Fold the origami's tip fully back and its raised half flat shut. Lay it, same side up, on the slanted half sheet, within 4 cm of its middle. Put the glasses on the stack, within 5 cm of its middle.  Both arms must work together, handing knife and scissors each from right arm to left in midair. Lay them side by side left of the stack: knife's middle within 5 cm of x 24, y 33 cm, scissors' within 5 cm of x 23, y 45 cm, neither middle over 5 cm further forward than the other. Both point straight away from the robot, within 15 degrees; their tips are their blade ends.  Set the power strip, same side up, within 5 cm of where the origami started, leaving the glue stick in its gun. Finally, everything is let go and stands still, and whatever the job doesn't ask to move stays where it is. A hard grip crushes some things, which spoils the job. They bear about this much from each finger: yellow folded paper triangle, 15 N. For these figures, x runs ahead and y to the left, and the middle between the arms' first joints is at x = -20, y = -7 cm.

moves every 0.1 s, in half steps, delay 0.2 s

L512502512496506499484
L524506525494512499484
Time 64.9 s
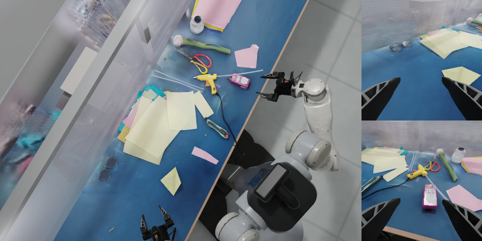C582 R597801336423557526532499595083e660781244 L464804185463559572589500545083e566779135

L549510554486526497491
L569516574480536496500e486464459
L581516587478542496500e473460452
L585520588476542495500
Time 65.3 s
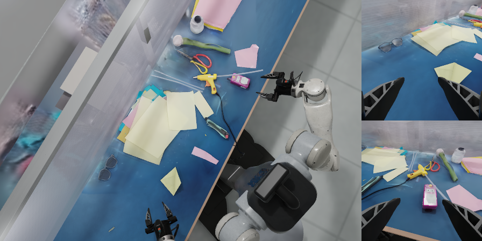C582 R597801336423557526532499595083e660781244 L473806195476566571595502530067e563776131

L581516587478540496500
L577516584478540496500
L556510560484530497500
L535504539492518498500
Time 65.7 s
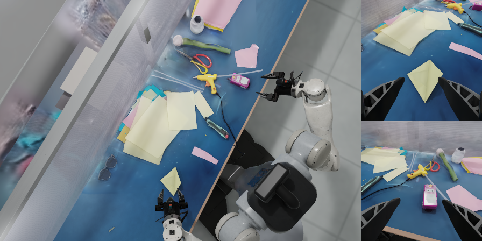C582 R597801336423557526532499595083e660781244 L490811212499579562600501500067e554771124

L515502519496508499500
L503498507e487490493
Le495490493
hold
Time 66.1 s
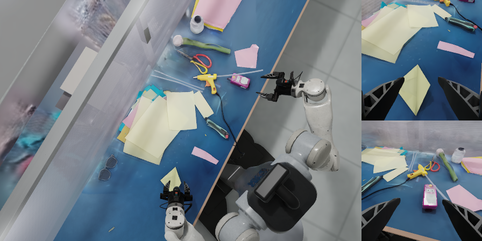C582 R597801336423557526532499595083e660781244 L494811217505581559600500492067e545770123

hold
hold
L504518501500498500491
L506536501500498500491
L507556503500500498495
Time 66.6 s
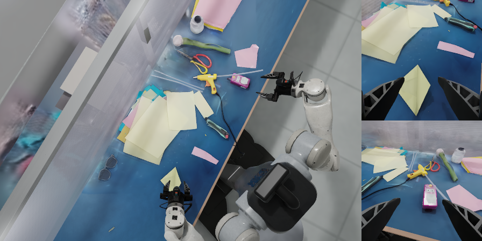C582 R597801336423557526532499595083e660781244 L494812217504581558600500493063e545769122

L504568503
L502560502500498500494
L501548504500498500494
L495524505500500500478
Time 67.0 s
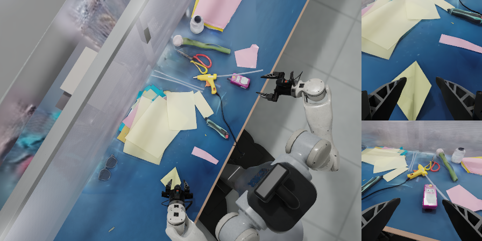C582 R597801336423557526532499595083e660781244 L495826218504581558600500493055e547771124

L485506501500500500481
L480498500499500494476
L482494501500500488484
L479494502499500484480
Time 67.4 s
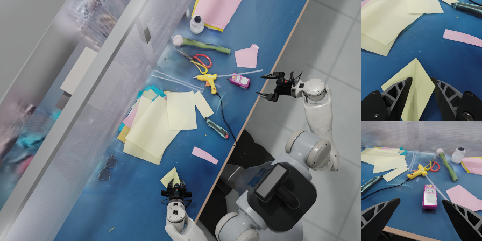C582 R597801336423557526532499595083e660781244 L494827218506581558600498493029e545772125

L482494501498500477487
L484496501497500473494
L484498499498500469500
L484498499499500471500
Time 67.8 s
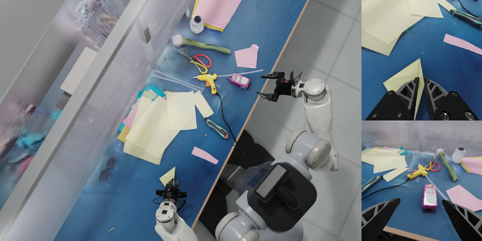C582 R597801336423557526532499595083e660781244 L490825219519580557598482493008e535773127

L484500499498498477500
L485496501499498494513e465474493
L482492501500500508513e481470484
L488500498500502520507
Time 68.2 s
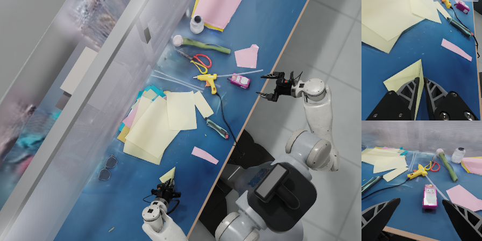C582 R597801336423557526532499595083e660781244 L487824219529577557595469494016e527771128

L489504502502500531500
L493510503502500531500
L493512503502502531500
L491516502503502529500
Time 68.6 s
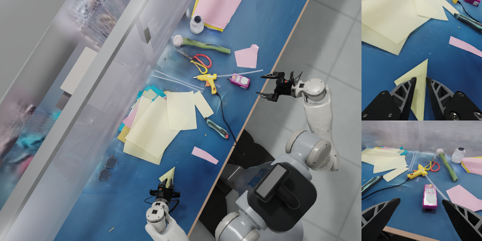C582 R597801336423557526532499595083e660781244 L484826219514580558599487494020e530770126

L491516504504502523500
L489516502502500521500
L491516502502500523500
L499512504501500525489
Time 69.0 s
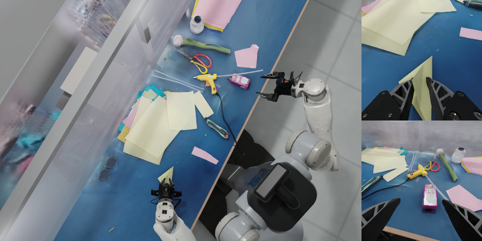C582 R597801336423557526532499595083e660781244 L480829219498581559600507494020e537770124

L506510503501500525489
L510506502504502521495
L510506502502502519500
L508502502500500508500
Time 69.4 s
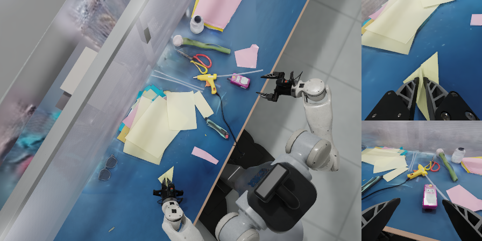C582 R597801336423557526532499595083e660781244 L480832219484578560597525494009e544770123

L508496502500502498500
L509484494500500488530
L516474489500500480530
L519470487499502475517
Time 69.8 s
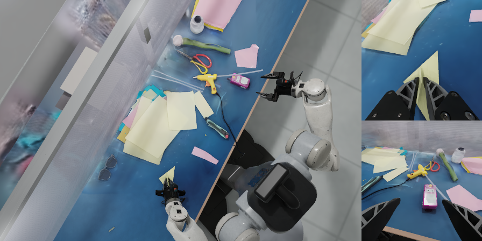C582 R597801336423557526532499595083e660781244 L482831218484579560597524494021e546769123

L521470486497500473500
L516484491498500477500
L515496497499500482500
L513512494498500487500
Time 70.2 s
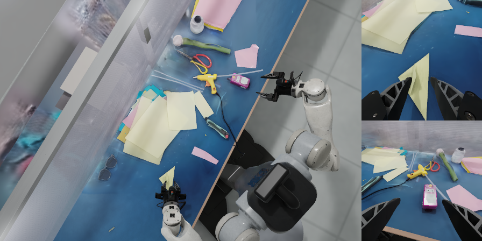C582 R597801336423557526532499595083e660781244 L487826216501581559600504493038e543768122

L513520494
L515524497
L515528497
L512524500
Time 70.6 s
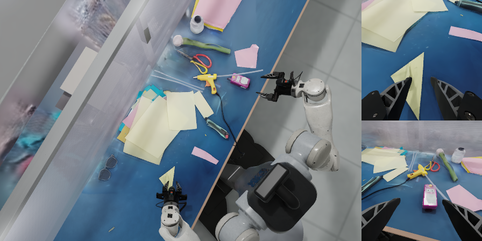C582 R597801336423557526532499595083e660781244 L489829215504581558600501493038e542768122

L512520500
L508514502
L506508499
L500504500
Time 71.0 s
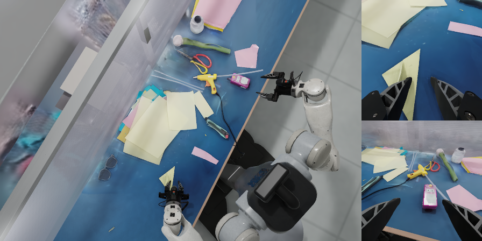C582 R597801336423557526532499595083e660781244 L491833215504581558600500493038e544768122

L496502499
L485498501500500500513
L477494502502500502513
L471498503502500502507
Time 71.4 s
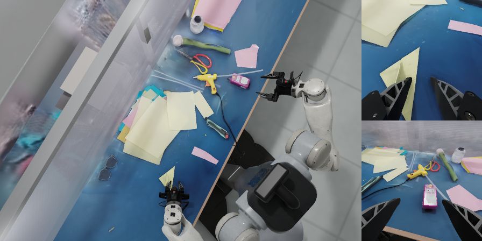C582 R597801336423557526532499595083e660781244 L490833215504581558600501493047e543769122

L469502502
L482502501
L496500501
hold
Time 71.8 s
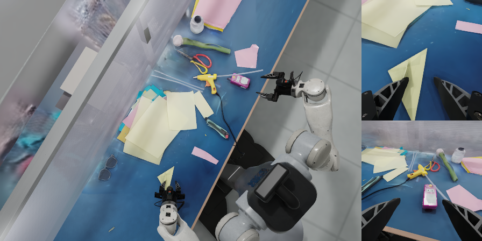C582 R597801336423557526532499595083e660781244 L485833215503581559600502493050e540769123

hold
L500500502500504500500
L497502504500506500500
L493502505500508500500
L493502505500508500500
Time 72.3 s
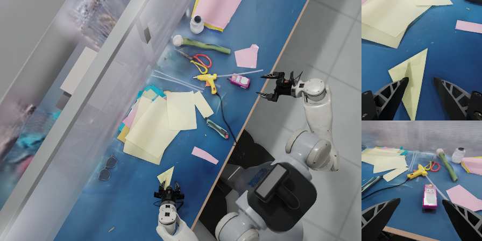C582 R597801336423557526532499595083e660781244 L485833216504581559600502491050e539769123

L495500503
L498500502500506500500
L495500503500508500500
L493502503500508500500
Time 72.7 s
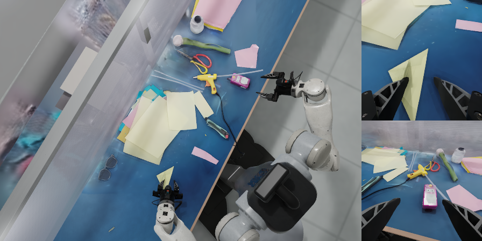C582 R597801336423557526532499595083e660781244 L484833216507581558599502487050e535769124

L495502503500508500500
L493502505500508500500
L495500503
L496500501500506500500
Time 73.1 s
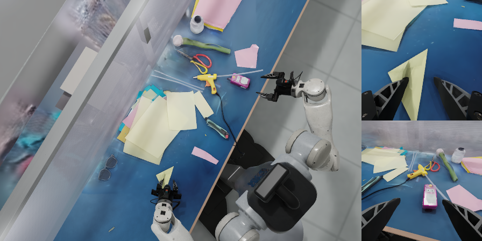C582 R597801336423557526532499595083e660781244 L483833217510581558598502481050e532769124

L495502503500508500500
L493502505500508500500
L493502503500508498500
L496500501
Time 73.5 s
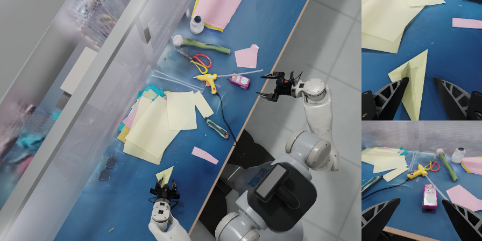C582 R597801336423557526532499595083e660781244 L481833218513581557597501476050e529768125

hold
L500502500
hold
hold
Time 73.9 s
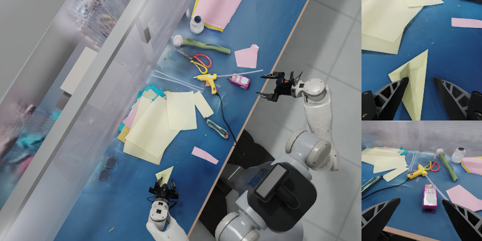C582 R597801336423557526532499595083e660781244 L481833218514581557597501475050e527768126

L500502500
hold
L500504500
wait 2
L498504500
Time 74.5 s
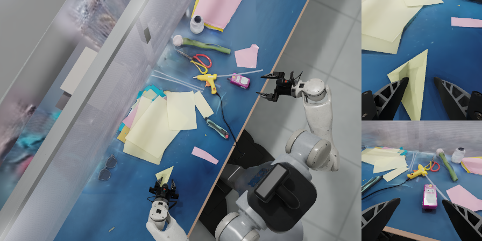C582 R597801336423557526532499595083e660781244 L481834218514581557597501474050e527768126

L498504500
L500504500
L500506500
L500500500
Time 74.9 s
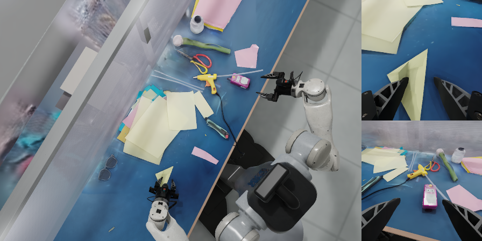C582 R597801336423557526532499595083e660781244 L481834218514581557597501474050e527768126

L500500500
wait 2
L500500500500500500483
L500500500500500500483
L502502500500500500490
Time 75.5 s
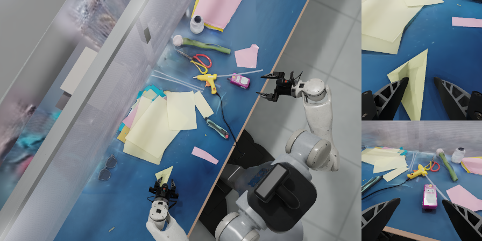C582 R597801336423557526532499595083e660781244 L481834218514581558597501475043e527768126

hold
hold
hold
hold
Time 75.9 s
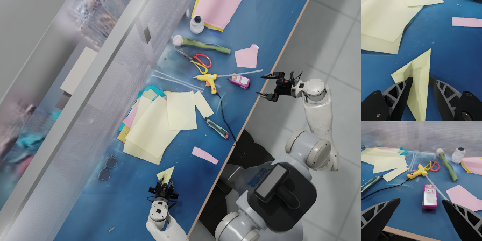C582 R597801336423557526532499595083e660781244 L481834218514581558597501475034e527768126

L502480500
L502460500
L498448502
L498448502
L500470502
L500490502
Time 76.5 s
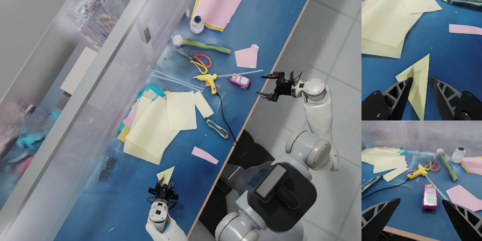C582 R597801336423557526532499595083e660781244 L481825218514581557597501475034e527767125

hold
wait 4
L497490504500512500500
L493484507498522498500
L472498519498516500500
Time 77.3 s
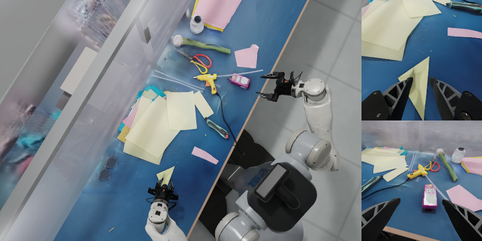C582 R597801336423557526532499595083e660781244 L482823219517581557596501471034e524766125

L459514531500508502500
L475530524501504504489
L489540512503500507489
L501536506506500513480
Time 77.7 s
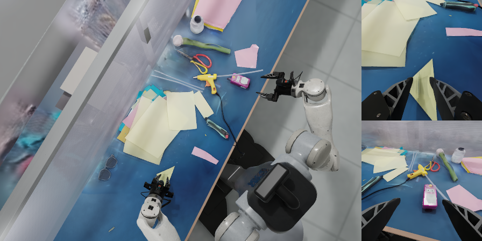C582 R597801336423557526532499595083e660781244 L476825223521581555593502462029e517765128

L500524502508500522485
L504514501511500527493
L504508501515500529500
L504504501514500531500
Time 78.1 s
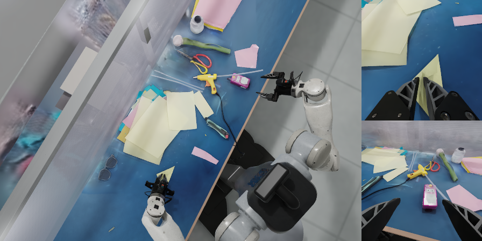C582 R597801336423557526532499595083e660781244 L476831224508580559591518463008e523767127

L504502499514500533500
L506500501514500533500
L506500499513500529500
L506500501507500516500
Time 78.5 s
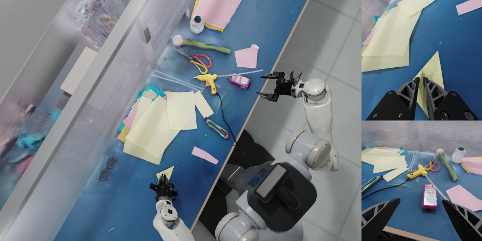C582 R597801336423557526532499595083e660781244 L476832224489573567583544466008e534767123

hold
hold
hold
hold
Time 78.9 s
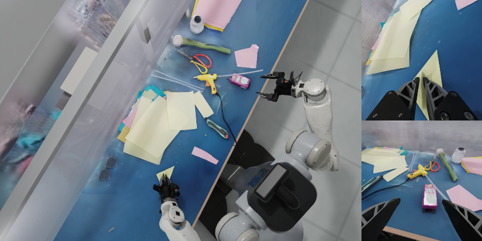C582 R597801336423557526532499595083e660781244 L477832224484570569580550468008e538767122

L505490493495498485531
L511482488488498469531
L509478483486500467518
L514480480486500465500
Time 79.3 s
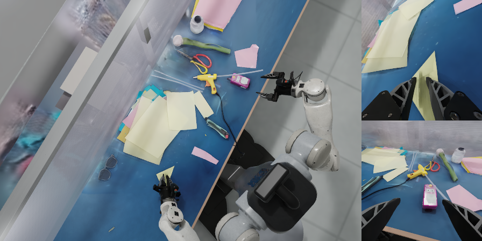C582 R597801336423557526532499595083e660781244 L479831222493575566586538467035e536766122

L512492480484500464500
L509498483486500469500
L509512485490498476500
L508524489492498480500
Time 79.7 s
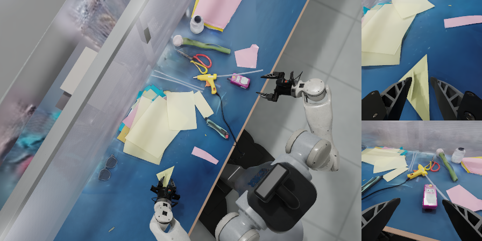C582 R597801336423557526532499595083e660781244 L482828219513580558592511464038e527764123

L510524492494500487500
L505518497
L504512499
L500506498
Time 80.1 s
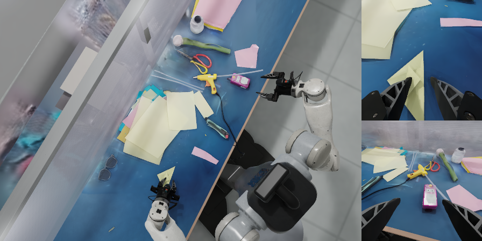C582 R597801336423557526532499595083e660781244 L485833217521581555593501463038e524764124

L498502500
L496502499
L485500503500500500514
L474496507500500502514
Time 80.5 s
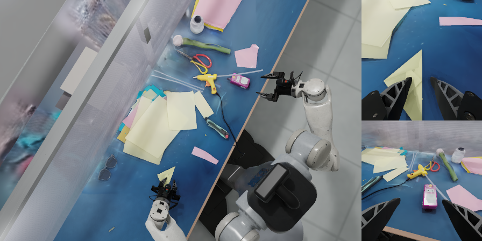C582 R597801336423557526532499595083e660781244 L485833218521581555593501464041e523765125

L472496509500500502507
L472500509
L483502505
L494500501
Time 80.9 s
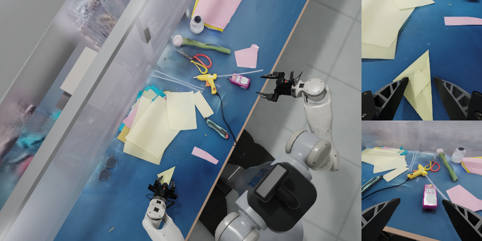C582 R597801336423557526532499595083e660781244 L479833220520581555593502464051e520765126

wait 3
L500500498
L505502497
L507502495
L509502498
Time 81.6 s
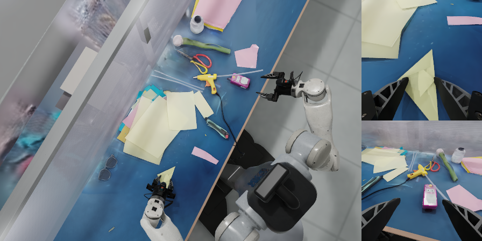C582 R597801336423557526532499595083e660781244 L479833219520581555593501464051e520765127

L506500499
L506500499500498500500
L504500501
L502502500
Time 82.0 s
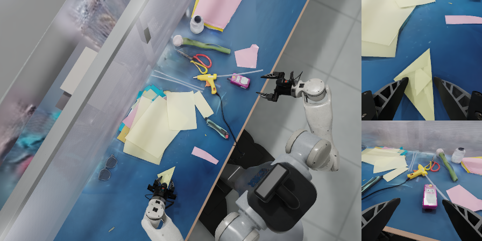C582 R597801336423557526532499595083e660781244 L480833219520581555593501464051e520765126

hold
L500502500
L500504500
L500504500
L500504500
L500504500
hold
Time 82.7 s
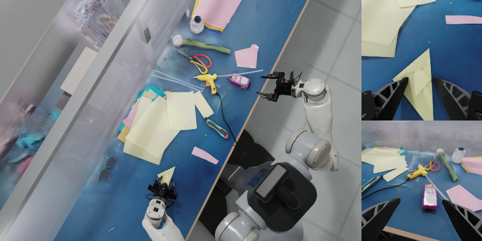C582 R597801336423557526532499595083e660781244 L481834219520581555593501464051e521765126

L500504500
L500504500
L500500500
hold
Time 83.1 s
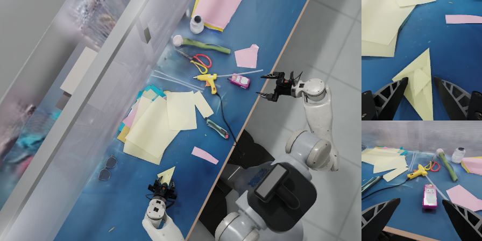C582 R597801336423557526532499595083e660781244 L481834219520581555593501464051e521765126

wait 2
L500500500500500500482
L500500500500500500482
L500500500500500500490
hold
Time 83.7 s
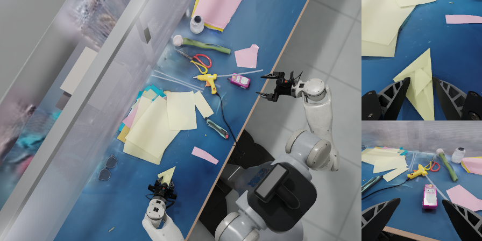C582 R597801336423557526532499595083e660781244 L481834219520581555593501464037e521765126

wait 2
L500480500500500500507
L500460500
L502450502
L502450502
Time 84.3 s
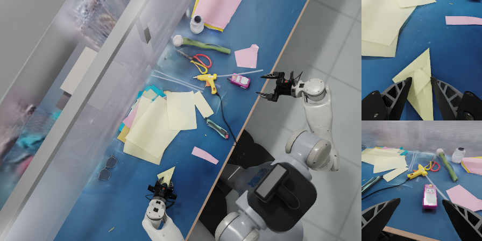C582 R597801336423557526532499595083e660781244 L480830218520581555594501465037e521764126

L502470502
L502490502
hold
hold
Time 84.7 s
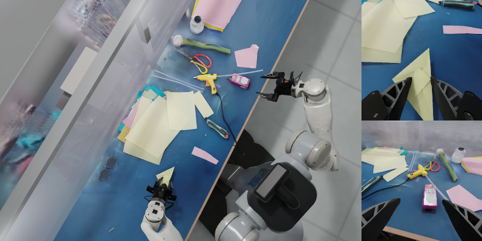C582 R597801336423557526532499595083e660781244 L480824219519581555594502465037e521763125

hold
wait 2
L505490517503496494500
L507482536506492489500
L511472559511486484500
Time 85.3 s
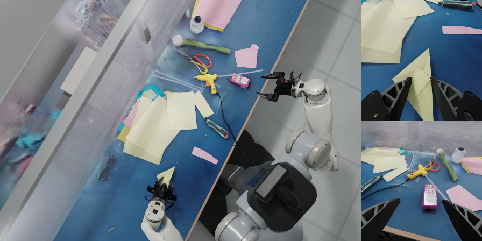C582 R597801336423557526532499595083e660781244 L482823221521580557594499467037e520764126

L513468572512482478500
L514464576514482478500
L512464576514480478500
L513466578512480478500
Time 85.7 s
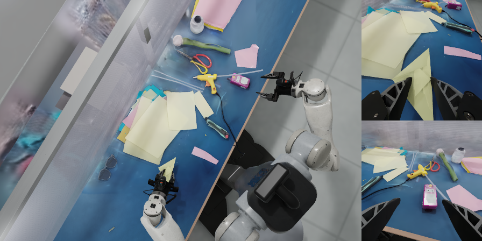C582 R597801336423557526532499595083e660781244 L484817233525572565596488477037e519770131

L513464578512482480500
L515468580512484482500
L517472583511486486500
L517478583508490489500
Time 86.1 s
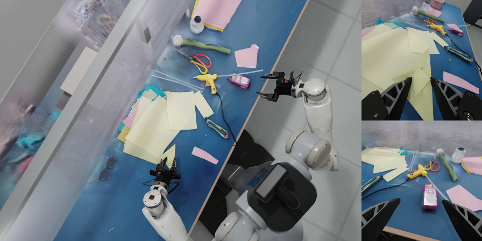C582 R597801336423557526532499595083e660781244 L488811250526562574596473489037e519779141

L517482583505492493500
L514494584
L516500585498498502500
L516508585494502509500e471510566
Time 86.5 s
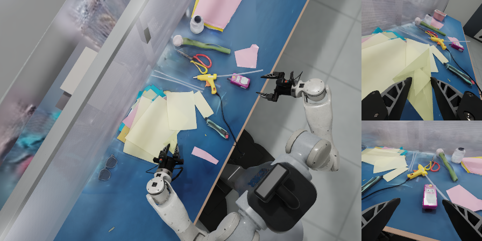C582 R597801336423557526532499595083e660781244 L492807269524558578595468494037e518787155

L516512585493504513500e465502565
L515522580489508516500
L515526580486512520500
L513530580484512521500
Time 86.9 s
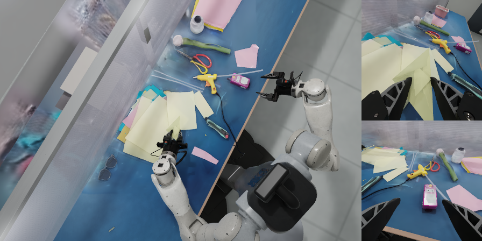C582 R597801336423557526532499595083e660781244 L496811287521565573597478491037e510786169

L510532577483512523500
L510534577483514525500
L513534580483514525500
L507548560488510518500
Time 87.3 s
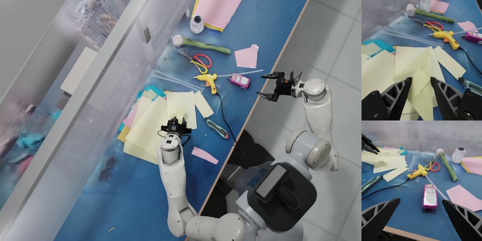C582 R597801336423557526532499595083e660781244 L500817303516577562598493483037e500779184

L502560543491506513500
L497556518493502507500
L498536508
L494520501500498502514
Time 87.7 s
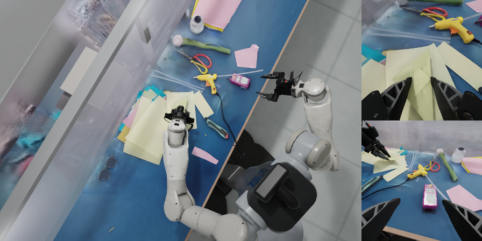C582 R597801336423557526532499595083e660781244 L501827311513581557598499479037e498776195

L500508500500500500514
L500500502500500500508
hold
hold
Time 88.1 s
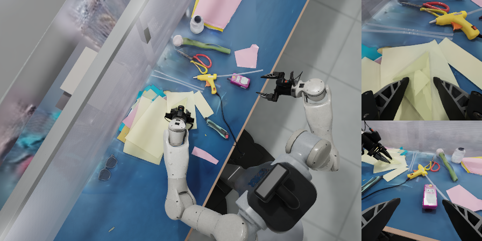C582 R597801336423557526532499595083e660781244 L501829311513581557598499479050e499777196

hold
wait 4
L500480500
L500458500
L474440477508490502500
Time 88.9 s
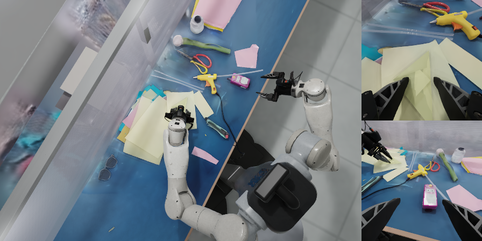C582 R597801336423557526532499595083e660781244 L500827311512581557598500480050e498776193

L447440447514478501500
L426462420516468501521
L419472413520464504521e514516387
L416482406520462502511e522512384
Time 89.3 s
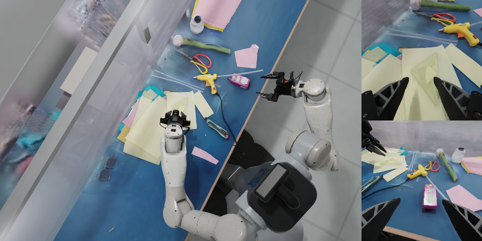C582 R597801336423557526532499595083e660781244 L489817301501576564600502495059e498777182

L414478406520464502500
L414482406516462499500
L410486405513462498500
L410492405509462498500
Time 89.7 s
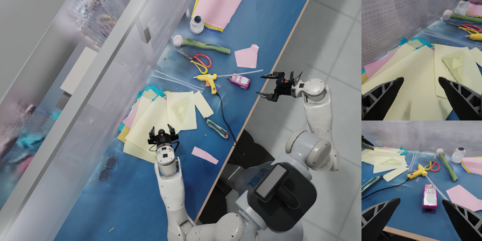C582 R597801336423557526532499595083e660781244 L467813279478566572596501528070e504779160

L409496403505460497500
L410498405501462496500
L408500405497462493500e510490471
L407510403494460491500e499490484
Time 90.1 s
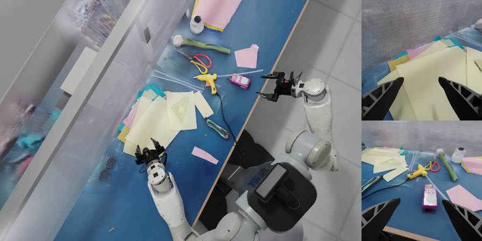C582 R597801336423557526532499595083e660781244 L449812261462565566586498551070e509779151

L403514400490460490500
L407518401487460485500
L406516405485460483500
L408514409487462485500e459474514
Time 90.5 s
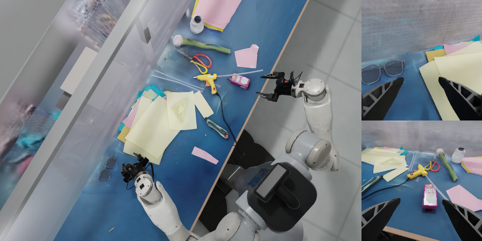C582 R597801336423557526532499595083e660781244 L429815240450573547566497575070e508778150

L406514406486462487500
L430512428488472489500
L456508455493482493500e471474505
L478504477496490497500
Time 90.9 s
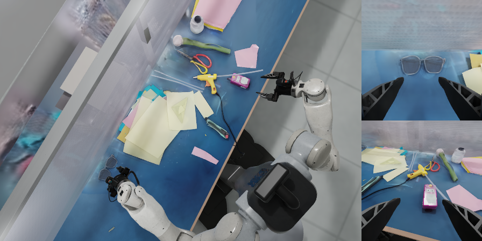C582 R597801336423557526532499595083e660781244 L412818223449582527545499589070e502775153

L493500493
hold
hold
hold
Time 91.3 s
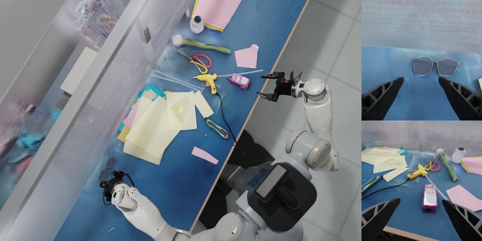C582 R597801336423557526532499595083e660781244 L409818220449583523541500591070e500773154

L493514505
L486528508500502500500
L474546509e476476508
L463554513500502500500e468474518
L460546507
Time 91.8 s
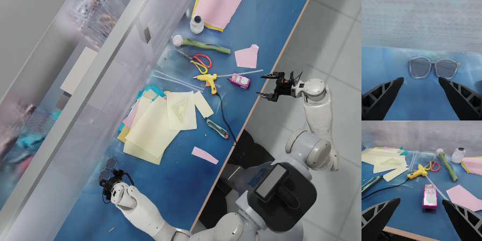C582 R597801336423557526532499595083e660781244 L407823223449583524542499591070e498772156

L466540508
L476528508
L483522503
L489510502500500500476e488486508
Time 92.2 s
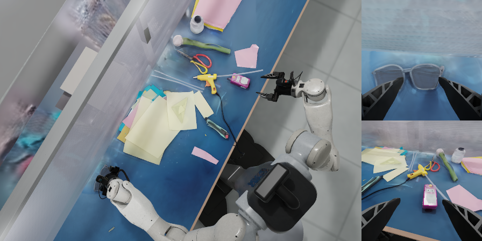C582 R597801336423557526532499595083e660781244 L399832225449583524543500590070e493769161

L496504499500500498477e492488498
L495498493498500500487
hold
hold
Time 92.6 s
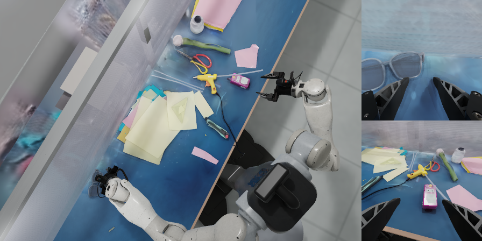C582 R597801336423557526532499595083e660781244 L398833225450583524543500590047e492768162

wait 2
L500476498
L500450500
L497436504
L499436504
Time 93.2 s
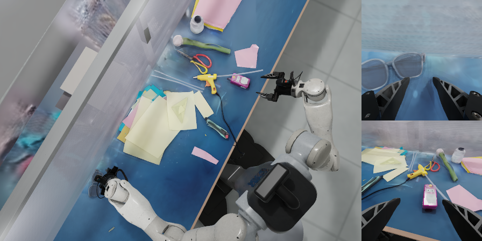C582 R597801336423557526532499595083e660781244 L398827224450583523543500590047e491766161

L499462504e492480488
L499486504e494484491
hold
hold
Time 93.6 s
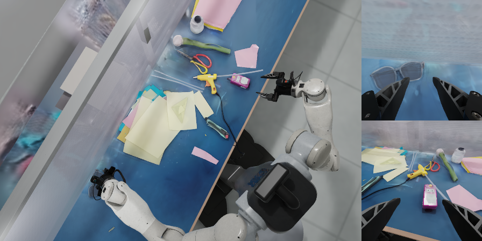C582 R597801336423557526532499595083e660781244 L398821225450583524543500590047e490764160

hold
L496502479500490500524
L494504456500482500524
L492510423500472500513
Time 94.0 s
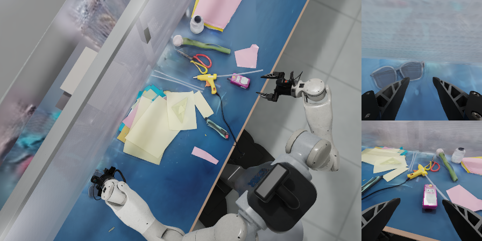C582 R597801336423557526532499595083e660781244 L398820223449583523540500591057e491764158

L490512404500464500500e514494460
L492512417500470500500e509488465
L496510438500478500500
L499506471500490500500
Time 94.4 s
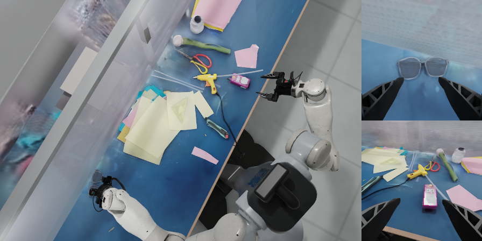C582 R597801336423557526532499595083e660781244 L396822206445583511519500598070e493764154

L500502492
hold
hold
L487514502
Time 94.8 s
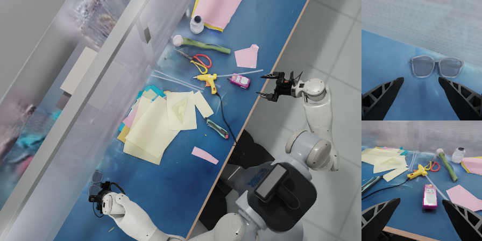C582 R597801336423557526532499595083e660781244 L396823202445583508514500599070e493763153

L473528503
L463540503
L459544502
L467536500
L478526498
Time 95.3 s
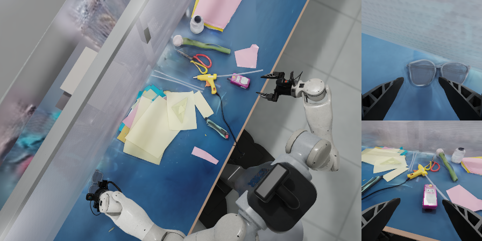C582 R597801336423557526532499595083e660781244 L388830204444583509516500599070e491764158

L488512498500500500477
L498506500500500500477
L500502498500500500487
L500502498500500500491
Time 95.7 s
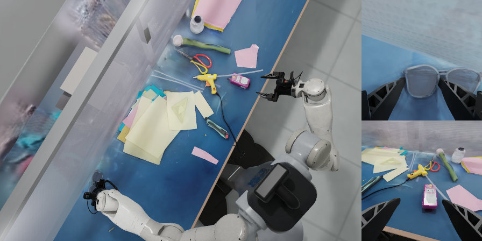C582 R597801336423557526532499595083e660781244 L386833204444583509515500599056e489764163

L500502498500500500491
L500502498500500498491
L507490495
L514480492
L518450491
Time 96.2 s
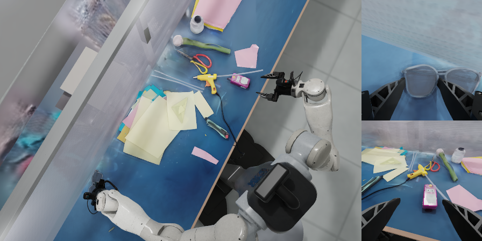C582 R597801336423557526532499595083e660781244 L386832203445583509515500599056e490763161

L522426492
L515430495
L514448501e500474467
L510476502e498480481
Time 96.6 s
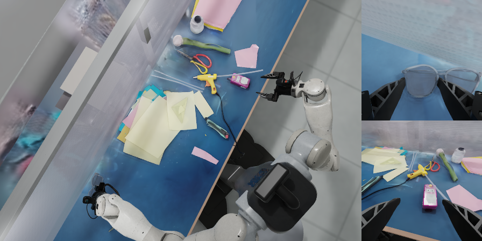C582 R597801336423557526532499595083e660781244 L390820201445583509515500599056e491761155

L500488502
L501500504
hold
hold
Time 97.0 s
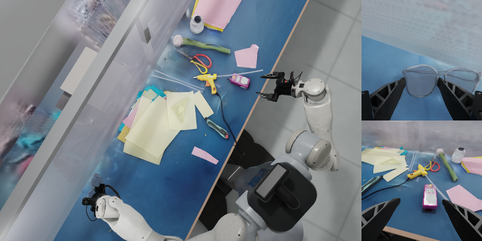C582 R597801336422557527532499595083e662779244 L391817201445583509515500599056e491759152

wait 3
Re522480500
Re545460500
R503504496e553448502
R501504496e552444506
Re553436508
Re557428513
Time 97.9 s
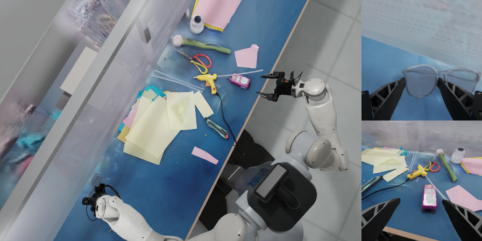C582 R598801336423557527532499595083e668773244 L391817201445583509515500599056e491759152

Re556422517
Re553418520
Re545424521
hold
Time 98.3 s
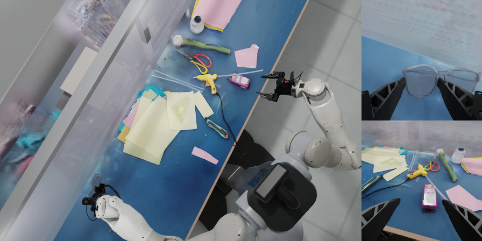C582 R598801336423557527531498595083e675764246 L391817201445583509515500599056e491759152

hold
R497498504
hold
hold
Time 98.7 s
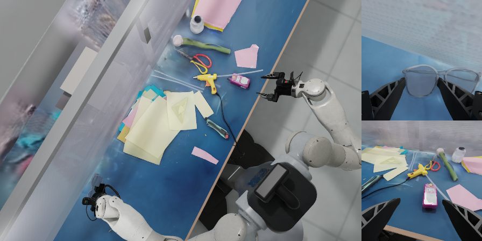C582 R598801336423558526531499595083e679758247 L391817201445583509515500599056e491759152

hold
hold
hold
R485504513498502498467 L515496519500504500490
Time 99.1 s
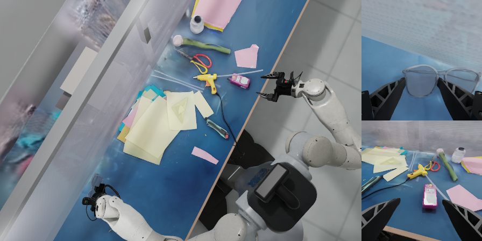C582 R598801336423558526532499595083e679756249 L391817201445583509515500599056e491759152

R469508525498504498467 L528494536500510500490
R438512549497508495480 L554488569498518502490
R415522571496512491500 L574484592498524502490
R399520578496510491500 L586482612502528500490
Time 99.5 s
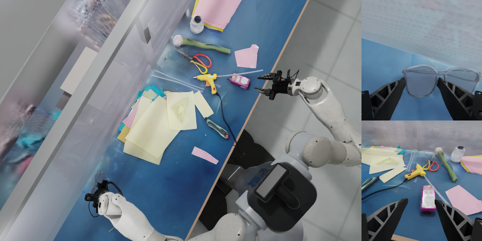C582 R589805344427562529537500593050e677760261 L399815212446583514524500597056e491760152

R397522578494510491500 L587486610500528500490
R397520582496510491500 L588492613498530500490
R397520582496512491500 L586494612500530500490e493510527
R397522582496512491500 L586498612500528500490e492508533
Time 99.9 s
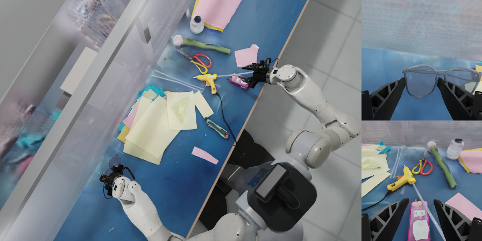C582 R572810359434568532545501589050e667766281 L415813232449583523542500591056e492763155

R394520583496512491500e397508602 L585502610500526502490
R398518584496512491500e387504590 L587510610500528500490
R402516583496512491500 L583516606500528500490
R424510559497510495500 L583520608500528502490
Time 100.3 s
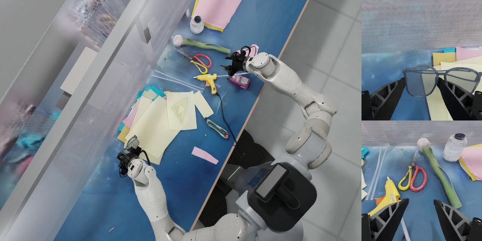C582 R552816376443574535553500585050e648769301 L434814256456583534560499580056e491767164

R446502538498506498500 L583522608500528500490
R478502520e473484521 L560544579498520500490e497502548
R491498506e499482516 L538564548498512500490e496498530
R503498505 L511558516
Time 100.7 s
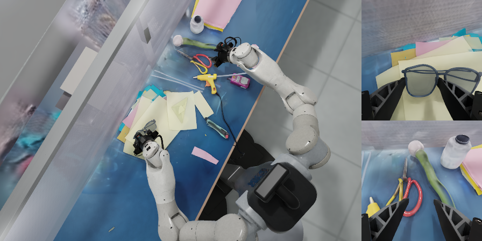C582 R540818384447577537558501582050e633770309 L452821279463583542575499567056e492771175

L500544502
L493524493500498502514
L499512494498498500511
L498502498498500500507
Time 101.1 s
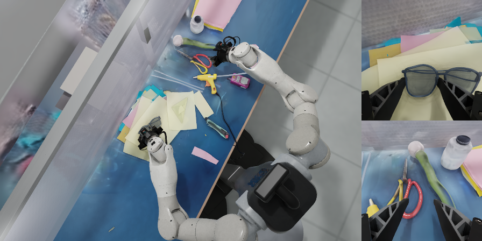C582 R540818385448577537558500582050e633768310 L453828281463583543575500566059e492771178

L498502498
L496502497
L497504495
L497502495
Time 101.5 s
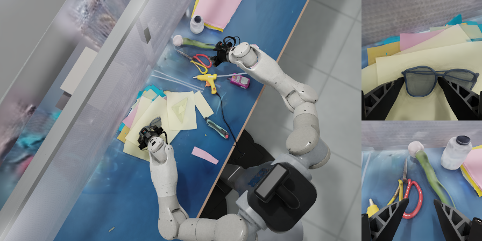C582 R540818385447577537558500582050e633768310 L453828281463583542575500566066e492771178

L498502498
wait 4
R496524501500500500486
R493548505500502500486
R485572505498500498492
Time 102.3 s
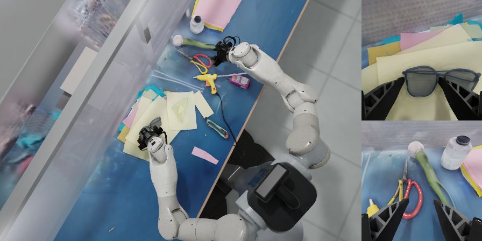C582 R540820386447576538558500581041e631769310 L452829281463583542575500566066e492771178

R478576510
R482558511
R487538506
R493518503500502500463
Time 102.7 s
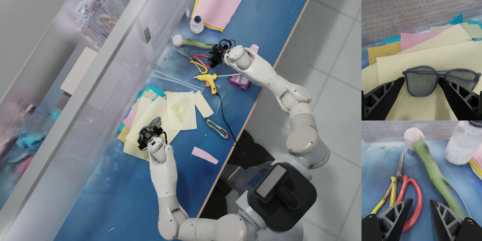C582 R536833388448577537558499582036e626771310 L452829281463583542575500566066e492771178

R496508497498500500463
R498504498498500500479e501494504
R498502498500500500489
R502502498500500500489
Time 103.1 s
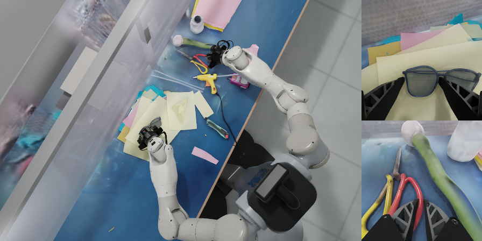C582 R535834388448577537558500581012e624771310 L452829281463583542575500566066e492771178

R500504498500500500489
R500502500
hold
hold
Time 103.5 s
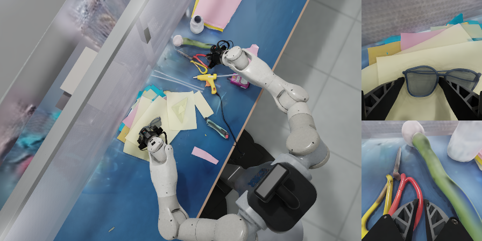C582 R536834388448577538558500581012e625771311 L452829281463583542575500566066e492771177

hold
R500480498 L505480497
R500458498 L508458491
R488430477491500513490 L522428494508494491500
R479414453481502523490 L534414492514490480500
R469434427472504531490 L543428500521484467494e490482478
R461458407464506540490 L546448505522478457494e492486480
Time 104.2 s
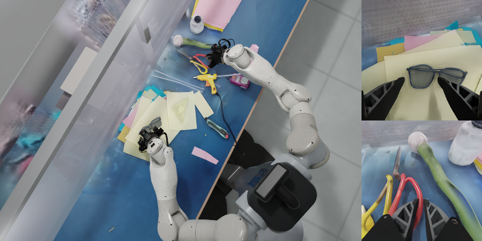C582 R534823382443576531558511580012e628771309 L457817278468584544572491569066e491770175

R461474395459506541490e532530461 L544454506522476457500
R464474399459506541490e533524464 L544456506524476458500
R466474400460506537490 L546462505525476456500
R462476391457506534490 L544460504525476456500
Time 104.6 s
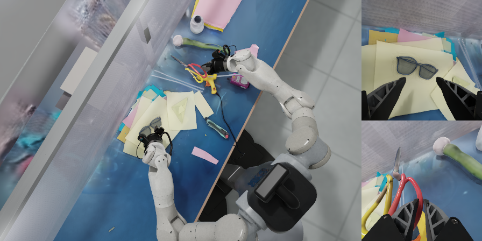C582 R525815361423562513552550569012e633778301 L467807279488583555550458575061e491769170

R457474384453508532490 L546460503525476456500
R457474384450508529490e508532447 L546460505525476456500
R456476378447508522490e509524453 L546462505523478454500
R459486376448508514490 L546462503523478454500
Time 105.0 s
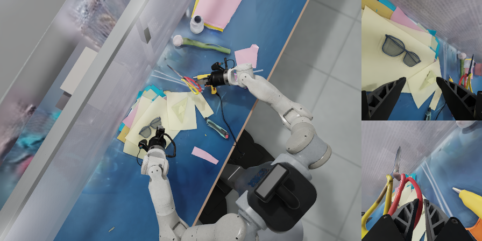C582 R516810336410543499539582541012e634786289 L476799280503573568517432571061e495772164

R454484371445506512490 L544462502523476456500e541534475
R455486375444506505490 L546462503525476456500e549540479
R454484377444506504490 L550460506525478454500
R456484378444504504490 L546462505523478456500
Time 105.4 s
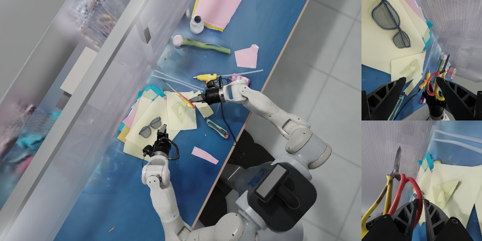C582 R507808311407535489535594502012e633792277 L485791281512556582479421558061e502777159

R467488408460502505490 L536470505516484469500
R477490439475502503490 L526480501512490480500e548536507
R491494474488502500490 L512486500508494491500e535528511
R498494491 L506496499
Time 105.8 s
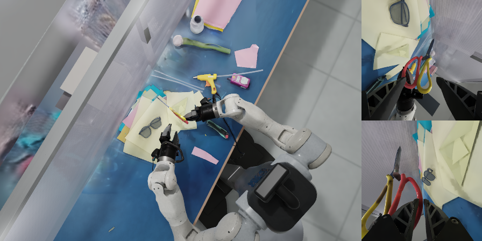C582 R500807291406529481533590472012e629796267 L492785281514541590453423543061e511783156

R500496502 L502494500
R500496502 L502496500
R500496502
R500496502
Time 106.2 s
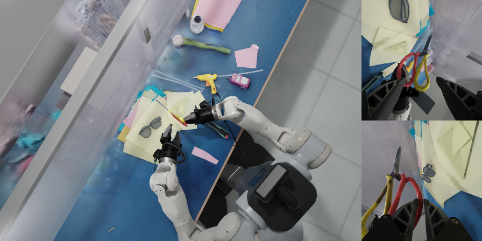C582 R500806290406529481534590471012e628796265 L493785281513541590452423542061e514785157

hold
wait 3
L504510523498500498500
L508522544
L511532559
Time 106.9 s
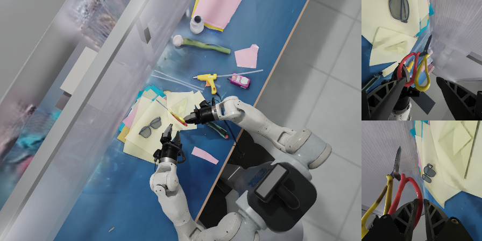C582 R500806290406529481533590471012e628796265 L494786285514541590452423542061e514786161

L509534567e510522563
L508528554e510518553
L507522540
L500512520500500498465
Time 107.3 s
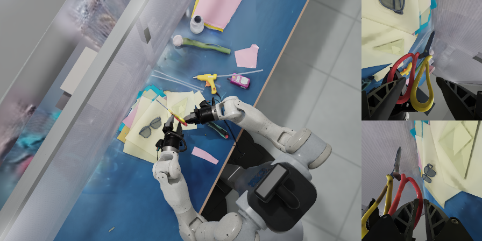C582 R500806290406529481533590471012e628796265 L496791295514541590452424543061e514789168

L501504506500500498465
L496502499500500500478
L496500499500500500481
L496500501500500500481
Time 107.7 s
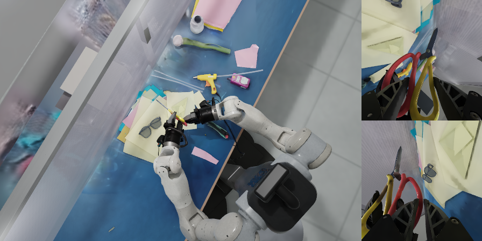C582 R500806290406528481533590471012e628796265 L496792298514541590451424543045e515790171

L496500501500500500481
hold
hold
hold
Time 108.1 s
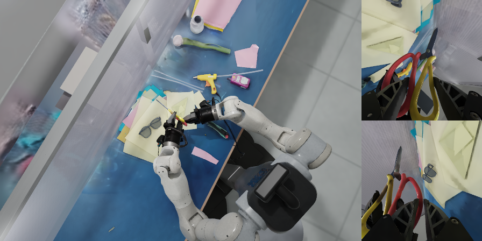C582 R500806290406528481533590471013e628796265 L496792298515541590451424543045e515790172

hold
R500502500500500500516
R500502500500500500516
R500502500500500500512
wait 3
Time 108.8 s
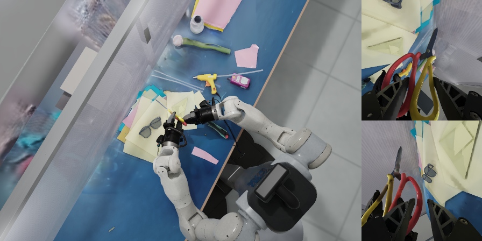C582 R500806290406528481533590471026e629796265 L496792298515541590451424543045e514789171

hold
R518494501 L498492481
R537488507 L495486464
R561490510507494487500 L476498432491502513490
R574494506513486474500 L459512407481506525490
R560498504521480465526 L440522397475508532490
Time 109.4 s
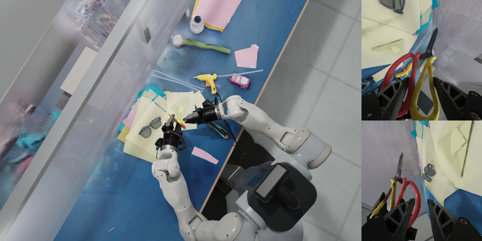C582 R507805291408533479537589473026e633794268 L493791290513544589454423545044e513787165

R543506498524478460526 L439530396473510535490
R532502492524476460515 L435536394470508537490e487462440
R530504492524474458500 L435536396470508537490e495462442
R530506492526474460500 L437536396471508535490
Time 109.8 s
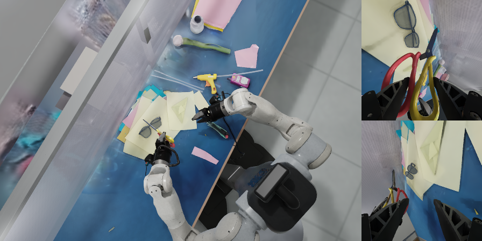C582 R519807290429565473568573497052e634789283 L477798265502565576480426564044e508777149

R530504494526474462500e468452594 L435536394471508535490
R536508491526472462500e468446594 L437536394471508535490
R542512496530470461500 L437536396471508535490
R543512490531468465500 L437536396471510535490
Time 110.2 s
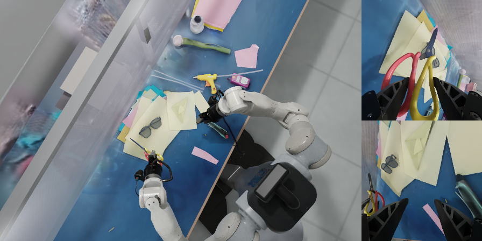C582 R527810288457587476584548524052e628779301 L462806242486579560503440580045e508768137

R546514495534466470500e473392597 L437536394471508535490
R552516494537464477500 L435538394471508533490
R554516494540462483500 L437540394471508533490
R556516486537460487500e485430538 L433538391471506535490
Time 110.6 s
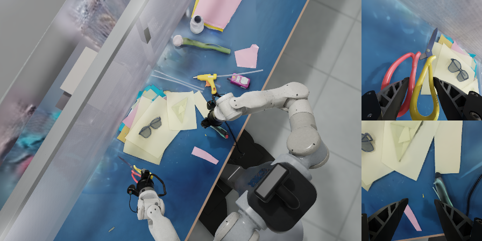C582 R536813287478597489583524550052e624765315 L449812223470583546522458588045e512761129

R557516489535460488500e483432533 L437540392471506533490
R542512492526470493500 L437542392471506533490
R527508495517480495500 L437542392471506533490
R515504499509492498500e489472512 L458556425480504521490
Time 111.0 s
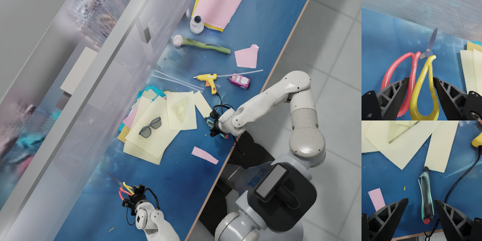C582 R546816285486599508568504573052e621753321 L434819201449580531535486593045e517758124

R506498499e489470512 L478572455488502510490
R502498502 L492558478495500505490
L498538489
Re495482505 L498516500500500500515
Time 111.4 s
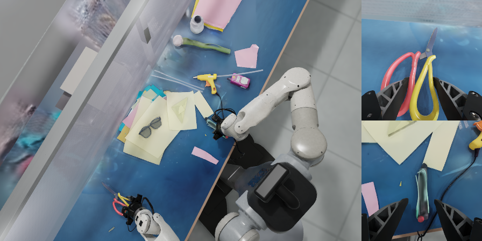C582 R548817284486598512565500576052e619749323 L428831190441577524538500593045e519757122

Re495482505 L500508498500500500515
R501498504 L500502498500498500511
L501502496
L502504498
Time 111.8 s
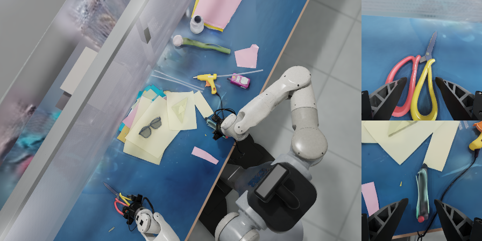C582 R548817284486598512565500576052e619747323 L427833190440576524538500593058e518758123

L502504498
hold
hold
hold
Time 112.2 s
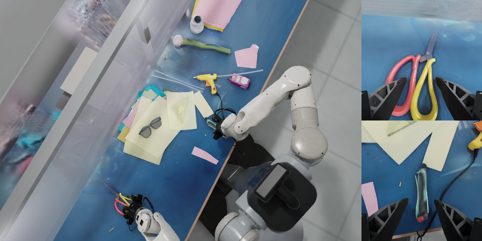C582 R548817284487598512565500576052e619747323 L427833190440577524537500593058e519758123

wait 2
R504522501500498500500
R510544502500496500500
R512564502
R508572500e494512497
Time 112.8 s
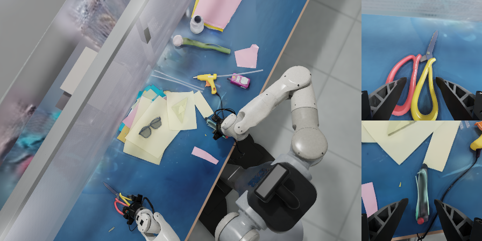C582 R548823285485598511564501577052e619748323 L428833190440577524537500593058e519758123

R507558497e488504500
R504538501
R500516502500498498462
R500506498500498498462
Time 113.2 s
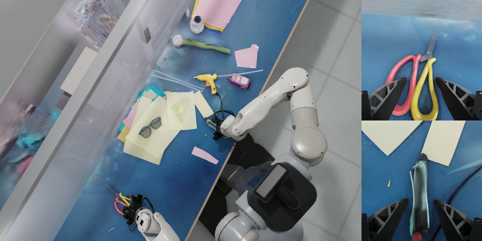C582 R549832285486598511564500577052e619749323 L428833190440577524537500593058e519758123

R498500498500500500476
R498500500500500500485
R498500500500500500485
R498500500500500500485
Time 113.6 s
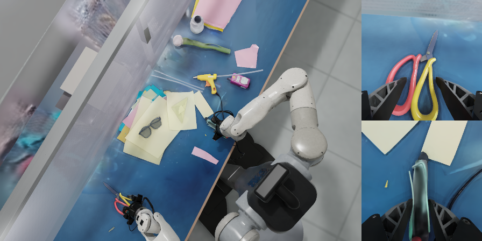C582 R549833285487599511564500577030e619749323 L428833190440577524537500593058e519757122

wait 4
R500478500 L507478497
R500454500 L511458494
R477424504489502514490 L529432518507506495500
R458406504479502526490 L546418535514508489500
R443416511470506537490 L559426575527514479500
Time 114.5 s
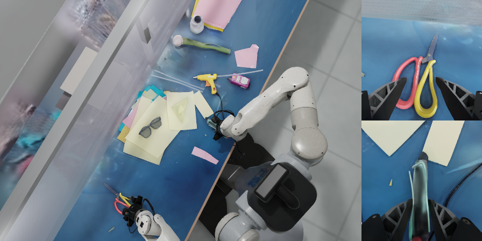C582 R548825284484599506564505577030e622746323 L431825190442578526538497593058e521756121

R433436509463508542490 L569444607537520468500
R435446512459508541490 L567446617541520465500
R435448510459508541490 L565444614541520467500
R436448514459510541490 L566448611541520467500e460474507
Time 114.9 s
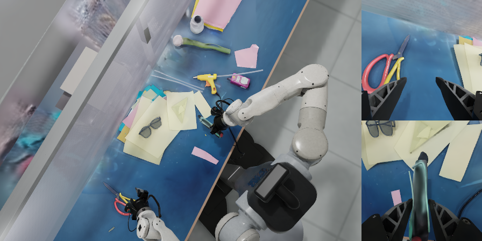C582 R534809284456588481559544568030e634740322 L445812209464578551543465583058e521755121

R439448513459508541490 L567450609539520465500e449462509
R438450515461508541490 L565454604537518466500
R437452512461508541490 L565452608539518467500
R437454510460508539490e489538496 L567450609539518465500e435462530
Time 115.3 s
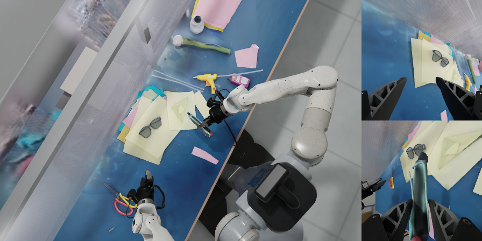C582 R518796285428556459539582542030e639742320 L462800237497561579539428557058e511751125

R437452508458506541490e479550494 L563450606539518465500e443488540
R439452509459506541490 L563452604539518467500
R439456509460508539490 L567448609541520465500
R454466505470506529490 L567446609541520465500
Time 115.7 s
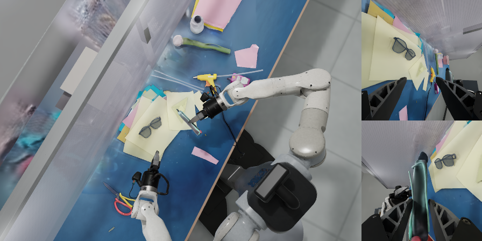C582 R506786286415521452515598516030e636748320 L475791257518536591524408532058e503754133

R468480506480504519490 L561448606539518467500
R485488505492502509490 L544462578529512475500
R496498501 L527474550520508483500e491522545
L512488523507504493500e488500518
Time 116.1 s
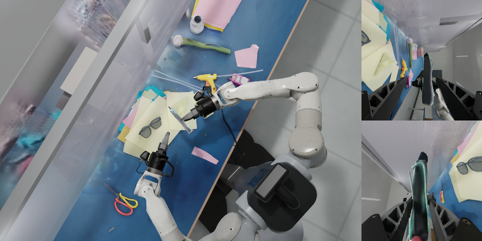C582 R499781287412500452500600500030e630754319 L488781278535504593503400503058e503772147

L501498506
hold
hold
hold
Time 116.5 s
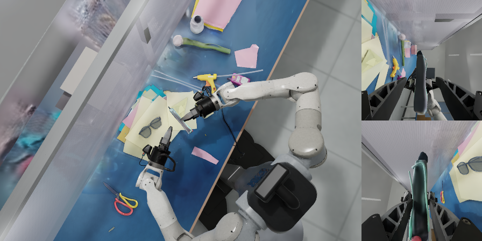C582 R499781287412501453500600500030e630755319 L489779280537500593500400500058e502774152

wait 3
L506500513
L511500529
L520502545502500498500
L524502556
L524504556e488506539
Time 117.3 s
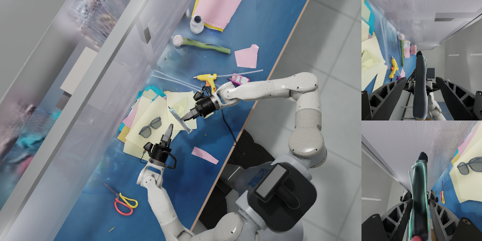C582 R499780287412501453500600500030e630755319 L492779288537499593500400499058e502776157

L519500549e485500534
L514500535
L511502527
L504504513498500500460
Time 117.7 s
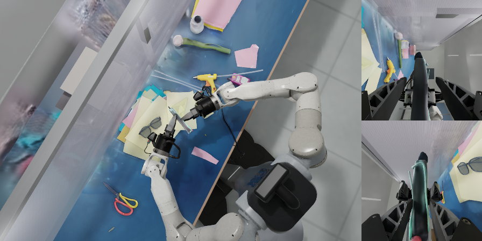C582 R499780287412500453500600500030e630755319 L496779296537498593500400498058e501778163

L501502504498500500460
L500502500500500500470
L502500500500500500487
L500500500500500500487
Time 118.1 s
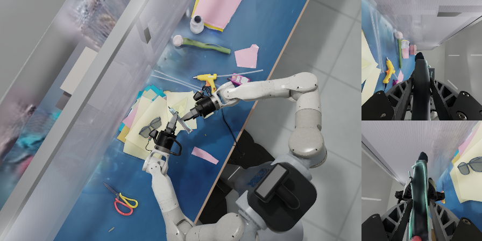C582 R499780287412500453500600500030e630755319 L496780298537499593500400499028e501778165

L500500500500500500487
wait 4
R500500500500500500515
R500500500500500500515
R500500500500500500511
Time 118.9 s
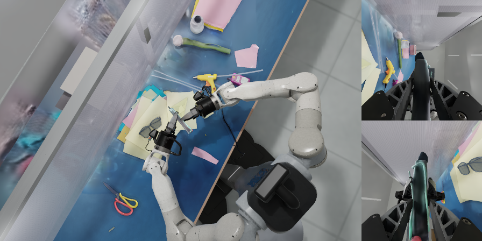C582 R499780287412500453500600500033e630755319 L496780298537499593500400499028e501778165

hold
hold
hold
hold
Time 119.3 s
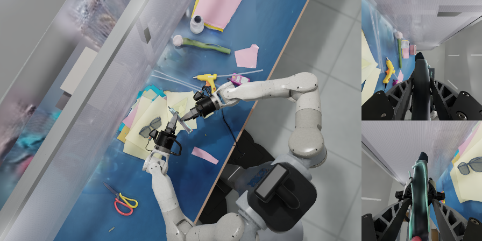C582 R499780287412500453500600500044e631754319 L496780298537499593500400499028e500777163

R518500510 L492500478
R535500519 L484500458
R565510535509502498500 L458520433485498515490
R585514545515502495500 L437538415472498529490
R601528556532504490524 L422546410466496538490
R607540557547506487524 L423554412461496541490
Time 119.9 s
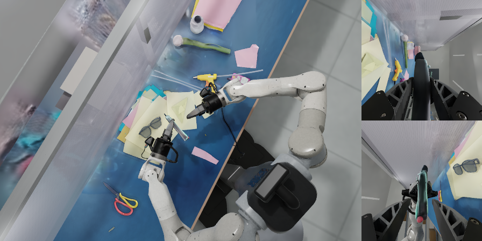C582 R514783296412508454503599510049e643745317 L485786282534518592515402514028e498769153

R609542560550506485513 L424554410461496541490
R609542558550506483500 L419552411461496541490
R609542560552506486500 L419552411459496541490e490438466
R609542558550506485500 L419552411461496541490e492444470
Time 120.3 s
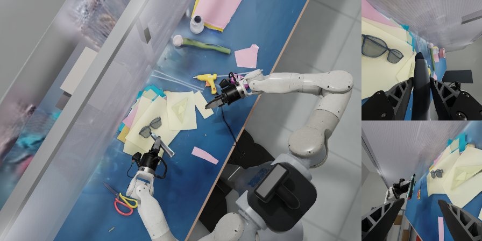C582 R537792310412533466515587547067e658731311 L467798263519553583542420542028e495757143

R609542556548506483500 L417554411461496543490
R611542556550506483500e525416464 L420556409459496541490
R611542558550506485500e512416470 L419550411461496541490
R612548552548506483500 L419552411461494541490
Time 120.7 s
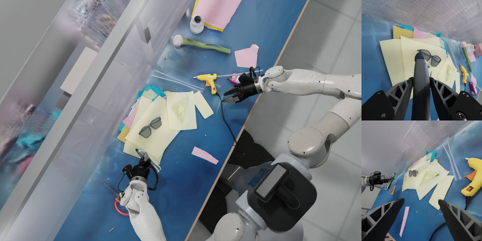C582 R560800323415552488526560575067e666716303 L449810243495578563561453563028e494748139

R612546554550506483500 L421554411459494541490
R613546557550506483500 L424556410460496539490
R611544556548508483500 L445566434472496527490
R612544554546508482500 L464580454482496517490
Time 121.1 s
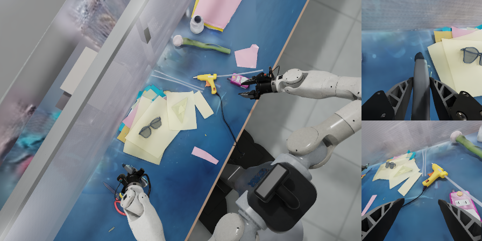C582 R580808335421560510533528590067e667705299 L433819227470586541568489573028e495747138

R582534538533504488500e488490508 L488568479491500506490
R555524523518504491500e488496512 L500544492
R527514509509502496500 L500520498500498500517
R508506500 L500510498500498500517
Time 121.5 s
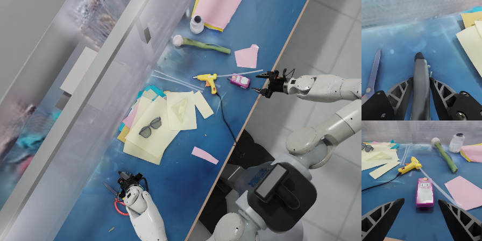C582 R598814344427562530539501592067e666702299 L428832222463586534567500574028e495751139

L500504498500500500512
L500504498
L501504496
L501504496
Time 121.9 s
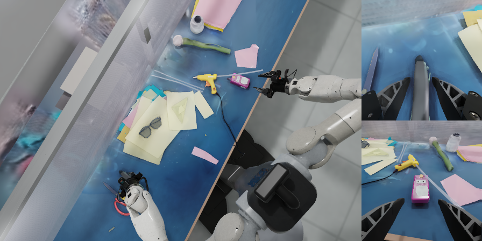C582 R599815344428562531539500592067e665702299 L428832222463586534567500574044e495751139

hold
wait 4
R495518503502500509500 L505480495
R491536504506500520500 L510460492
R487566506511500529500 L504434470
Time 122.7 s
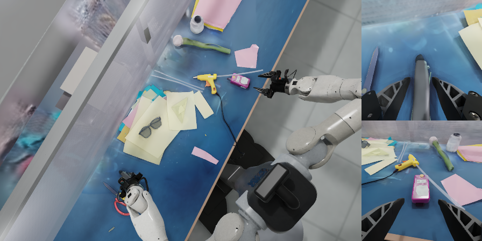C582 R598816345426559531539500592067e665707301 L429832221463587534567500574044e495748138

R482584511514500533500 L500424447
R467570512508500520500 L476434414
R455546522503500505500 L463452397
R457518524 L453460383
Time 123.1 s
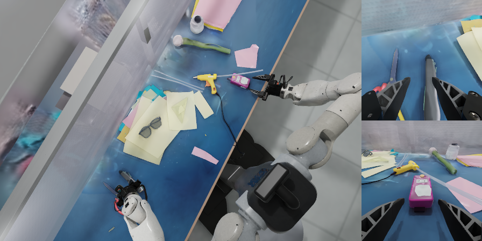C582 R593830346416541535538501592067e663725308 L427818210463586535567499574044e497734132

R466506518 L451460383
R484502511502500502472 L464472412
R493498507502500502472 L475482440
R499498504500500500484 L490494476
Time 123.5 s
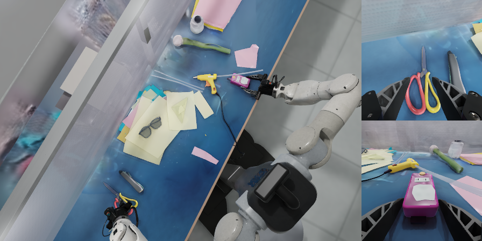C582 R586833349415539535538500592056e661732309 L418810187463586534567500574044e500718128

R500498502500500500487 L496498491
R498498502500500500487
R500498502500500500487
R494498491
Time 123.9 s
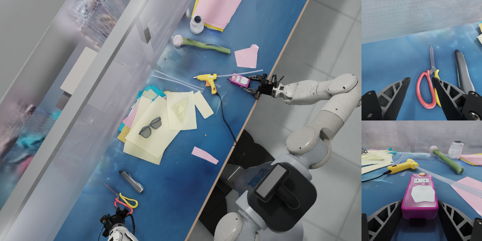C582 R586833349415539535538500592053e661732310 L417809184462586534567500574044e501715128

R488498479
R484498468
R484500464
R484470464
R484440464
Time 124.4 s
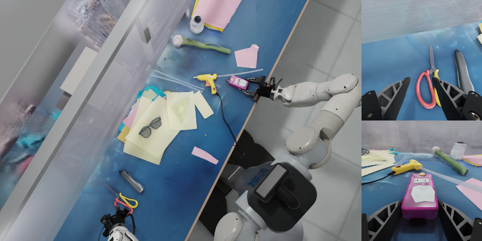C582 R583832343415539535538500592053e662729309 L417809184463586534567500574044e501715128

R486436475
R487444483
R493468493
R496488499
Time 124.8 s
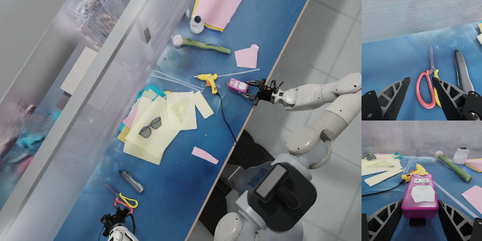C582 R581822338415540535538500592053e663723307 L417809184463586534567500574044e501715128

hold
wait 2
R485496485500496500490
R474492468500492500490
R448484433500484502490
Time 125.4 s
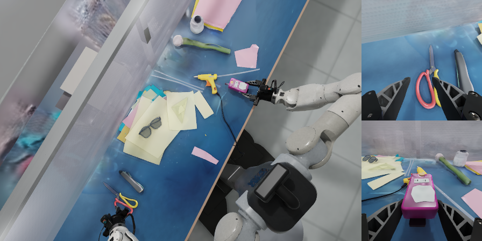C582 R580820337415540534537500593053e664721307 L417809184463586534567500574044e501715128

R430482409500478500490
R417478394500474502490
R415476394499474504490
R415476392497474504490
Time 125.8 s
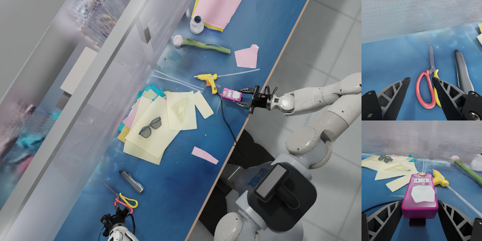C582 R565817317410540519520499598053e663724308 L417809184463586534567500574044e501715128

R415478392500474502490
R413480392500474502490
R413480392497474504490
R413484392499472504490
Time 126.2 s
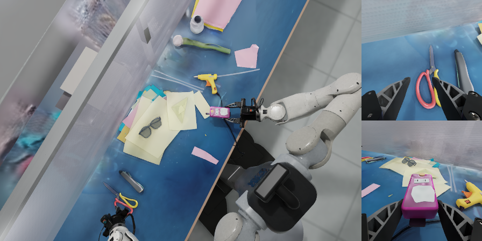C582 R550814297409541504504500600053e660731310 L417809184463586534567500574044e501715128

R415490392500472502490
R415494390500474502490
R415496390499474504490e456610487
R417502392497474504490e450616474
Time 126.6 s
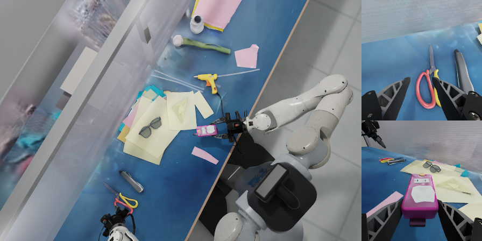C582 R533813275410541485484500599053e652747311 L417809184463586534567500574044e501715128

R420510397496476501490
R418512397500474502490
R416514396500474502490
R419520393500474500490
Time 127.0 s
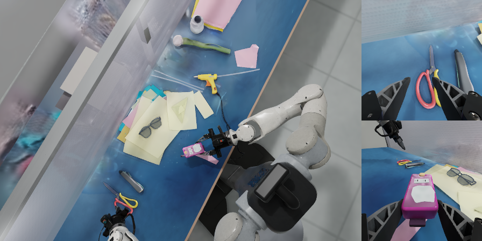C582 R515815252414539468465500594053e638768307 L417809184463586534567500574044e501715128

R421520393500474500490e402570450
R420522395500474500490e401562442
R420524399498476500490
R441542427500482500490
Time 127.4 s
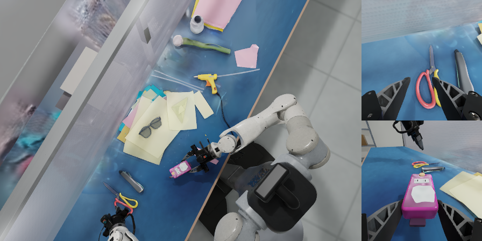C582 R499820229422540451447500585053e618782300 L417809184463586534567500574044e501715128

R464562456500488500490
R487562481
R497542493e498512479
R501520496500500500516e505510487
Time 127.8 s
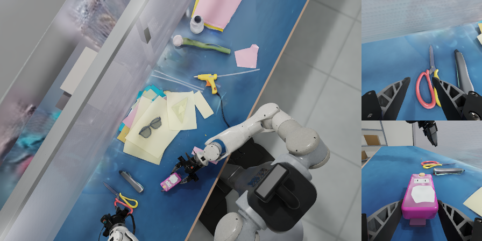C582 R490830219427539444439500579053e605787292 L417809184463586534567500574044e501715128

R501504496500500500516
R498498498500500502512
hold
hold
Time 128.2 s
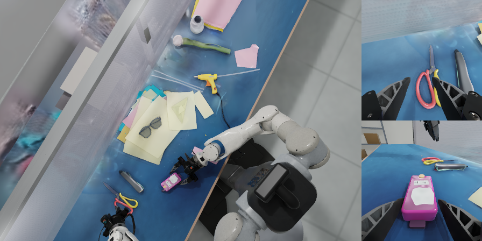C582 R490832219427539444439500579068e605788291 L417809184463586534567500574044e501715128

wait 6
R506484503
R509468506
R519442518
R528422526
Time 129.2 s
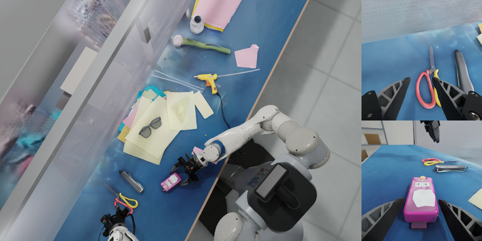C582 R491829218427539444439500579068e607787292 L417809184463586534567500574044e501715128

R540412536
R551414542
R540438536e550482524
R526458523e535490509
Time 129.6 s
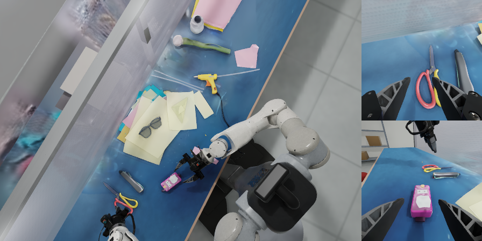C582 R500813225427539444439500579068e614784298 L417809184463586534567500574044e501715128

R514480511
R505494505
hold
hold
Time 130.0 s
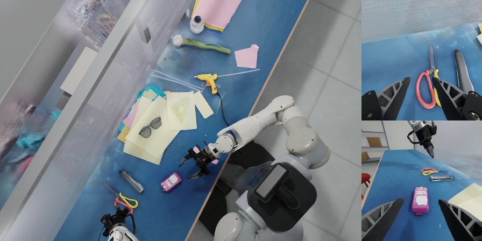C582 R503808228427539444439499579068e619781301 L417809184463586534567500574044e501715128

hold
hold
hold
hold
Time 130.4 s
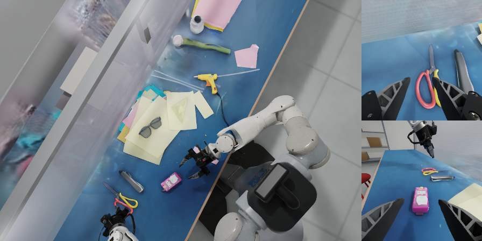C582 R503808228427539444439500579068e619781301 L417809184463586534567500574044e501715128

hold
hold
hold
hold
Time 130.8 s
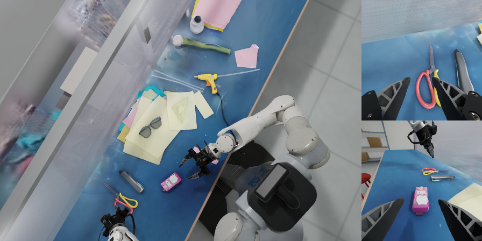C582 R503808228427539444439500579068e619781301 L417809184463586534567500574044e501715128

hold
hold
hold
hold
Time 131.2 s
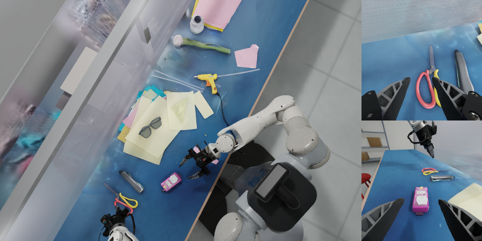C582 R503808228427539444439500579068e619781301 L417809184463586534567500574044e501715128

done
